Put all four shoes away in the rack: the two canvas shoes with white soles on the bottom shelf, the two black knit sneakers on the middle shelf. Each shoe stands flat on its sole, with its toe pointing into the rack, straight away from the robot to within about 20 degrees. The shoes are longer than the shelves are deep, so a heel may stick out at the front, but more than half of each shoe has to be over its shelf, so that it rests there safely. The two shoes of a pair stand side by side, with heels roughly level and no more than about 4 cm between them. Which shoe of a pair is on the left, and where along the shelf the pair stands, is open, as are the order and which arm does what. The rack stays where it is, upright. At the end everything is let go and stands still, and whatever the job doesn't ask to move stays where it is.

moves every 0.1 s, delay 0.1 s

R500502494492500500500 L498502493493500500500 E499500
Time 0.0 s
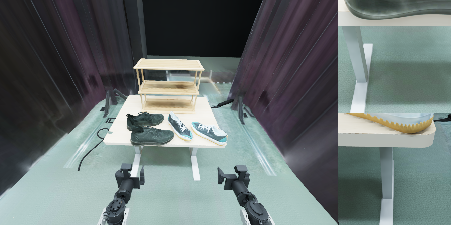C538 R577656328501532595600498499089e569650168 L455659329503534594600499497089e456650169 E500538

R500502488485501501500 L496500488487499501500
R500500485483501501500 L495497486485499501500
R500495487484501500500 L494495487486499501500
R501497487483501500500e508505512 L494497487486499501500
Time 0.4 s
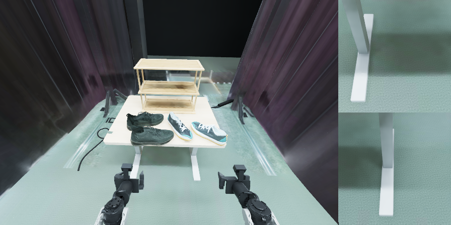C538 R577660321502556583600498499089e571650170 L454663321502556583600500498089e456650170 E500538

R502501484482500500500e609489516 L495496488486499500500
R500496495492500501500 L496493496493499500500
R501500489487498500500e641475525 L496492496493499500500e392487516
R502503482479498499500e654465540 L496497490487499500500e349474527
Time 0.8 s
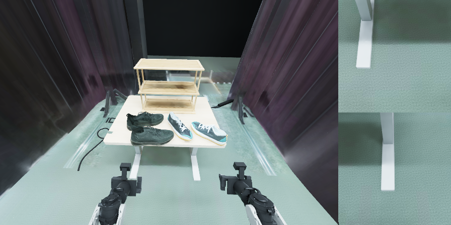C538 R577659319502564577600500498089e581651173 L452664318500567574600500500089e453651172 E500538

R502503478474498499500e658457555 L495498483481502501500e326464541
R503502473468497498500e658438565 L492499478475502503500e322444552
R507501469466495498500e642428561 L492500473470502503500e330429560
R508502470466496496500e618427553 L492503473471503504500e342418557
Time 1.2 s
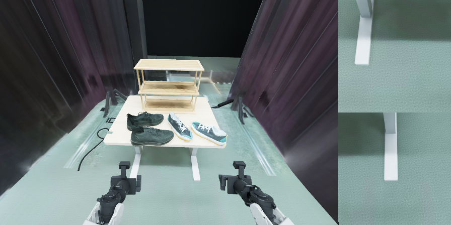C538 R576658318499571570600504498089e604644178 L453661318502570571600497500089e431646175 E500538

R512507467466494496500e610421550 L488508469467503505500e361419557
R512511470470495495500e585429542 L486516470470502506500e373417554
R512513475473498493500e561439533 L485521472473502506500e386417550
R515514476476496495500e555439531 L481525470471502507500e403422549
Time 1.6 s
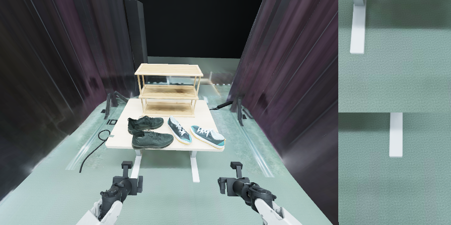C538 R578666309498584553600503499089e623638183 L457665315506578563600496495089e412641183 E500538

R512506486483497496500e532451521 L480526474475501507500e416424545
R510498496490500496500e510464512 L480524479480500506500e429428541
R506491497493499499500 L480520481479500506500e445436539
R498489497494500501500 L481515487485500505500e458441533
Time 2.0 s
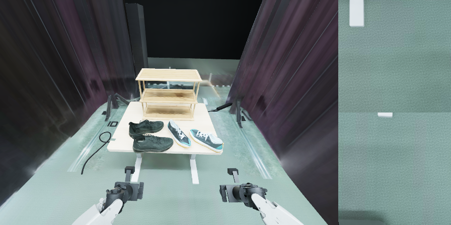C539 R580678306500593538600499502089e632632191 L454677309504587548600498495089e397633190 E500538

R499489500496501499500 L485505497493499504500e471449526
R501484501496500500500 L488490502495501503500
R498485499495501499500 L496485504496502501500
R501483497494498501500 L501483502495503500500e490461521
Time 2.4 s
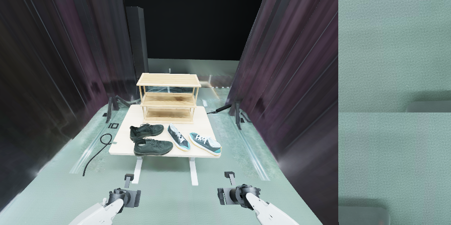C539 R577686304499596529600500503089e630630194 L445691306499594534600504492089e382624201 E500538

R501484500494501499500 L503485501497502499500e488459521
R502474502495501498500e590381602 L495479504498506502500
R502466502495501498500e600359630 L487470511500510505500
R506457501494501498500e601348637 L493468508500515505500e470464529
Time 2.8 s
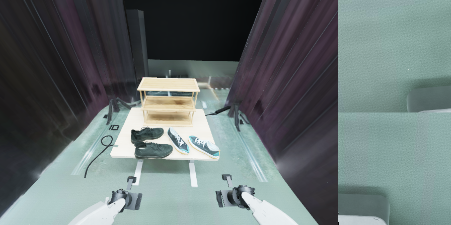C539 R579695305497597523600501507089e642631205 L451699305499596528599505484089e384624208 E500538

R521447501494504496500e598339636 L495469507501517505500e465461532
R530438497492506495500e593328632 L493467509502519506500e466459532
R538430492491507494500e589316626 L488464514504519506500
R545435487490509493500e583323612 L491473514504510504500
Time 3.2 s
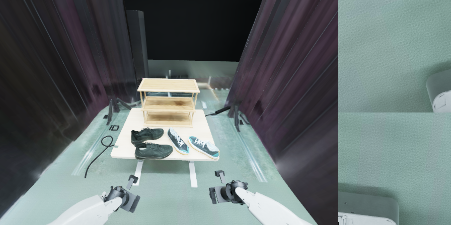C539 R572692309494597525599504512089e649626217 L450694304500596527592511463089e376615215 E500538

R554440486490511492500e578329599 L498487507502502501500
R561445484490513492500e573336587 L507497500e492489515
R567449483490514491500e569343576 L509499498e491487518
R570454482490515491500e564350565 L503493506e491486518
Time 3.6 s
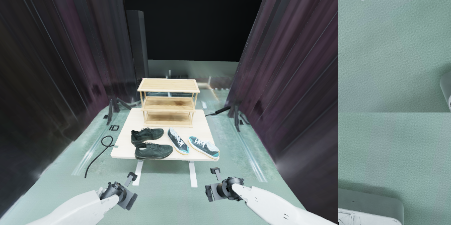C539 R566687311491597524598505518089e654618230 L450693302501597525589511456089e372608220 E500538

R573457482491516491500e560359555 L495486517504500501500
R574461482491517491500e555368546 L500491510
R574464482492517491500e551377537 L504500497
R572467483492518492500e546386530 L506504491e493489512
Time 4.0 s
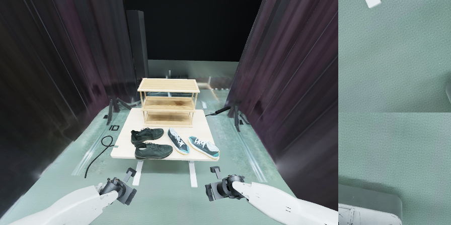C539 R567684310492597523598504518089e658610237 L446688309498595531589516458089e371605223 E500538

R570469485493517492500e542396523 L502499499e492487514
R566472486494517493500e537406517 L497493507
R561460488494516494500e535399519 L491483511503506503500
R555447489494515495500e532393521 L494482499500514505500
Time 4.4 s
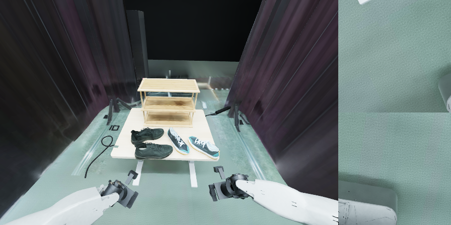C539 R571682309495598520599502516089e662600242 L448687309499595531589515456089e369602225 E500538

R549450491494514495500e528403517 L497490492498511503500e489478511
R545439491494514496500e528403510 L495487497499510504500e489475512
R543443492495513496500e526412506 L497490500500507502500
R540433492494513497500e524408501 L494483503501510504500
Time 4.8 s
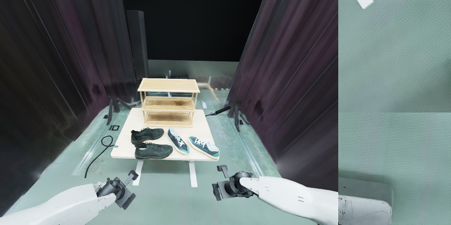C539 R575677308497598518599500514089e666589246 L446682308499595530579519441089e366595228 E500538

R537438493495512497500e520411503 L497490499500507502500
R533430494495512498500e518410499 L496487494498510503500
R529426496495511498500e516412496 L494482495498515505500e495455511
R525422496495509501500e515413494 L490473500499518506500e495446513
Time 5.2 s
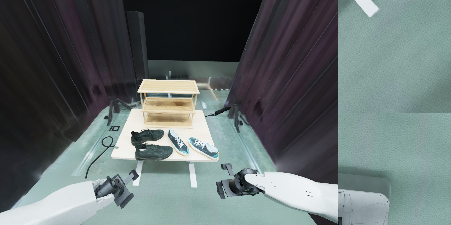C538 R577667304499599516599500511089e666575245 L444677305500595530568522430089e363586228 E500538

R521435498496509498500e510423498 L490477505501513505500e498452512
R517437499496507500500e508430497 L488477506501515506500e498453510
R512453499496506498500e504442502 L491486501500510504500
R507453501497505498500e502448502 L492481502500511504500
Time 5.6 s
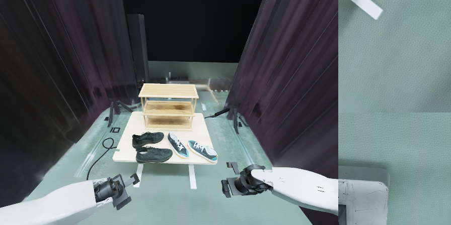C538 R580665306500599512600500505089e666572246 L440682311500595532554527420089e360586237 E500538

R503452504499502501500e502453501 L492478498499515505500
R499464506500501498500 L495483496499509503500
R497467503 L495480500500509503500
R496464498498499501500 L492478498499514505500
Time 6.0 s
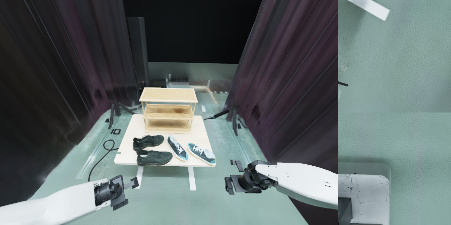C539 R580660305499599510600501502089e665566245 L435684311499594533539531413089e358583236 E500538

R496471500498500498500 L496484495498510502500
R499471504499500499500e496465508 L495482500500510502500e502462506
R496479499498501497500e493466513 L495488496499508502500e504464507
R495471499498501497500e495462511 L492484496498513505500e504461505
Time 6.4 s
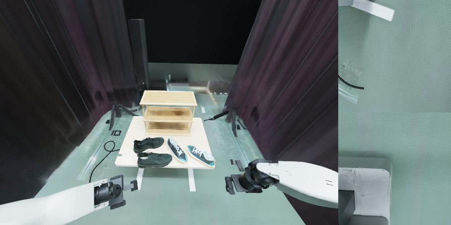C539 R586658303498600508600502504089e672564244 L440686306499595532524531408089e365580234 E500538

R496464500498499499500e496458508 L492475502500516506500
R497471500498500497500e495461511 L496479502500509503500e505467500
R497468501499501497500e495460510 L494481498499510502500e504466498
R496477499498501497500e496470509 L495493489497508502500e503475497
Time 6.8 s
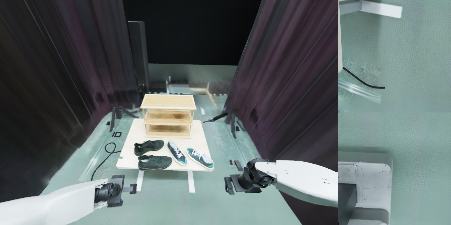C538 R584657304498600506600502503089e669563246 L437686314499593536505536407089e363579238 E500538

R496485500499500497500e496479508 L496498487497503501500
R495492500 L497502487497499500500
R494493499 L501503486496500500500e500495498
R496496500 L499502491
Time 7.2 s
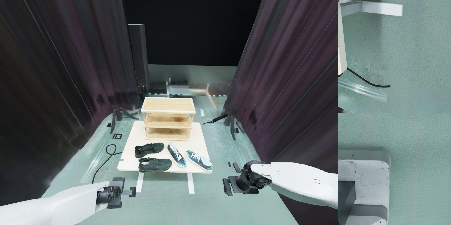C538 R582663305500600505600500504089e666567249 L434693313498594535503535406089e362584238 E500538

R497497500 L499506488497501499500
R498498500 L499505491
R498498501
R499499501 L500496505
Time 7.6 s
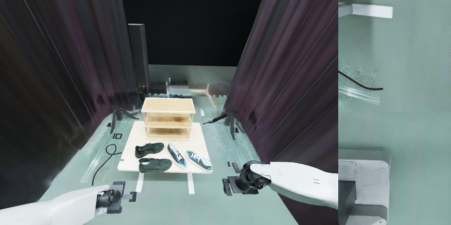C538 R582664305500600505600500503089e666567249 L434697309499595531502531405089e362585237 E500538

L499498502
L499500498
L500500498
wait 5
R500498499
R500498499
hold
hold
R500499500500500500500 B505501505
B510501511
B514502515
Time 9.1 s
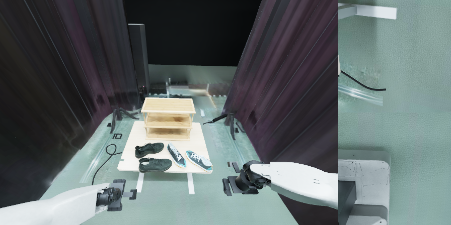C538 R581664306500600505600500504089e666567251 L434695310500595532503532405089e362584237 E500538

B517503518
B518503519
B519503520
B519503519
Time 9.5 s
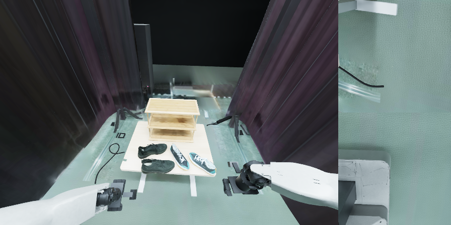C538 R581667303500600505600500504089e666570248 L434699308500595532503532405089e363588234 E500538

B519504520
B519504519
B519504519
B519504519
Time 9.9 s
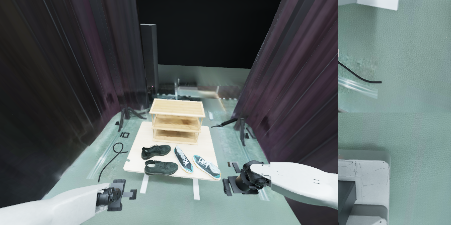C539 R583668306500600505600500503089e667571249 L435699312500595532501532405089e363588240 E500538

B519504519
B519504519
B519503519
B519503519
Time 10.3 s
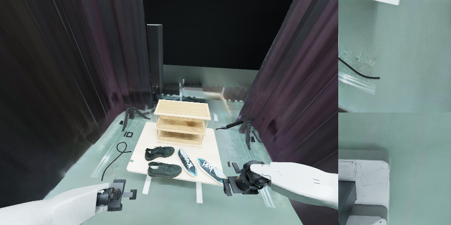C539 R581672302500600505600500503089e665575246 L433703309500595532502532405089e361592236 E500538

B519503520
B518504519
B518504519
B518504519
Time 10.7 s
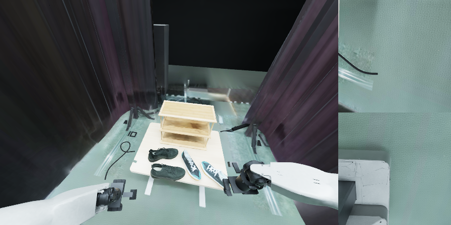C538 R578664306500600505600500504089e663567251 L430696310500595532503532405089e359585236 E500538

B519503519
B519503519
B519503520
B519504519
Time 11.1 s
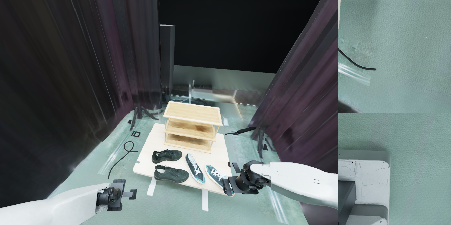C538 R580668304500600505600500504089e665571249 L432699308500595532503532405089e361588235 E500538

B519504519
B519504519
B519503519
B519503519
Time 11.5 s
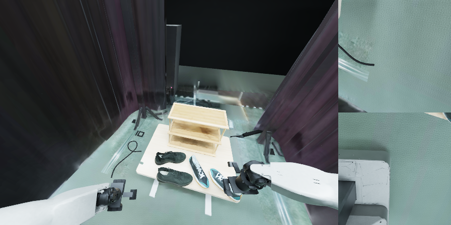C539 R584671308500600505600500504089e669575253 L437703312500595532503532405089e366592238 E500538

B519503519
B519504519
B519504519
B519504519
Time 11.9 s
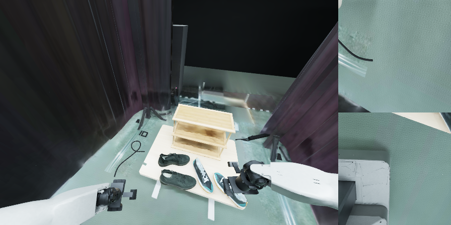C538 R582666306500600505600500503089e666569250 L434698311500595532502532405089e363587238 E500538

B519503519
B519503519
B519503519
B519503519
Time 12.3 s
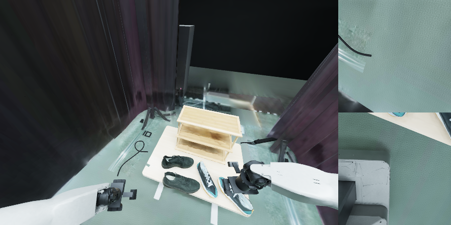C539 R581665302500600505600500504089e666568247 L434696308500595532502532405089e362585234 E500538

B519503519
B519504519
B519504519
B519504519
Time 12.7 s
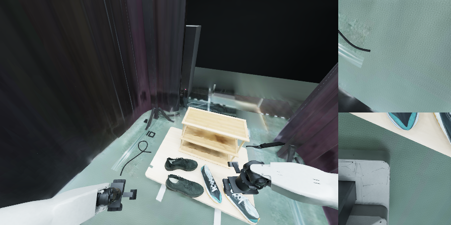C539 R582671306500600505600500504089e667574251 L435702310500595532503532405089e364591237 E500538

B519503519
B519503519
B519503519
B519503519
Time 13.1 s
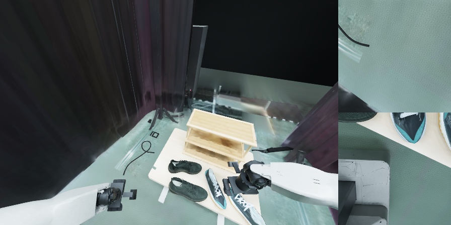C538 R585666303500600505600500504089e670570248 L438698308500595532503532405089e367587234 E500538

B519503520
B519503520
B519503519
B519504519
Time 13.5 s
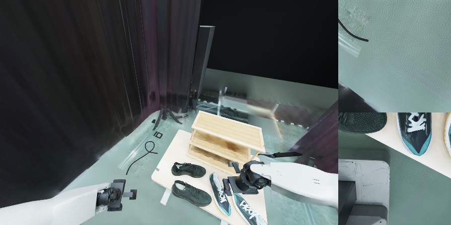C538 R582663306500600505600500505089e667567251 L435695309500595532504532405089e364584235 E500538

B519504519
B519504519
B519503519
B519503519
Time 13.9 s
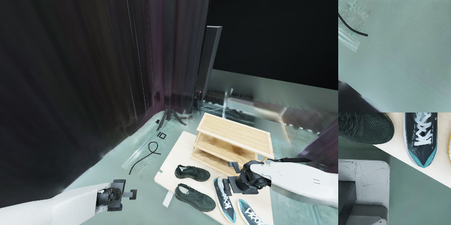C539 R580663304500600505600500504089e665567249 L433695308500595532503532405089e362584235 E500538

B519503519
B515502514
B510502508
B505501503
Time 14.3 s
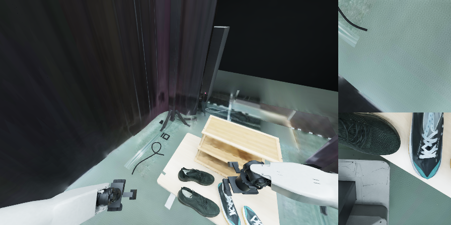C539 R583667304500600505600500503089e668570247 L436698309500595532502532405089e364587236 E500538

hold
hold
E350627
E350627
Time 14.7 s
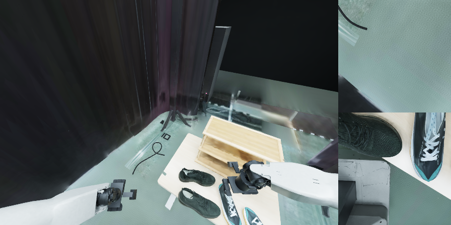C539 R583667303500600505600500503089e667570247 L436698309500595532502532405089e364587236 E493544

E388583
E461518
hold
hold
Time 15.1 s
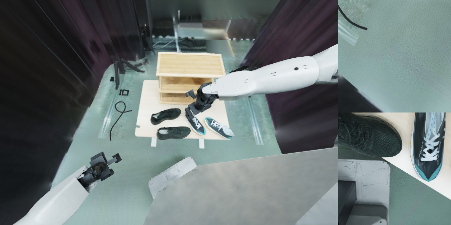C564 R540659329497600504585500553089e642562322 L410690260484595528549532419089e385579161 E470563

R502509508499497502500 L505499505500501498500
R504519516499495504500 L509500510501502495500
R510527521499494503500 L511500515501504493500
R511529522498494502500e505516491 L511499519501504492500
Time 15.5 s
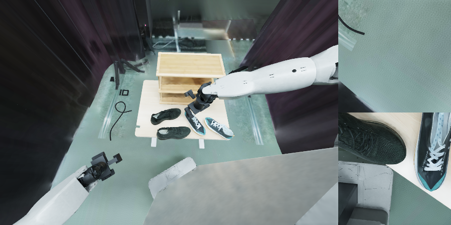C564 R540663332491600503581505558089e642563322 L413691260489595528549530418089e385579161 E470563

R509525518498495501500e504519491 L509497519502503494500
R505529521499494500500e497523495 L512497521502504492500
R505537522500494497500e490525500 L516499522501505489500
R505532515500496496500e490523500 L510499518501503493500
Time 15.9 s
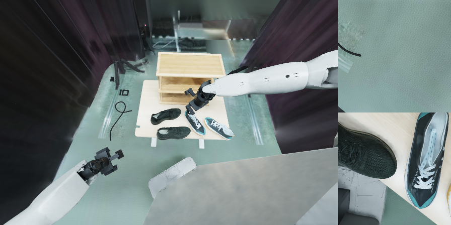C564 R542670341489599503577506563089e642568320 L418691267502596529547525415089e384581165 E470563

R496529513501498496500 L510497520502503494500
R487526514502499498500 L514498520501504491500
R484520514 L511499518501504492500
R489521515503497498500e483520503 L513498524502505491500e504513513
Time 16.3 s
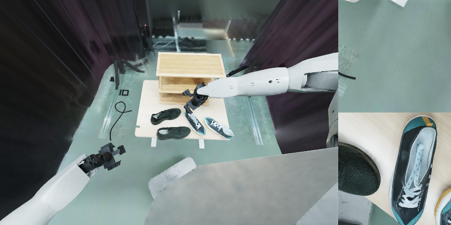C564 R539682349493600506576501566089e636577322 L423691275516594530545520413089e385585171 E470563

R495525519505496497500e485522500 L518499526501506489500e505516516
R511531513505492495500 L521502527501505488500
R522532509504489493500 L527505523500507487500
R529523503504487493500 L524502525501506487500
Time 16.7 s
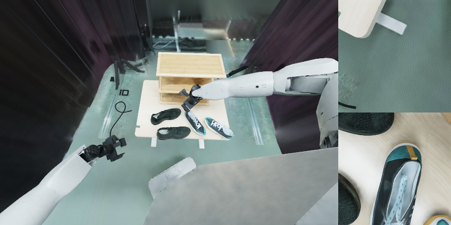C564 R541693357498599514568491573089e632582323 L431691285534590529540514409089e386590177 E470563

R533515504506487494500 L520501526501505488500
R527508504505491496500e514501489 L512499520501504493500
R531504502504491496500e519498486 L513499521501504493500
R535506496504487496500 L518500523501505490500
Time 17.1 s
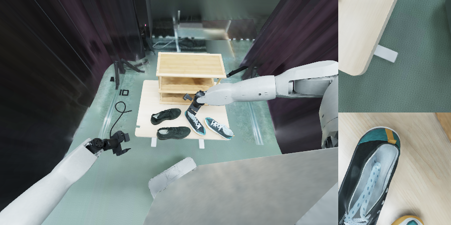C564 R550697359501598521555482581089e635582320 L437692292546585527536509407089e388595185 E470563

R532505494503490496500 L513501519501503493500
R533499494503491497500 L516501521501504493500
R534495495504487498500 L521500522501505490500
R526492498504490499500e523490482 L514502521501503492500
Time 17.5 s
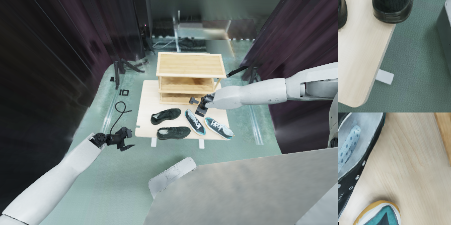C564 R563698356500596527536475590089e644578315 L444694299559577523530505405089e392601193 E470563

R531490498504491499500e526488479 L518502521501504492500e514517520
R536489493504487499500e530482476 L521503520500505491500
R538493485502489498500 L520505520501503492500
R540492485501491498500 L523509514500504493500
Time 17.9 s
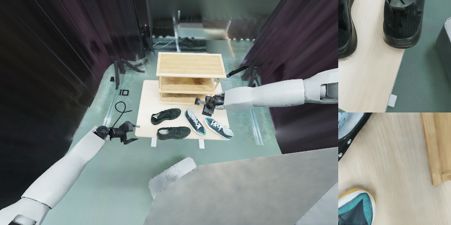C564 R572694356496595532523470592089e652573309 L449694308567571522527504404089e396606200 E470563

R535486491502489500500 L523509513499504493500
R532484495502489500500 L520508514500503494500
R533484495502489500500 L521507514500503495500
R536485495502489500500 L521508512500504495500
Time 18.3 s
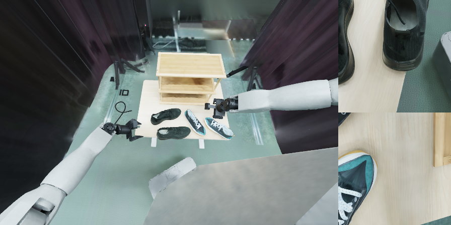C564 R584690351490594532507468595089e661563301 L457697313574565518522502402089e401611208 E470563

R532490494500492499500 L517508509500503496500
R531494496499493499500 L517508508500502497500
R527498497499492499500 L515508505499501497500
R524500496499493499500 L512507504
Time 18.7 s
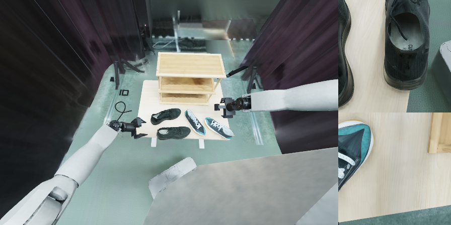C564 R597686349485594531493468594089e667555295 L464700317578561515518500402089e407615215 E470563

R521503498499496499500 L511506503500501498500
R518505501499498498500 L509505502e510508503
R515505501499498498500 L508505502e509507502
R511504500499498499500 L508505500
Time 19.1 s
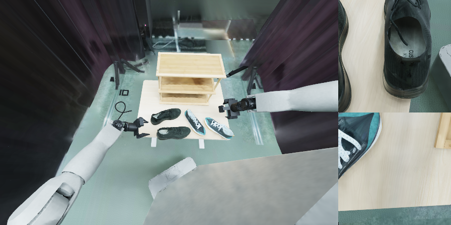C564 R603688349485595529487469594089e668553293 L467703318579559514517500402089e410617217 E470563

R508503499 L505503500
R508503499499499499500 L504502501
R508504500 L504503501
R508504500499499499500 L504504501500500499500
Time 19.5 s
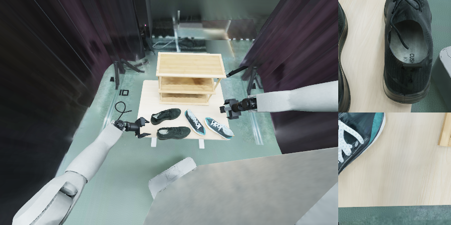C564 R605689349485595527485470594089e668553293 L468703318580559514517500401089e411618217 E470563

R508505500499498499500 L505504501
R505503499 L504502500
R503501499 L503500499
R501500498
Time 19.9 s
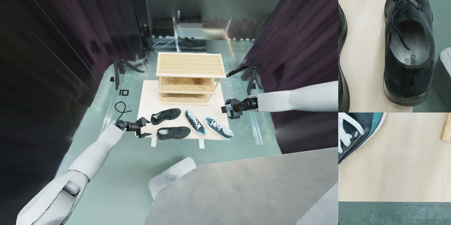C564 R608690350486595527484471594089e668553293 L469705319580559514517500401089e412619218 E470563

hold
hold
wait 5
L510505496
L521511491
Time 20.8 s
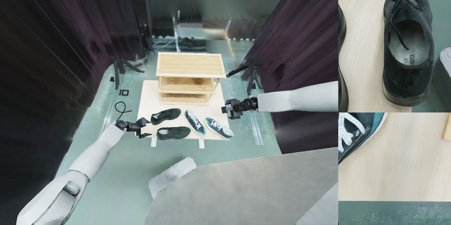C564 R608691349486595527484471594089e668553293 L470705319580559515518500402089e413620217 E470563

L530518489
L537521491
L530516497
L524513503
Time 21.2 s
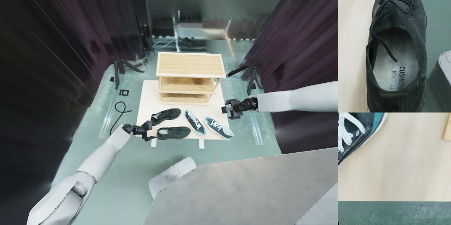C564 R608691349486595527484471594089e668553293 L481712315580558514517500401089e417623217 E470563

L518513504
L514513504
L509507503
L509506501
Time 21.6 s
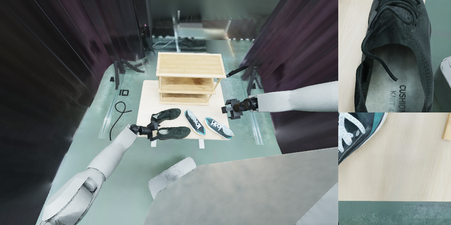C564 R608691349486595527484471594089e668553293 L488717317580558514517500401089e422626220 E470563

L508506501
L508506502
L509505502
L507504502
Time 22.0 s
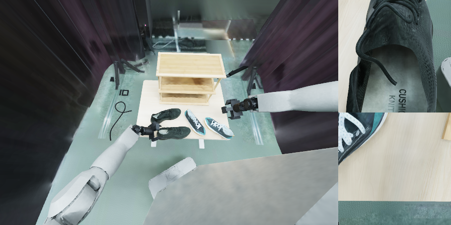C564 R608691349486595527484471594089e668553293 L490720317580558514517500401089e425627221 E470563

L506504501
L506504500
L505504501
L504502500499500500460
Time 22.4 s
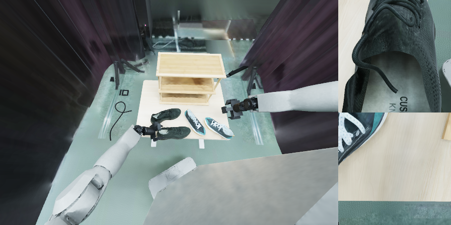C564 R608691349486595527484471594089e668553293 L492722317580558514517500401089e427628223 E470563

L502500501500500500460
L500499500500500500460
L499499501500500500460
L499499501500500500460
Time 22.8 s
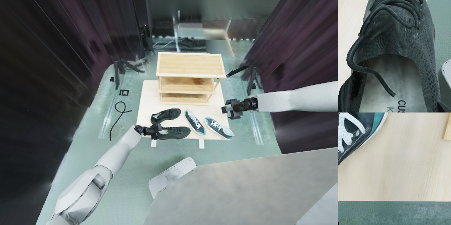C564 R608691349486595527484471594089e668553293 L493722317580558513517499401064e428629223 E470563

L500499501500500500460
hold
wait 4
L500487500500500498490
L500475500501500496490
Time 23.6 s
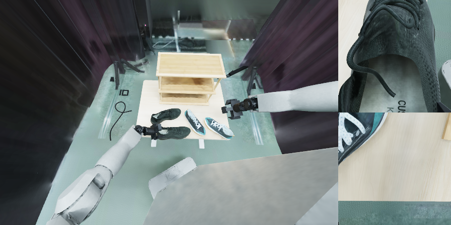C564 R608691349486595527484471594089e668553293 L493722317580558513517499401064e426628222 E470563

L500460502502497493490
L499447506503494491490
L497443513503487492490
L498444517503483494490
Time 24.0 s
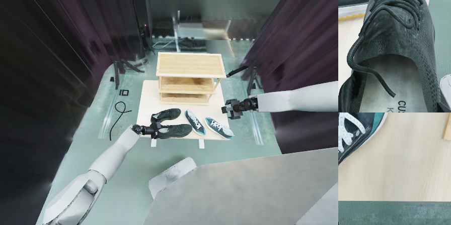C564 R608691349486595527484471594089e668553293 L494709318583552519523499403064e422627217 E470563

L501451518502481495490e491500471
L503459514501482497490e497504473
L510465514501481497490
L512465514500482497490
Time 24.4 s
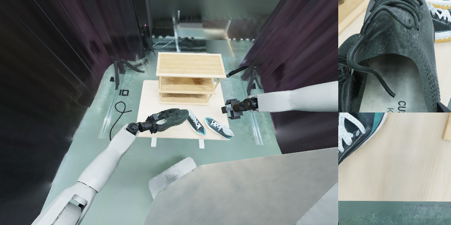C564 R608691349486595527484471594089e668553293 L491691328573550546553501415063e418627207 E470563

L511467517500483497490
L510468520501483497490
L510470521501485498490
L513473518501487498490
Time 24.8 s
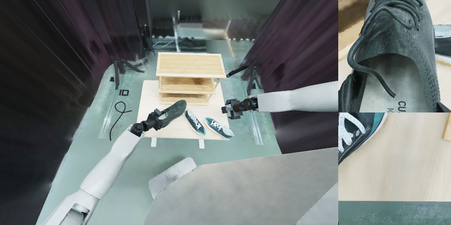C564 R608691349486595527484471594089e668553293 L492683335558551563574500432063e421630203 E470563

L515477514501490497490
L513478515502491497490
L511483511501493498490
L509485509501495498490
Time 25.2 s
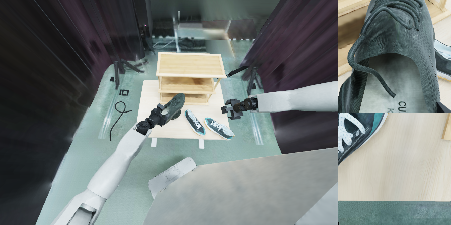C564 R608691349486595527484471594089e668553293 L496679340549552570582499443063e426633203 E470563

L506485506502498498490
L504487504
L501490503
L501490503
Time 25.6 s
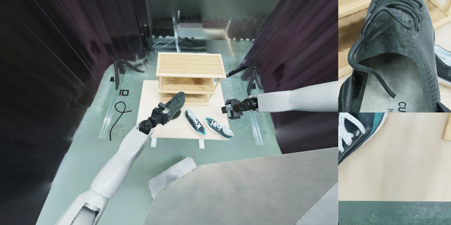C564 R608691349486595527484471594089e668553293 L497678341548551571583499445063e428634204 E470563

L501490503
L501491502
L501493501
L500496501
hold
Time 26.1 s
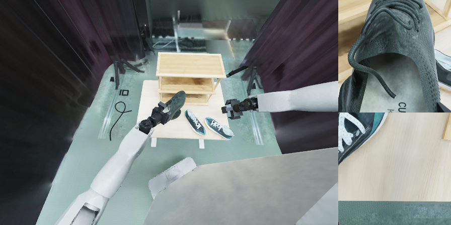C564 R608691349486595527484471594089e668553293 L498676341549550572583498444063e428634204 E470563

Le503501498
L500495506500496500490
L503493510500493500490
L511490516499489499490
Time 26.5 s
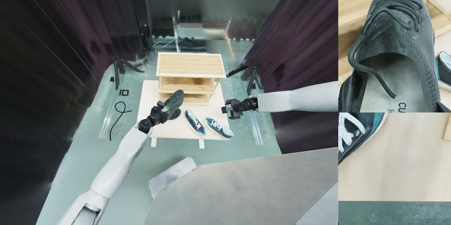C564 R608691349486595527484471594089e668553293 L495675344545550574586500449063e430635204 E470563

L515486521499487498490
L517485529500485499490
L519486532500486499490
L515492522500491499490
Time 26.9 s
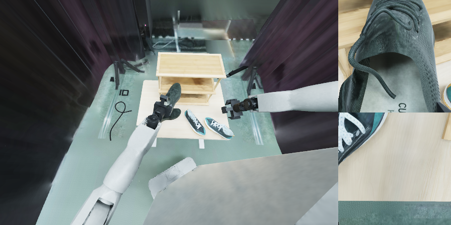C564 R608691349486595527484471594089e668553293 L498670353529550582594500467063e440639208 E470563

L515494522500492499490
L514496527499489500490
L506500523499490501490
L514498524500494500490
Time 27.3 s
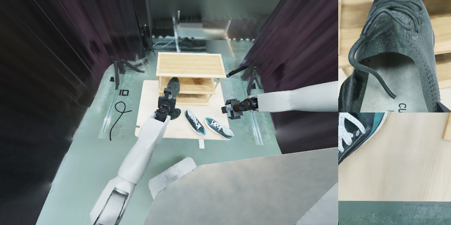C564 R608691349486595527484471594089e668553293 L501669365514550585599500484063e454642217 E470563

L517496528501494500490
L512499535501492501490
L510500535501494501490
L508496523501497500490
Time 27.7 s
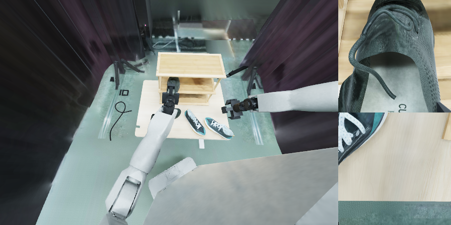C564 R608691349486595527484471594089e668553293 L506670376506550587600500493063e464641226 E470563

L504498519
L502502518501499501490
L500505518
L502502512
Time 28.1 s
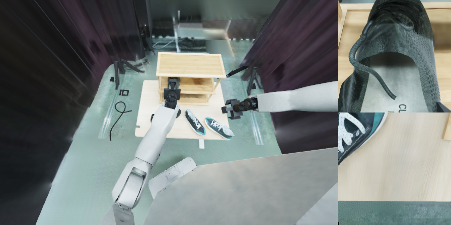C564 R608691349486595527484471594089e668553293 L506672382504550587600500496063e469639232 E470563

L504499510499500501490
L504501509
L503503508498501500490e498493512
L503503507e496493511
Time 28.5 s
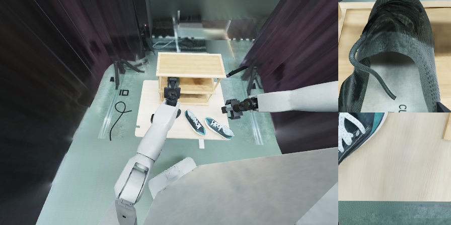C564 R608691349486595527484471594089e668553293 L507673385503551586600500496063e470638236 E470563

L499501507499500501490
L499502505499500502490
L501504503498501501490
L502505502
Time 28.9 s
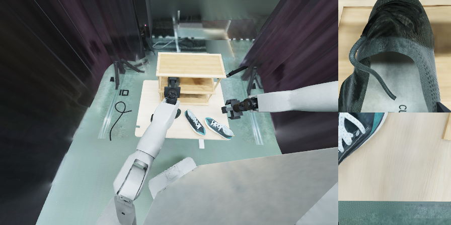C564 R608691349486595527484471594089e668553293 L507674387504552585600500496063e469636239 E470563

L501505501498500501528
L502504499498500501528e497497503
L502503499498501501524e496497503
L499504499498501502506
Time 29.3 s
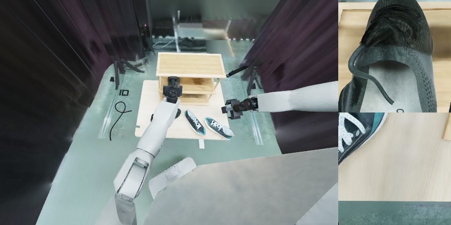C564 R608691349486595527484471594089e668553293 L509672389504552586600499496089e469636240 E470563

L499507497
L500508496
L500506497
L500504498
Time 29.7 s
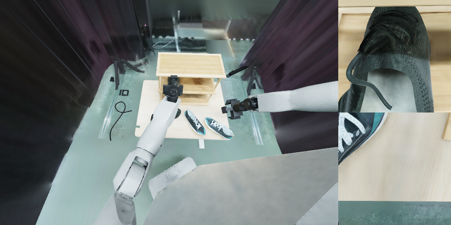C564 R608691349486595527484471594089e668553293 L508672389504552586600500495089e469635241 E470563

L500502499
hold
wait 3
R503498495499502501500 L497492488
R506497490498504502500 L494486477
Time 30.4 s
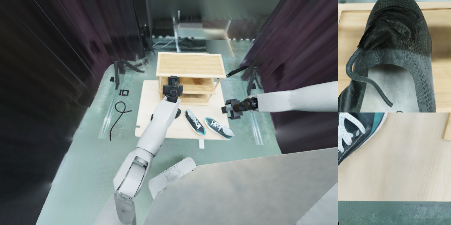C564 R608691349486595527484471594089e668553293 L508672388504553585600501495089e468636240 E470563

R507496487497506504500 L493483469
R510495486497506504500 L494485467
R509495488498505503500 L495485468
R509495487498505504500 L492486468499500499500
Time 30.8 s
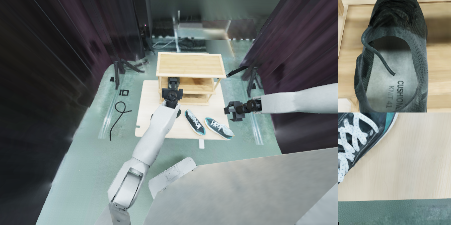C564 R611690344483596523493475597089e670550290 L507666375504553585600501494089e463640229 E470563

R508495485498506505500 L489488466498501500500
R510494485498507504500e502483498 L485490465
R508496491499504502500e500486502 L488495478
R508496488498505503500e500485502 L487499478497501500500
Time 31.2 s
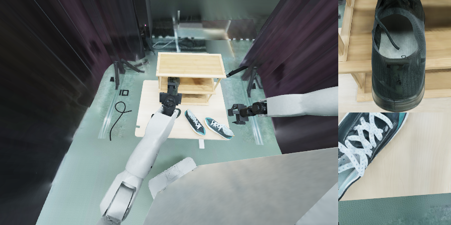C564 R614689339481595522499477597089e671546288 L504662364505554584600502493089e458642220 E470563

R510496480497507505500e501484499 L484499472495502501500
R513497474495508506500e502482496 L481493468497502501500
R514498479496506504500 L484498478
R514497485498505502500 L484503478497501501500
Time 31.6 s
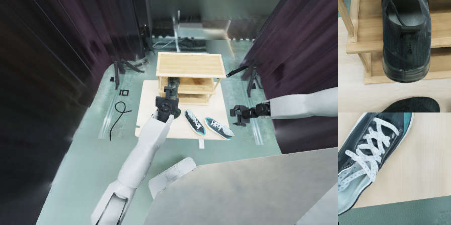C564 R615688334475595520508481598089e671543288 L498661355506558581600502491089e451643212 E470563

R507495490499506504500 L482503473495502502500e471493483
R506494488499507505500 L480499468495503502500e465490480
R506495493499504503500 L480500480497501503500
R509496490498504502500 L477500483498501503500
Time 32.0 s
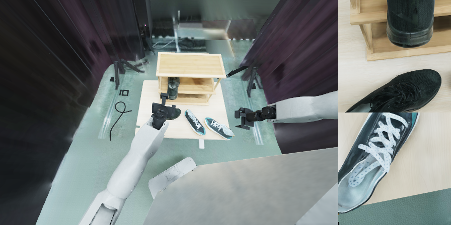C564 R618687329472594521516483597089e672539286 L493664344508564577599503487089e442641205 E470563

R507495489499506504500 L479502477496502502500
R508495488499507505500e498487501 L478502471495503503500e465484482
R508497490499504503500e498489504 L482504479496501503500e469484490
R509497488498505503500 L479504481497502503500
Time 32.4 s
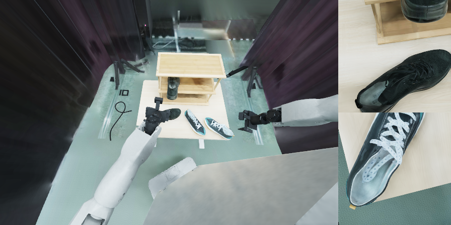C564 R621686324468593521523486596089e672535285 L485667333509570571598505483089e432637198 E470563

R510497485498506504500 L475500481497502503500
R511497485498507504500 L474502474496503504500
R507497493500505503500 L480502482497502503500e471481491
R505497494500504503500 L480504482497502503500e469478493
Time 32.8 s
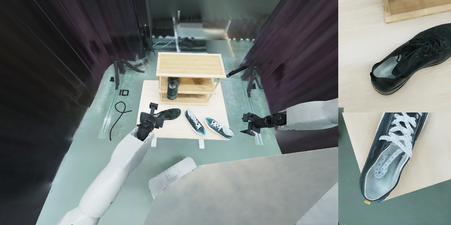C564 R624685319465591521532490594089e672533285 L476669325507574567598509480089e422631193 E470563

R506497492500505504500 L477502480496503504500
R509497489499507505500e497492505 L471500477496503505500
R508498492499505503500e496493506 L480501484497502504500
R508499491500505503500 L479504483497501504500e474476494
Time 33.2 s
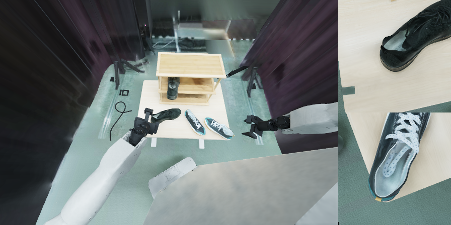C564 R625684316460589523538493592089e672532285 L467671317506578563596512476089e411624189 E470563

R509500488500506504500 L480506479496503504500e471471493
R510500486499507504500 L475502477496504504500
R506500493500505502500 L470496490499501505500
R505500496501505502500 L476502486498502504500
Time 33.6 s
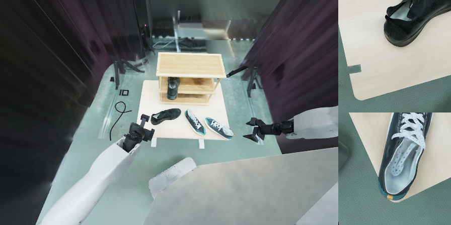C564 R627684311458587525544496590089e671531286 L463674309506581558594514471089e404616186 E470563

R506501495501506504500 L479505480496503504500e479474493
R507502493501507505500e497502507 L476508474495504505500e477470491
R506503493500505503500e496502508 L477500486498502504500
R505504492500505503500 L473497490499501505500
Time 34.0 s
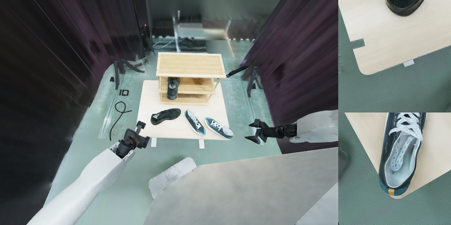C564 R630685309455584530552497586089e671532287 L453678299503586552592518465089e396607181 E470563

R506506490500506503500 L476501483497503504500
R507507491501507503500 L476506475495504504500e484473490
R503504496501505503500 L480504483497502504500e486477495
R502505497501504502500 L477500488498502504500
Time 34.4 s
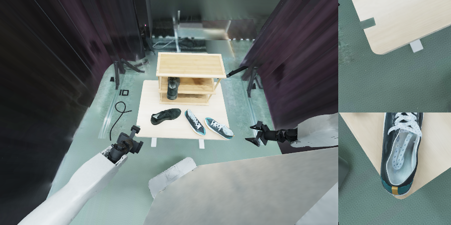C564 R631687306454582534558499581089e671534288 L445682290501589546589520459089e392600178 E470563

R502506498502505502500 L476499487498503504500
R503508497502506503500 L473503479496503505500
R501507496500504502500 L480504482496502504500
R500508499501504502500 L480503483496502504500
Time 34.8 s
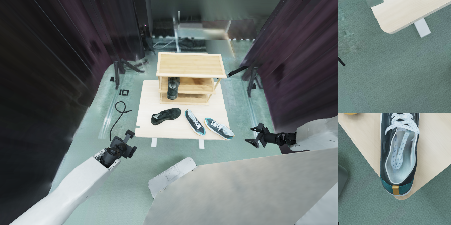C564 R632689305453580538562499578089e671537288 L438683285499590543586523455089e388594175 E470563

R500510501502505502500e498514505 L478504481496503504500
R501513502502505502500e498517505 L473505478496504505500e491477492
R500511496500504501500 L478502484497502504500e492481495
R500514495500504501500 L477499487498502504500
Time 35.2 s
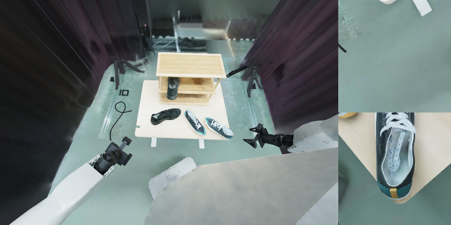C564 R632693306453578542567499575089e670543289 L431687274496594535582523448089e386588171 E470563

R499515499501504501500 L473499488498503506500
R497515504502504502500 L475503483496503505500
R495515503501503502500 L476506478495502505500
R495513503501502501500 L475504480496502505500
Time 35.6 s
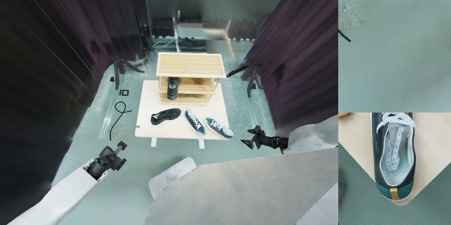C564 R631698306454576545569500572089e670549289 L424688270492594532579526444089e385583168 E470563

R496510504501502501500 L480503485497502504500
R497508505 L483501489498502503500
R497507504501502500500 L487501492498502502500
R497505505 L489500493499501502500e502499492
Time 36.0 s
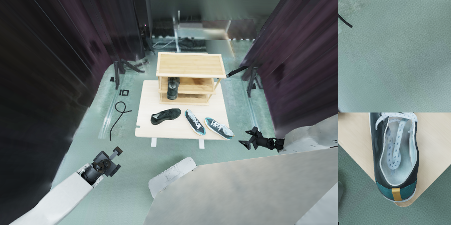C564 R631703306454576546571500571089e670554289 L416691262488596527575526439089e384580165 E470563

R497504504 L490499495499501502500e503500491
R498503504 L495502493
R498503504 L499505488
R498502504501501501500 L497502492498500501500
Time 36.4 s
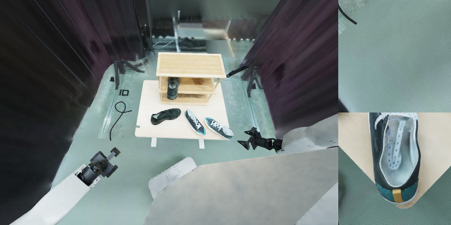C564 R630705306454576547571500570089e670556288 L413690261486595527574528438089e384580163 E470563

R497503504 L494500494
R497503505 L494500496499501501500
R498501504 L496500497
R498500504 L498500498
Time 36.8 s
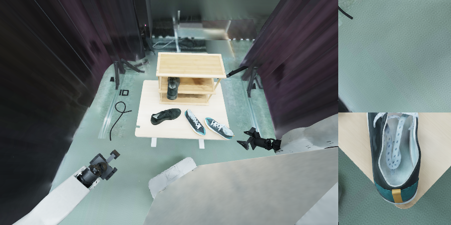C564 R630706306454576547572500570089e670557288 L411692258485596524573527437089e384579162 E470563

R499499504 L499497502
R498499503 L499497502
R498499503 L499497502
R498499503 L499497502
R499499503 L499498502
R499499502 L500498501
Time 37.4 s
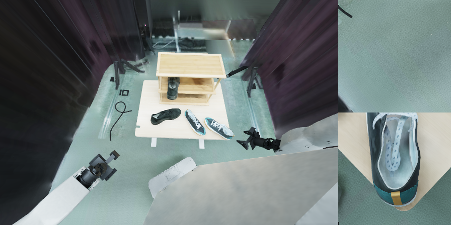C564 R630706307454575547572500570089e670558288 L411692258485596524573527437089e384579162 E470563

hold
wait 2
R492507507
R485515513501501500500
R478523517
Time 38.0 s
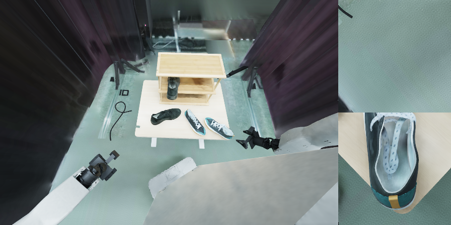C564 R629708309455575548572499569089e669560288 L411692258485596525573527437089e384579162 E470563

R476526516
R482521510
R487519510
R491518508
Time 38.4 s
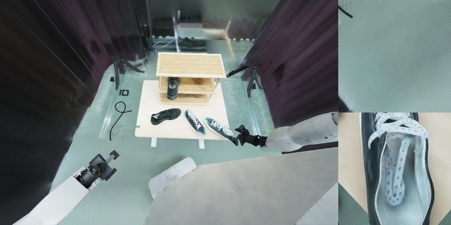C564 R620717315454574549572500569089e667570288 L411692258485596525573527437089e384579162 E470563

R494516509
R494509505
R494508503
R496508503
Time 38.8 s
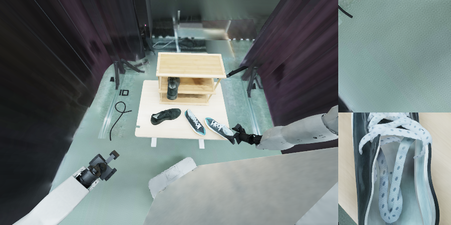C564 R618723318454574549572499569089e665576288 L411692258485596525573527437089e384579162 E470563

R496508504
R496506504
R497504503
R497505502
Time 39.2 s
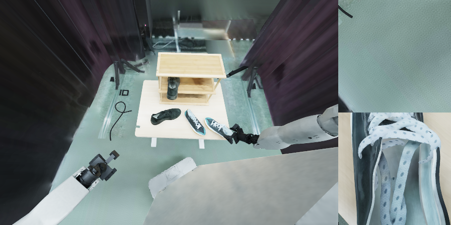C564 R617726320454574549573499569089e664579288 L411692258485596525573527437089e384579162 E470563

R497505503
R497505503
R498503501500500500460
R499501500500500500460
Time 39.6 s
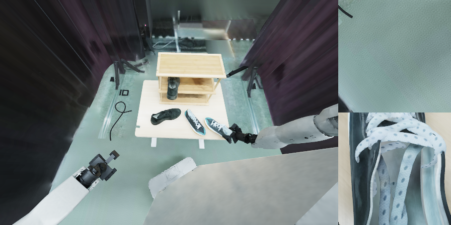C564 R616728321454574549573499569075e663581288 L411692258485596525573527437089e384579162 E470563

R500499499499500500460
R501499499499500500460
R501499499500500500460
R501499499500500500460
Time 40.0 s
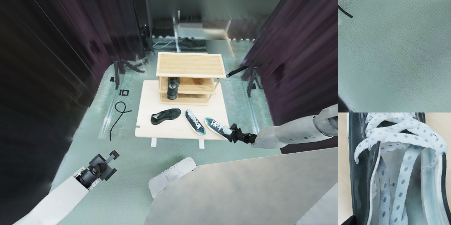C564 R616728321454574549573499569061e663580288 L411692258485596525573527437089e384579162 E470563

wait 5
R500489500501500501490
R500479500503500502490
R499472504504501503490
R498468508505502503490
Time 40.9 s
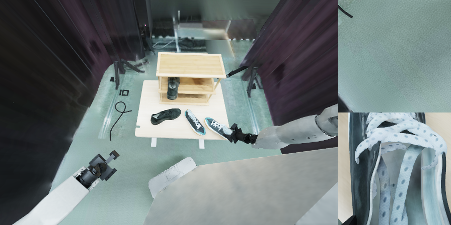C564 R615725320454574550573500568061e664579288 L411692258485596525573527437089e384579162 E470563

R489473516505507503490
R478476523506511503490
R469484528505513503490
R463489528503513503490
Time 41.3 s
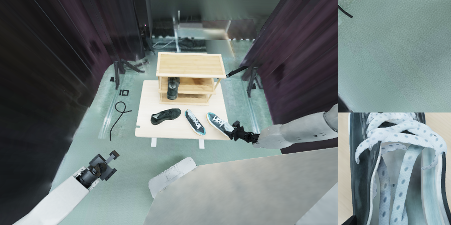C564 R611716327461570560582496557061e665575289 L411692258485596525573527437089e384579162 E470563

R470493521502509503490
R474495519502508503490
R479496518501508502490
R483496519502508501490
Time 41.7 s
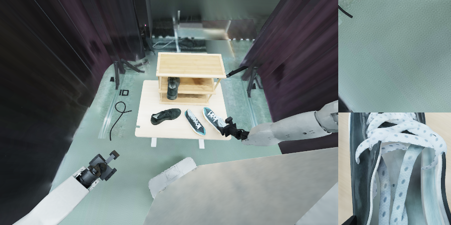C564 R602716333468569565589498546061e663579290 L411692258485596525573527437089e384579162 E470563

R481494518502506501490e497509498
R483495515502505501490e497509497
R489497508501504502490
R494500502500503501490
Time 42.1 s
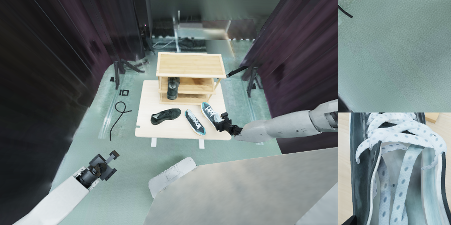C564 R595715340472567569592498540061e661583290 L411692258485596525573527437089e384579162 E470563

R495498504
R494497506501502500490
R492496510501503501490
R491495512502503501490
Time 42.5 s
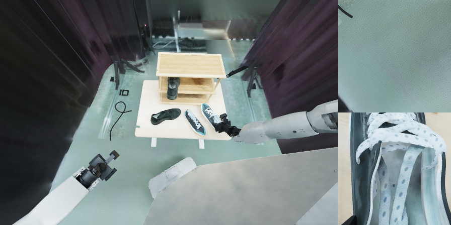C564 R595717339475569568593497536061e661584290 L411692258485596525573527437089e384579162 E470563

R491494511502502501490
R494494508
R497495506
R498495506
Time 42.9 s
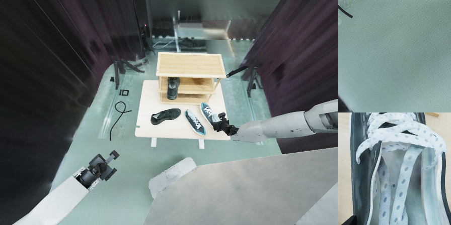C564 R593716340476569569594498535061e660585290 L411692258485596525573527437089e384579162 E470563

R498495506
R498495506
R499495505
R499496504
R500497502
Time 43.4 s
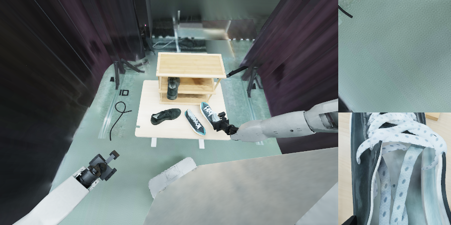C564 R593716342476568569594498535061e660585291 L411692258485596525573527437089e384579162 E470563

R500498501
R500498501
R500498501
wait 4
R492500507500504501490
R484500515500508501490
R477500523499511501490
R468501525499511502490
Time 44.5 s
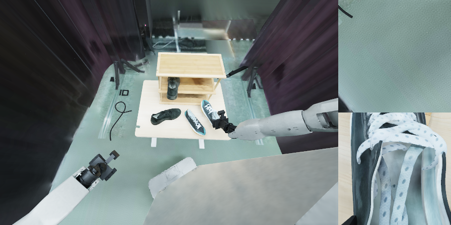C564 R591715347482567572596497527061e658588291 L411692258485596525573527437089e384579162 E470563

R471502523499510501490
R474503523499509501490
R476504525499509501490
R479503526500509500490
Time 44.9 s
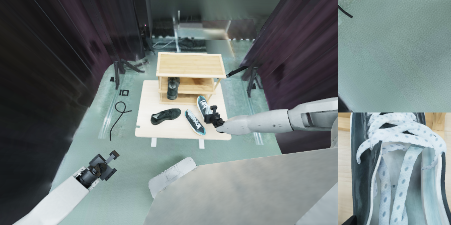C564 R580716356491568573599499513061e651596293 L411692258485596525573527437089e384579162 E470563

R479503529500509500490e480524500
R479504530500508500490e479524500
R486505517499505501490
R489508514498503500490
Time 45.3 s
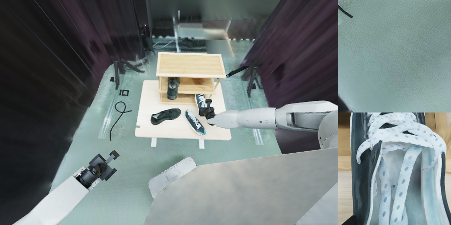C564 R572716371501566575600499499061e643605295 L411692258485596525573527437089e384579162 E470563

R490509520499504499490
R492505519500503500490
R492502520
R494505517499500500490
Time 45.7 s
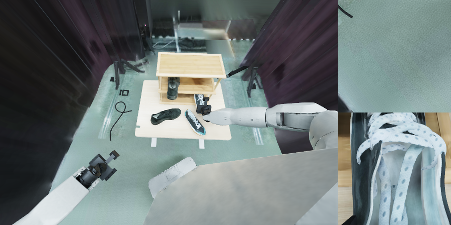C564 R570719377503567574600499496061e638610296 L411692258485596525573527437089e384579162 E470563

R496507517
R499504513
R497505508
R497507506e493507497
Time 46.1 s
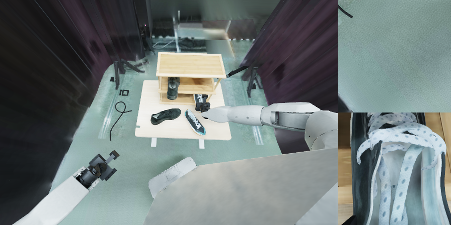C564 R570721382505567574600498495061e635612297 L411692258485596525573527437089e384579162 E470563

R498507505e493508497
R499508503499500500490
R499509498
R499508499
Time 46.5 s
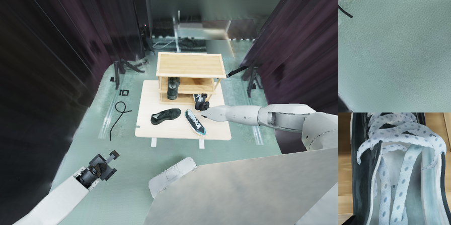C564 R570723385505567574600498494061e633614297 L411692258485596525573527437089e384579162 E470563

R498508499498500500490
R498508499
R497505499498500500530
R497502498499499500530
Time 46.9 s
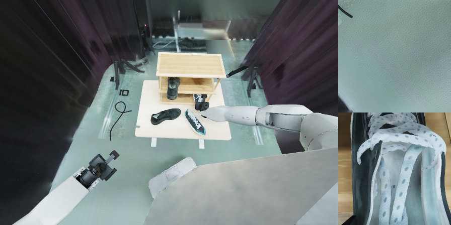C564 R571725386506568573600498494063e631615297 L411692258485596525573527437089e384579162 E470563

R497502498499499501526
R499505495498499500507
R500506493
R501506493
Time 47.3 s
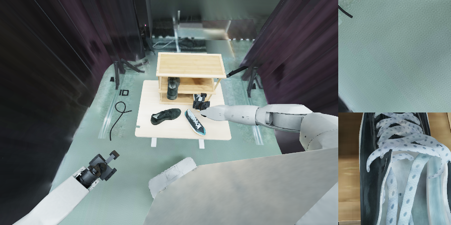C564 R570724387505567574600499495089e631615297 L411692258485596525573527437089e384579162 E470563

R501504495
R500502497
R500501498
hold
hold
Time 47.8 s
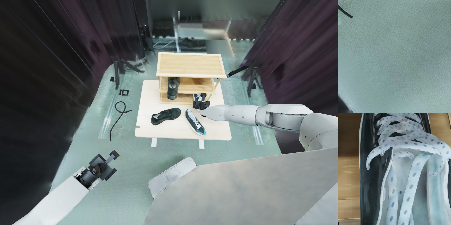C564 R569724387504567574600499495089e632614297 L411692258485596525573527437089e384579162 E470563

R502493487
R504487476
R505483468
R507481468
R505484476
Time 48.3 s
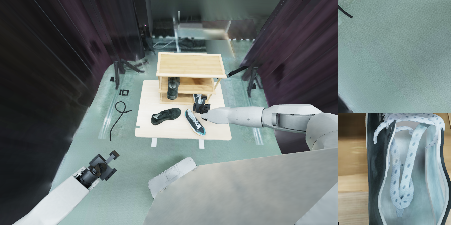C564 R570719376504568573600499495089e637611295 L411692258485596525573527437089e384579162 E470563

R501485478498498500500
R498484476496496500500
R496486480492492499500
R497489486489490498500
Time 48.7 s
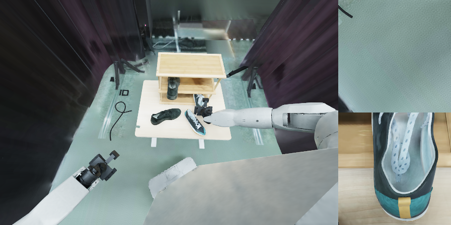C564 R567714365499573568600500501089e643605295 L411692258485596525573527437089e384579162 E470563

R495491493488489497500e508486504
R492490498488489496500e504489506
R487491496487490495500
R483490494486490494500
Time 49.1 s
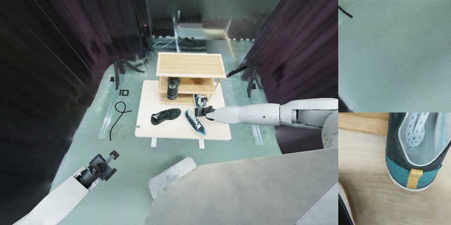C564 R566713362496585552598494517089e646601297 L411692258485596525573527437089e384579162 E470563

R482486494486489494500
R482483494487489494500
R484480494487490495500
R485479494487489495500
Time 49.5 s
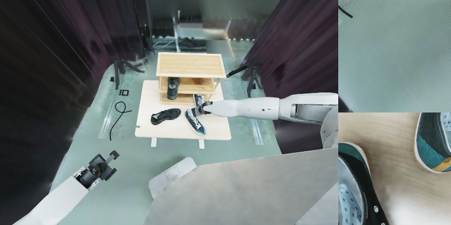C564 R559709357497595531594492534089e644599301 L411692258485596525573527437089e384579162 E470563

R487479494487489495500
R490479495488490496500
R491485495490491497500
R493490496491491498500
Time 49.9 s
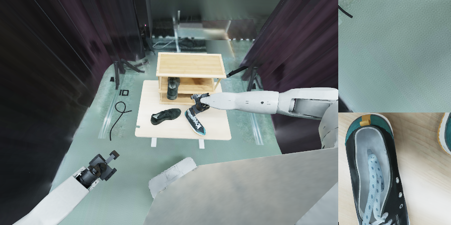C564 R555702354499599512587495549089e641597305 L411692258485596525573527437089e384579162 E470563

R493499497492493498500
R493504499494495499500
R494505500496497499500e489494513
R496505500498498500500e492491514
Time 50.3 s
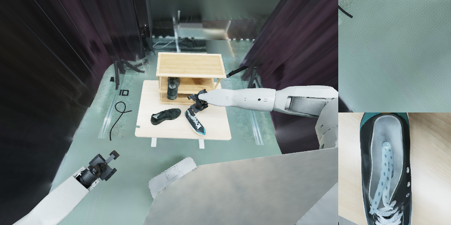C564 R553703351501600502583498556089e638597308 L411692258485596525573527437089e384579162 E470563

R496502506499499500500e492491513
R495499512
R495500512501499500500
R497502504
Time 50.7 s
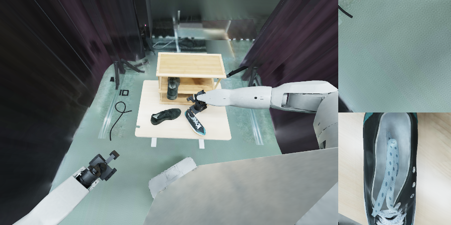C564 R552705352501600500582499557089e636596311 L411692258485596525573527437089e384579162 E470563

R497500501e496495506
Re498493506
R498496505
R497494508
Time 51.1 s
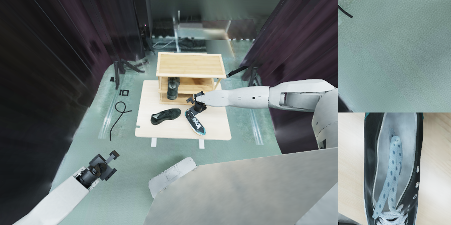C564 R552707350502600499581499559089e635595313 L411692258485596525573527437089e384579162 E470563

R498495506
hold
hold
hold
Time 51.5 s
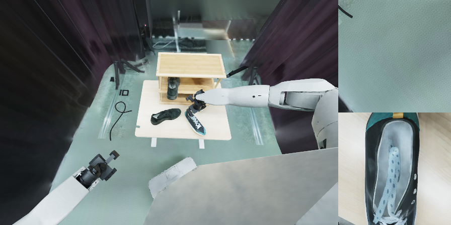C564 R551706352501600500581499558089e634596313 L411692258485596525573527437089e384579162 E470563

R499511501500499500500
R497523503500498500500
R495533505500498500500
R489535502
R490526501500498500500e480508507
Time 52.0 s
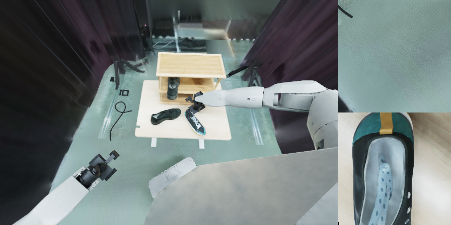C564 R551714355501600501580499559089e631599314 L411692258485596525573527437089e384579162 E470563

R492522500e482504509
R492516507
R489511513
R494507509
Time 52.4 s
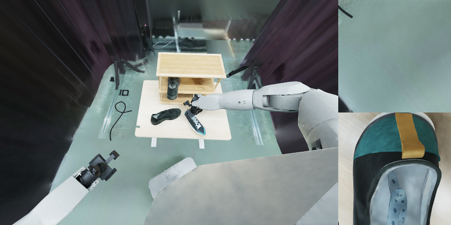C564 R550725356502600500579498561089e624603315 L411692258485596525573527437089e384579162 E470563

R494508501
R496508501e490498507
R494508500e489497508
R494505503
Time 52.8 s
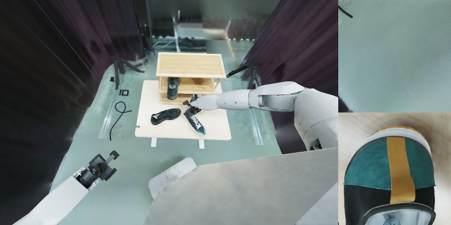C564 R549729355502600500579498561089e621604316 L411692258485596525573527437089e384579162 E470563

R493501507
R494503505
R496506502
R496506501
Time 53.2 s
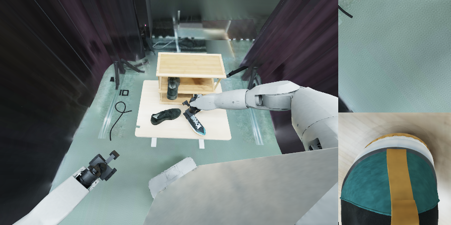C564 R548731358501600500579499561089e618604318 L411692258485596525573527437089e384579162 E470563

R496503499499500501460
R497500499500500501460e497497503
R499499500500500500460e498496504
R501499501500500499460
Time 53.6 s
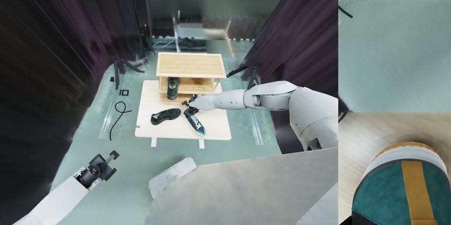C564 R546732357500600500580501561062e617604318 L411692258485596525573527437089e384579162 E470563

R500499501500500499460
R501500501500500499460
R502500501501500499460
R501499501
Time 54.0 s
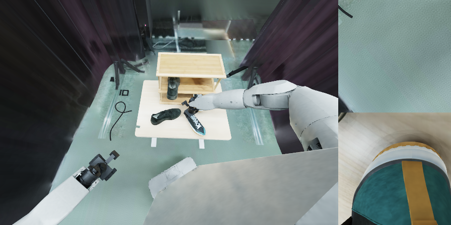C564 R546732357500600499580501560061e617604319 L411692258485596525573527437089e384579162 E470563

R501499501
R501499501
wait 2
R501488501498500498490
R501477501496500497490
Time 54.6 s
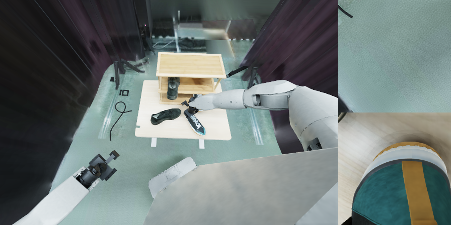C564 R547731357501600500580499560061e617604319 L411692258485596525573527437089e384579162 E470563

R499469497496497498490
R496463498497496500490
R495467494499491502490
R495473491500487504490
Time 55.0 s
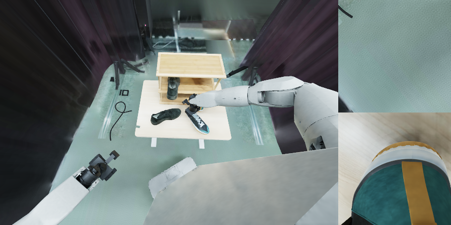C564 R548721357506600498575497566061e621599320 L411692258485596525573527437089e384579162 E470563

R497480488501484505490
R500484486501483505490
R500486487501482505490
R497486489501482505490
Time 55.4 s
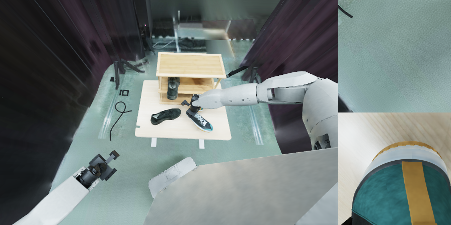C564 R549716352501600502556498583061e626593321 L411692258485596525573527437089e384579162 E470563

R495486491500482504490
R493485492500481504490
R493485492499481502490e506493499
R494486493498481501490e506496497
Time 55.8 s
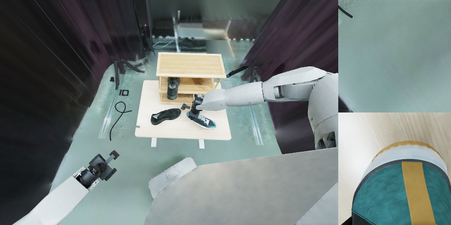C564 R548713349496600503530498595061e629589322 L411692258485596525573527437089e384579162 E470563

R496489491498482500490
R497490487497482500490
R495487489498481500490
R492484494499481500490e503497499
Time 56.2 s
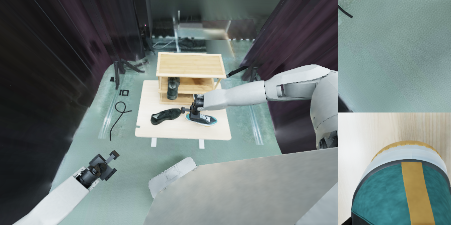C564 R548711344498600500502500600061e630587322 L411692258485596525573527437089e384579162 E470563

R489482498500482500490e503500497
R493487492499482499490
R498491483497481498490
R497489485497481499490e503497499
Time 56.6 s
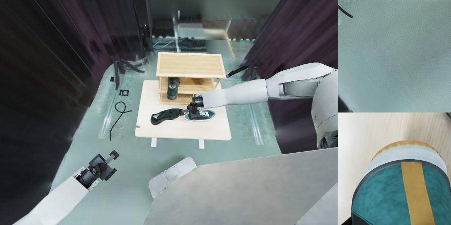C564 R546707344498600501478499597061e630586322 L411692258485596525573527437089e384579162 E470563

R490484494500481501490e504500497
R491485495501482501490
R497488488498482499490
R498488488498481499490e504499497
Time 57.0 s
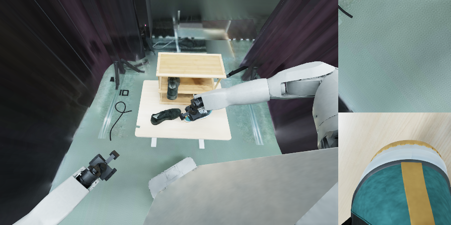C564 R544703339499600500449500586061e630585323 L411692258485596525573527437089e384579162 E470563

R494486496500481500490e504503495
R494488497501482500490
R499493492498482498490
R497492494499482498490
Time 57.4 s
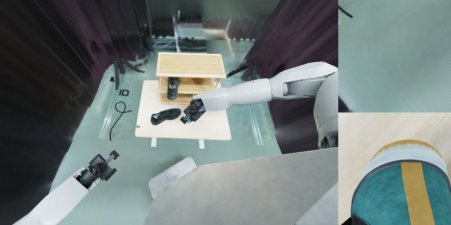C564 R543700338500600500427500568061e631585322 L411692258485596525573527437089e384579162 E470563

R494491500500485499490e503508493
R492490504501487500490e504512490
R496495501500487500490e505512490
R503503492498489498490
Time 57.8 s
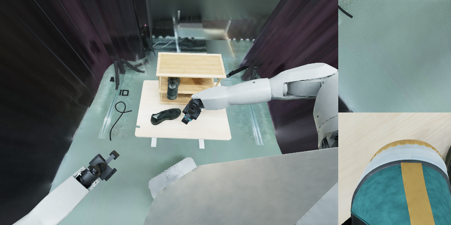C564 R539697342498600504414496551061e631586321 L411692258485596525573527437089e384579162 E470563

R505504491498493497490
R501500498499495498490
R498495503e501503497
R496493504e501503497
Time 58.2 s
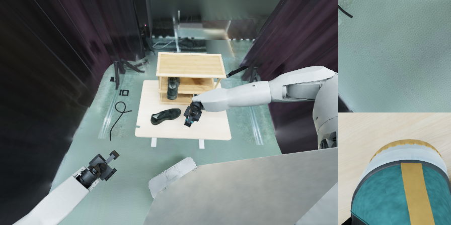C564 R542700339501600501411501545061e632588320 L411692258485596525573527437089e384579162 E470563

R499496499
R501498495
R501498496
R500497498
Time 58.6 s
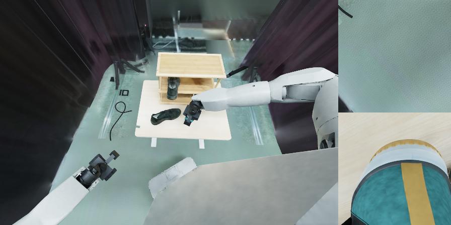C564 R542699339502600501410501544061e632589320 L411692258485596525573527437089e384579162 E470563

R498496501
R498497502
R499498501
hold
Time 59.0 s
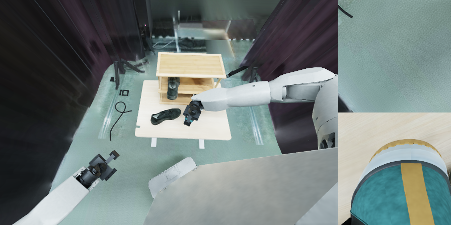C564 R541699339501600501410501544061e632589320 L411692258485596525573527437089e384579162 E470563

hold
R500500503501496500490
R499502505501493500490
R499507512501488500490
R498511518502485500490
R498516526503485499490e490511500
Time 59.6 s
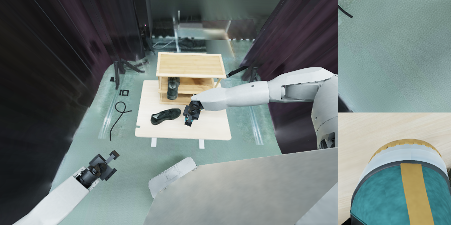C564 R541701342501600502404500529061e630590320 L411692258485596525573527437089e384579162 E470563

R500520530504487499490e489514498
R500518521503491499490
R502520517502493499490
R501521521502492499490
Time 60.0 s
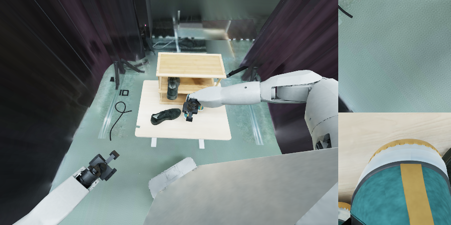C564 R541708353502600507401501516061e625594321 L411692258485596525573527437089e384579162 E470563

R500520522502493500490
R498517529503495500490
R498518532503494500490e484513499
R499511520502496500490e490511497
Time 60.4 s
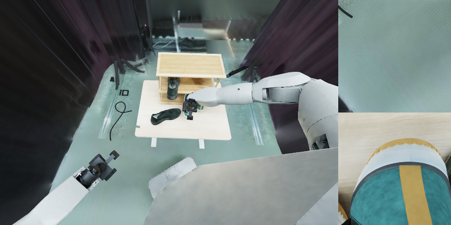C564 R541716362502599510400501507061e621597322 L411692258485596525573527437089e384579162 E470563

R499513517501498500490
R500516517500497500490
R500511517
R499506518502499500490
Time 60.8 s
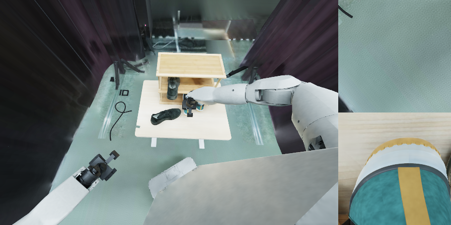C564 R542722371502599512400501504060e616601322 L411692258485596525573527437089e384579162 E470563

R497505518
R499506519
R499504513
R499504509
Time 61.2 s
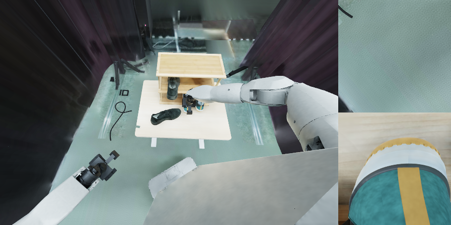C564 R542724377501599513400501503060e612602322 L411692258485596525573527437089e384579162 E470563

R498506506499498500490
R499506507
R499505507
R499503506
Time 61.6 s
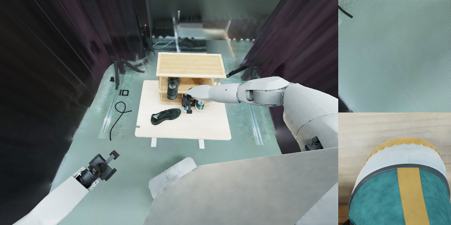C564 R541727379501599512400501502060e609604322 L411692258485596525573527437089e384579162 E470563

R499503504
R500505503
R501505502499500500490
R500503501499500500530
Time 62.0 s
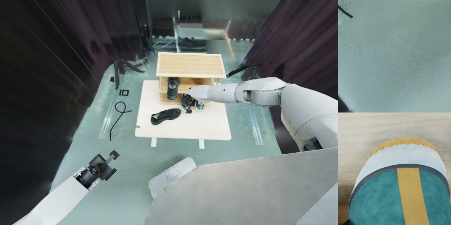C564 R541728381501599512400501502060e607605323 L411692258485596525573527437089e384579162 E470563

R500501499499500500530
R500501499500500500526
R499501498500499500507
R500501498
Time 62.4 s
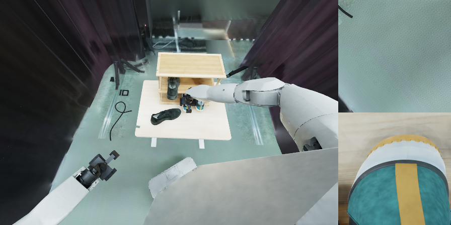C564 R541728381501599512400501502089e606605323 L411692258485596525573527437089e384579162 E470563

R500501497
hold
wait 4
R503493489
R505487478
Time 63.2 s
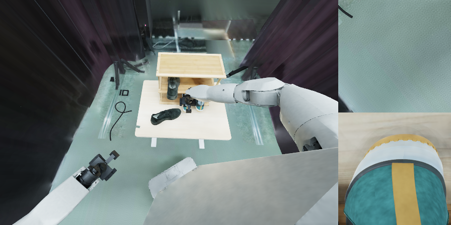C564 R540728381501599512400501502089e608604322 L411692258485596525573527437089e384579162 E470563

R505482469
R509482469
R507483469
R502482469501502501500
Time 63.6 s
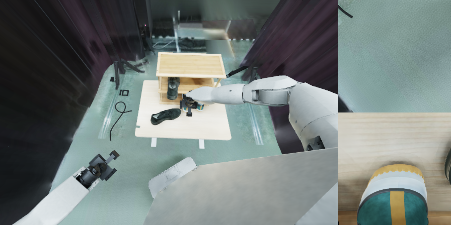C564 R540721370501599513400500501089e615601321 L411692258485596525573527437089e384579162 E470563

R496482468503503502500
R495483466504503502500
R499490479
R494490481503502501500
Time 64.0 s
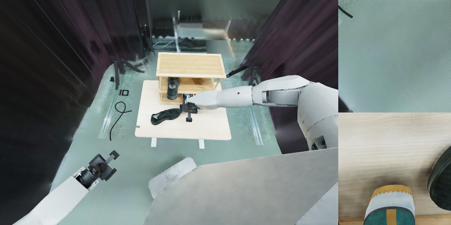C564 R538715357498599517400497504089e622599319 L411692258485596525573527437089e384579162 E470563

R490487479506504502500e508504491
R486484473508505503500e509505489
R491492475503503502500
R491495477503503501500
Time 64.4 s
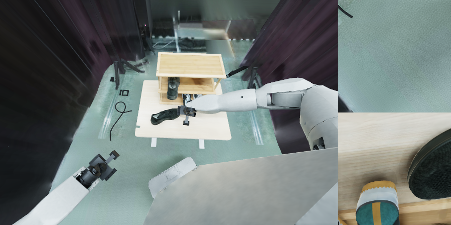C564 R532709349495596526401492510089e625600317 L411692258485596525573527437089e384579162 E470563

R484490479507505502500
R477486476509507503500
R480491478504503503500
R479493479504503503500
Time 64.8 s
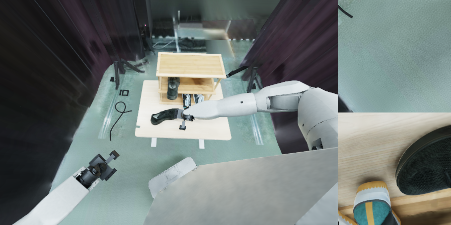C564 R524705342494593535402487516089e623603316 L411692258485596525573527437089e384579162 E470563

R476490482507506503500
R473489481508508503500
R479494483504504502500
R475493483503504502500
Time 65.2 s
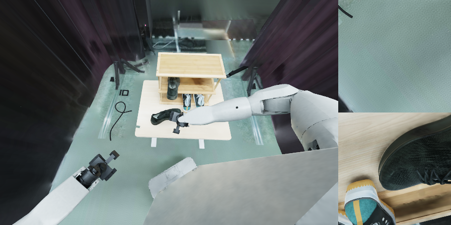C564 R517702339495589545404483523089e618607315 L411692258485596525573527437089e384579162 E470563

R473491487506508501500
R467489486507509502500e472523491
R473493487503504502500e481519489
R474495488501505503500
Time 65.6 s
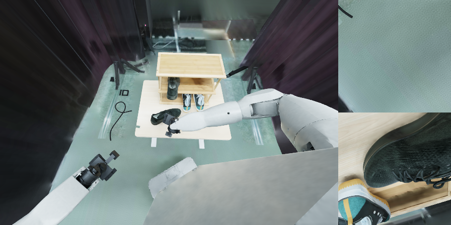C564 R504698334496585553407477530089e608614314 L411692258485596525573527437089e384579162 E470563

R476495492501509501500
R467492495503511501500
R472492494502506502500e477519486
R469490498500506503500e478520482
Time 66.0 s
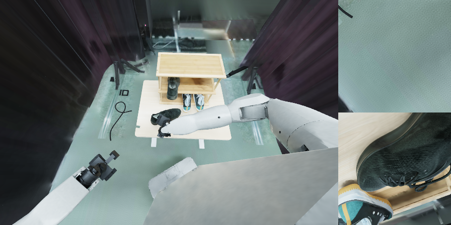C564 R497696332503583555412476540089e599620312 L411692258485596525573527437089e384579161 E470563

R473495498497510502500
R474500496496511500500
R466493501495512502500e464516485
R462489508494514504500e461517482
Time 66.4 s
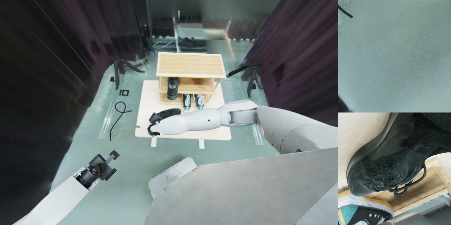C564 R487695332509585552418476553089e588626307 L411692258485596525573527437089e384579162 E470563

R470492506496510504500
R478499502492510502500
R481500507489513501500
R479496517489516502500e466508485
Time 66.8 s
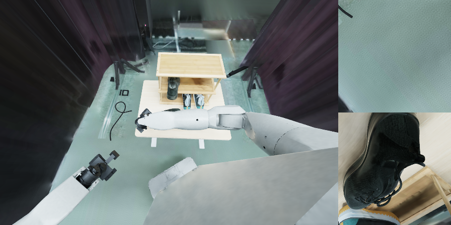C564 R473692335512591540431479569089e573630303 L411692258485596525573527437089e384579162 E470563

R477492519489515504500e465507483
R482501509488513503500
R490512499487512501500
R497513503489512500500
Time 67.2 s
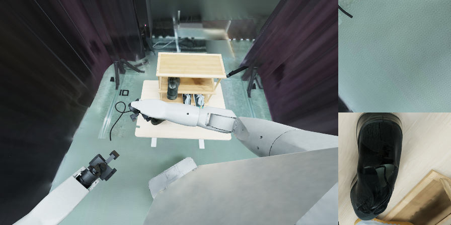C564 R466690343514596526446485583089e563632300 L411692258485596525573527437089e384579162 E470563

R500510507491511500500
R502506505495506499500e489503490
R503506502497505499500e491505488
R503509497497504499500
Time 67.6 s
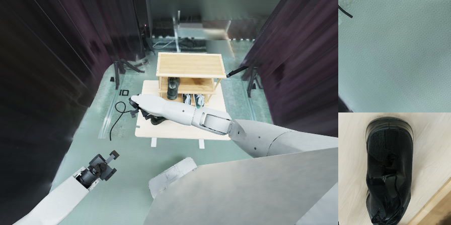C564 R467693348517597515459493591089e557632297 L411692258485596525573527437089e384579162 E470563

R502511492496503499500
R502507495496503499500
R505507498497503499500
R505506500498504499500e495504489
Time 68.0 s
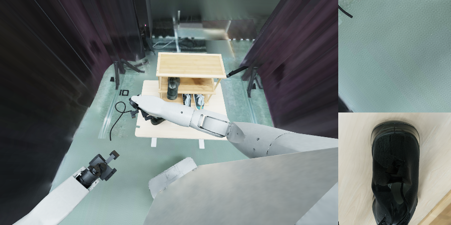C564 R467696345518598511461497592089e555633294 L411692258485596525573527437089e384579162 E470563

R505506500498504499500e494505487
R502506495498502499500
R500504492
R501501496
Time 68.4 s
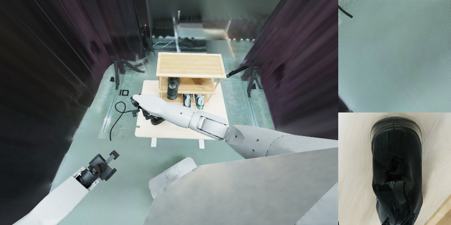C564 R468698346519598509465498594089e554634292 L411692258485596525573527437089e384579162 E470563

R502500499
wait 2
R504511502
R508523505
R513533505499501500500
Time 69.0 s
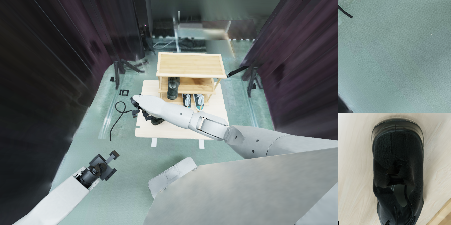C564 R470702347519598509464498593089e553635291 L411692258485596525573527437089e384579162 E470563

R514534503
R510525502e494505486
R507520501e492504486
R504520499
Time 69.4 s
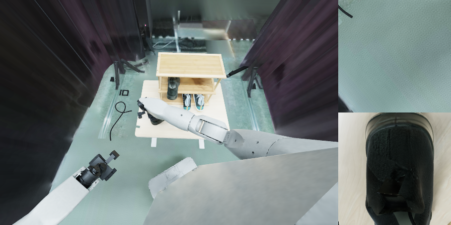C564 R475713349520598507466500594089e553637288 L411692258485596525573527437089e384579162 E470563

R504518497
R503510498
R504508501
R503508503
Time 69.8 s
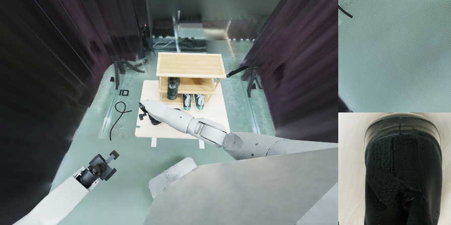C564 R476718348520598508465500594089e551638285 L411692258485596525573527437089e384579162 E470563

R504508502e494501493
R503507501e494501492
R500506498
R499506497
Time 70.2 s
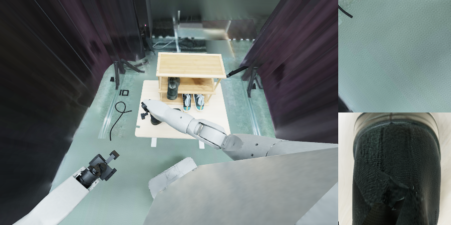C564 R478721350520598508465500594089e550638283 L411692258485596525573527437089e384579162 E470563

R501506499
R502505500
R501503500500501500460
R500500500500501500460
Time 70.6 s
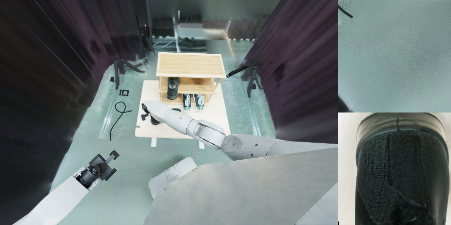C564 R479723350520598508465500594082e550638283 L411692258485596525573527437089e384579162 E470563

R499499500500500500460
R499499500500500500460
R499498500500500500460
R499499500500500500460
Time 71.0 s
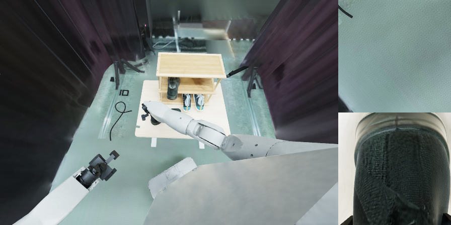C564 R479724350520598508465500594062e550638283 L411692258485596525573527437089e384579162 E470563

hold
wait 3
R500488500501500498490
R500477500501500496490
R503468499503498495490
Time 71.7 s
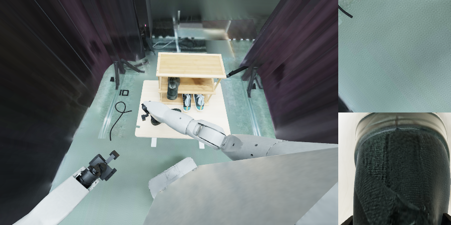C564 R479723348523597506466502594062e551638283 L411692258485596525573527437089e384579162 E470563

R503460504506495497490
R511461502506489499490
R520468496505486500490e541508496
R529475490505483501490e550509492
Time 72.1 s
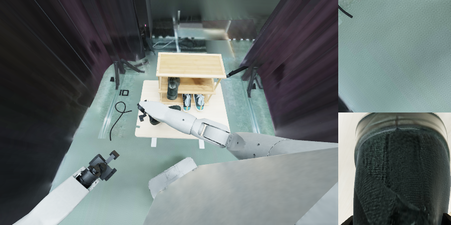C564 R480706346523596516453497588062e561640284 L411692258485596525573527437089e384579162 E470563

R533481480503482501490
R535483480501483501490
R535484484500484500490
R527486490501488500490
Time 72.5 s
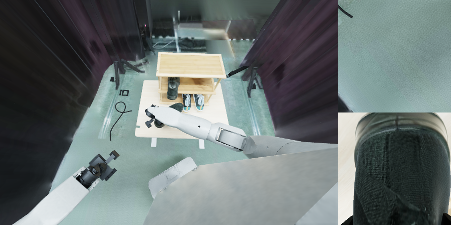C564 R490702337518596520435497576062e578642281 L411692258485596525573527437089e384579162 E470563

R527484493501489500490
R531483491500487500490e544489509
R531482488500487500490e546486511
R540477494501485498490
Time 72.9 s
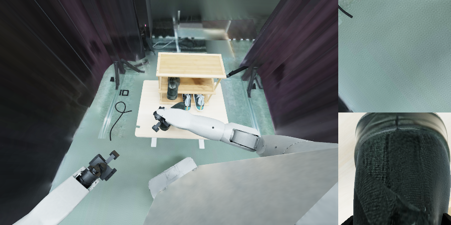C564 R501696330513597521421497561062e596639282 L411692258485596525573527437089e384579162 E470563

R545472496501484497490
R542469500502485497490
R538470503502487498490
R530474508502489498490e537471520
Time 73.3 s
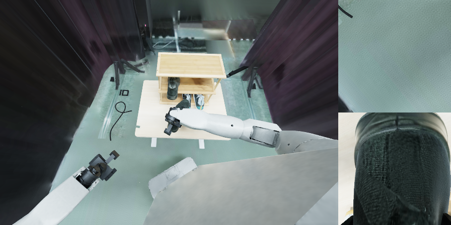C564 R517686327511597523410500543062e614631286 L411692258485596525573527437089e384579162 E470563

R525476511502491498490e531471522
R518479515503493499490
R513482515503495500490
R506489509502497500490
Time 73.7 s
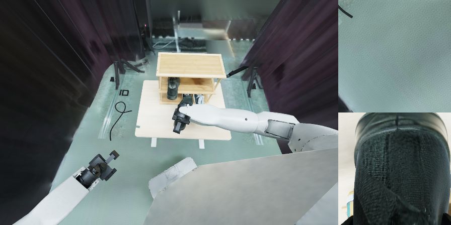C564 R525680330511596525406502534062e623624292 L411692258485596525573527437089e384579162 E470563

R501493504e504492507
R499494503e502494506
R499493505
R501495505
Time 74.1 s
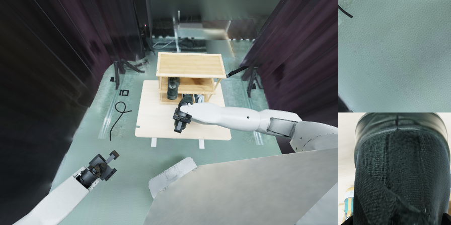C564 R524679330511596524405502532062e624622293 L411692258485596525573527437089e384579162 E470563

R501495505
R500495504
R499496503
R499497502
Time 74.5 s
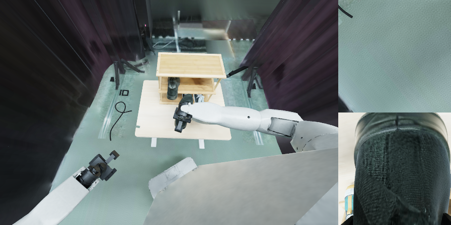C564 R525679331511596525405502532062e625622293 L411692258485596525573527437089e384579162 E470563

R500499501
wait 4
R507493505500497500490
R513487510501494499490
R519482521502492498490
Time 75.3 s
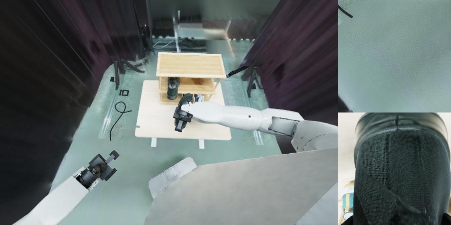C564 R526676332509596526404501529062e627619295 L411692258485596525573527437089e384579162 E470563

R521482527502491499490e522469519
R517484525501492500490e519470518
R517486530502493498490
R515489533501494499490
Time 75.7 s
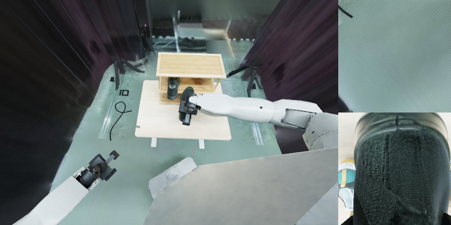C564 R534670343508595529402503518062e634610300 L411692258485596525573527437089e384579162 E470563

R511491533501494500490
R512493535501494500490
R513495538501495499490
R509496531501497500490
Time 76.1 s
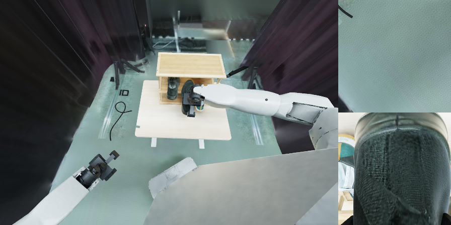C564 R537668356504595530400501508062e637604303 L411692258485596525573527437089e384579162 E470563

R507498531501497500490
R505500532500496501490
R505502535
R506502535501499500490
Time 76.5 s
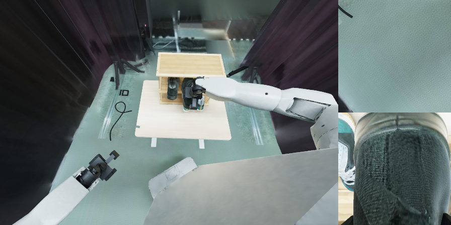C564 R539669366501595531400500503062e637602305 L411692258485596525573527437089e384579162 E470563

R503501523
R502502519
R498503516
R497504517500499501490
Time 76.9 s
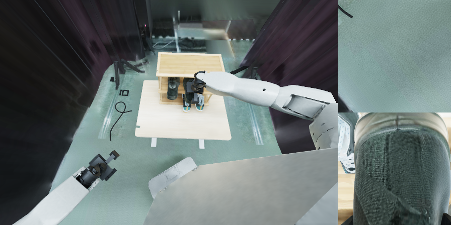C564 R542670377502595531400501503062e635602307 L411692258485596525573527437089e384579162 E470563

R499502512
R500504508498500500490
R499505506
R498505506498500500490
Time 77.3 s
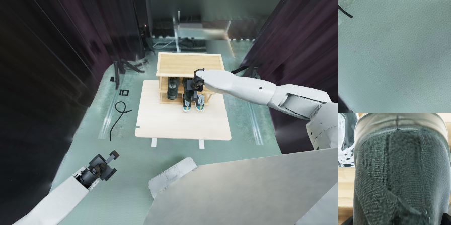C564 R542672382501595530400501502062e633603308 L411692258485596525573527437089e384579162 E470563

R498506505498500500490
R498504503
R497504502497500500490
R497506502497500501490
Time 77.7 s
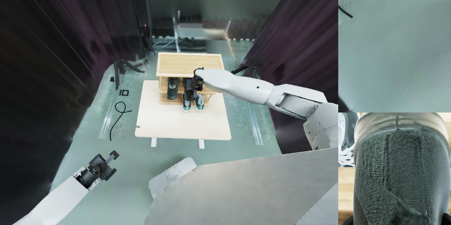C564 R543674384502596529400501503062e631604309 L411692258485596525573527437089e384579162 E470563

R498505502
R499503500499500500529
R499501498499499500529
R499501499499500500525
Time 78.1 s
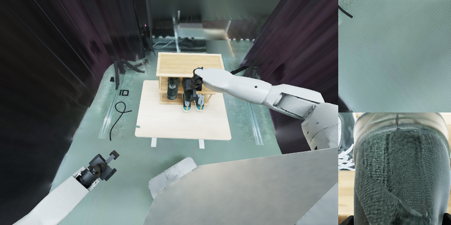C564 R542675384501596527400501503073e630604309 L411692258485596525573527437089e384579162 E470563

R500502498499500500507
R500502497
R500502497
R500501498
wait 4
R502494490
R504488481
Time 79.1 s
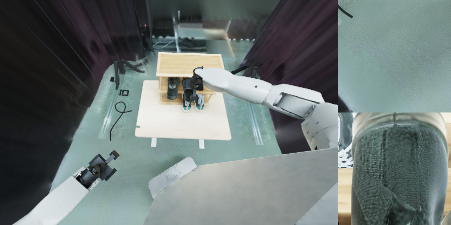C564 R541674384501596527400500502089e631603309 L411692258485596525573527437089e384579162 E470563

R504484471
R506482471
R504485477
R502483475
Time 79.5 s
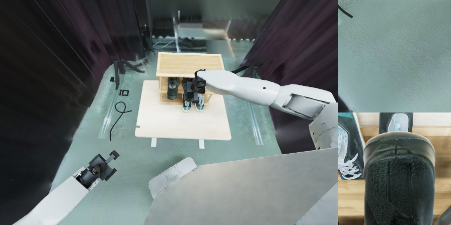C564 R542669373500596527400500501089e636601307 L411692258485596525573527437089e384579162 E470563

R502479470502501499500
R503479471503500499500
R501480472503499500500
R502483478
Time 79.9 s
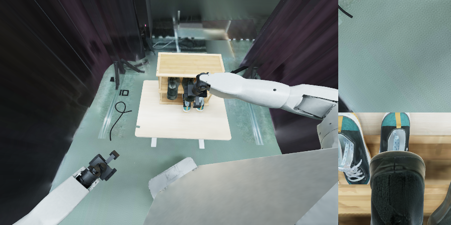C564 R541660360500596529400500501089e641597306 L411692258485596525573527437089e384579162 E470563

R503486481502501499500
R501489486
R501491489502500500500
R501494495
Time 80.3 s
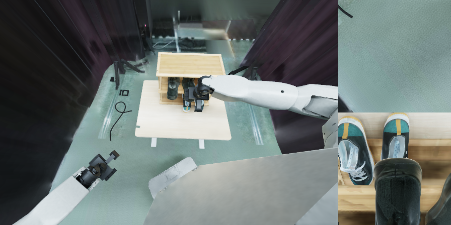C564 R541657354501595531400500502089e644595305 L411692258485596525573527437089e384579162 E470563

R502497499
R501498501
hold
hold
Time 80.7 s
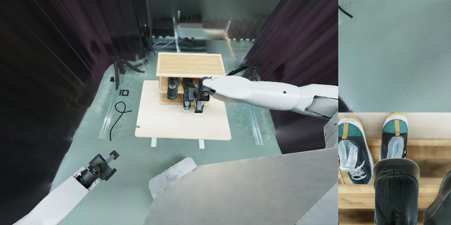C564 R541656353500595532400500501089e644594304 L411692258485596525573527437089e384579162 E470563

hold
hold
hold
hold
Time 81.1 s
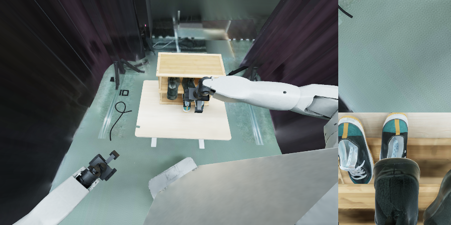C564 R541656353500595532400500501089e644594304 L411692258485596525573527437089e384579162 E470563

hold
hold
hold
hold
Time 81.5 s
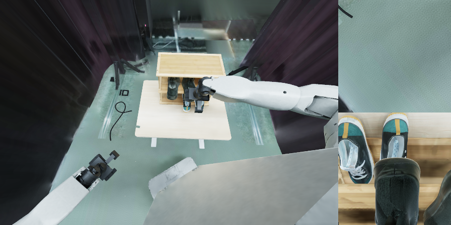C564 R541656353500595532400500501089e644594304 L411692258485596525573527437089e384579162 E470563

hold
hold
hold
hold
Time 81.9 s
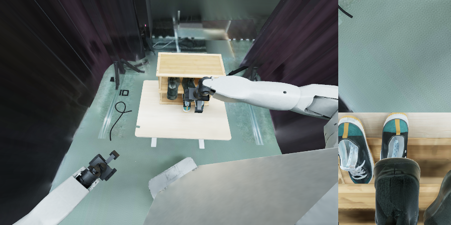C564 R541656353500595532400500501089e644594304 L411692258485596525573527437089e384579162 E470563

done
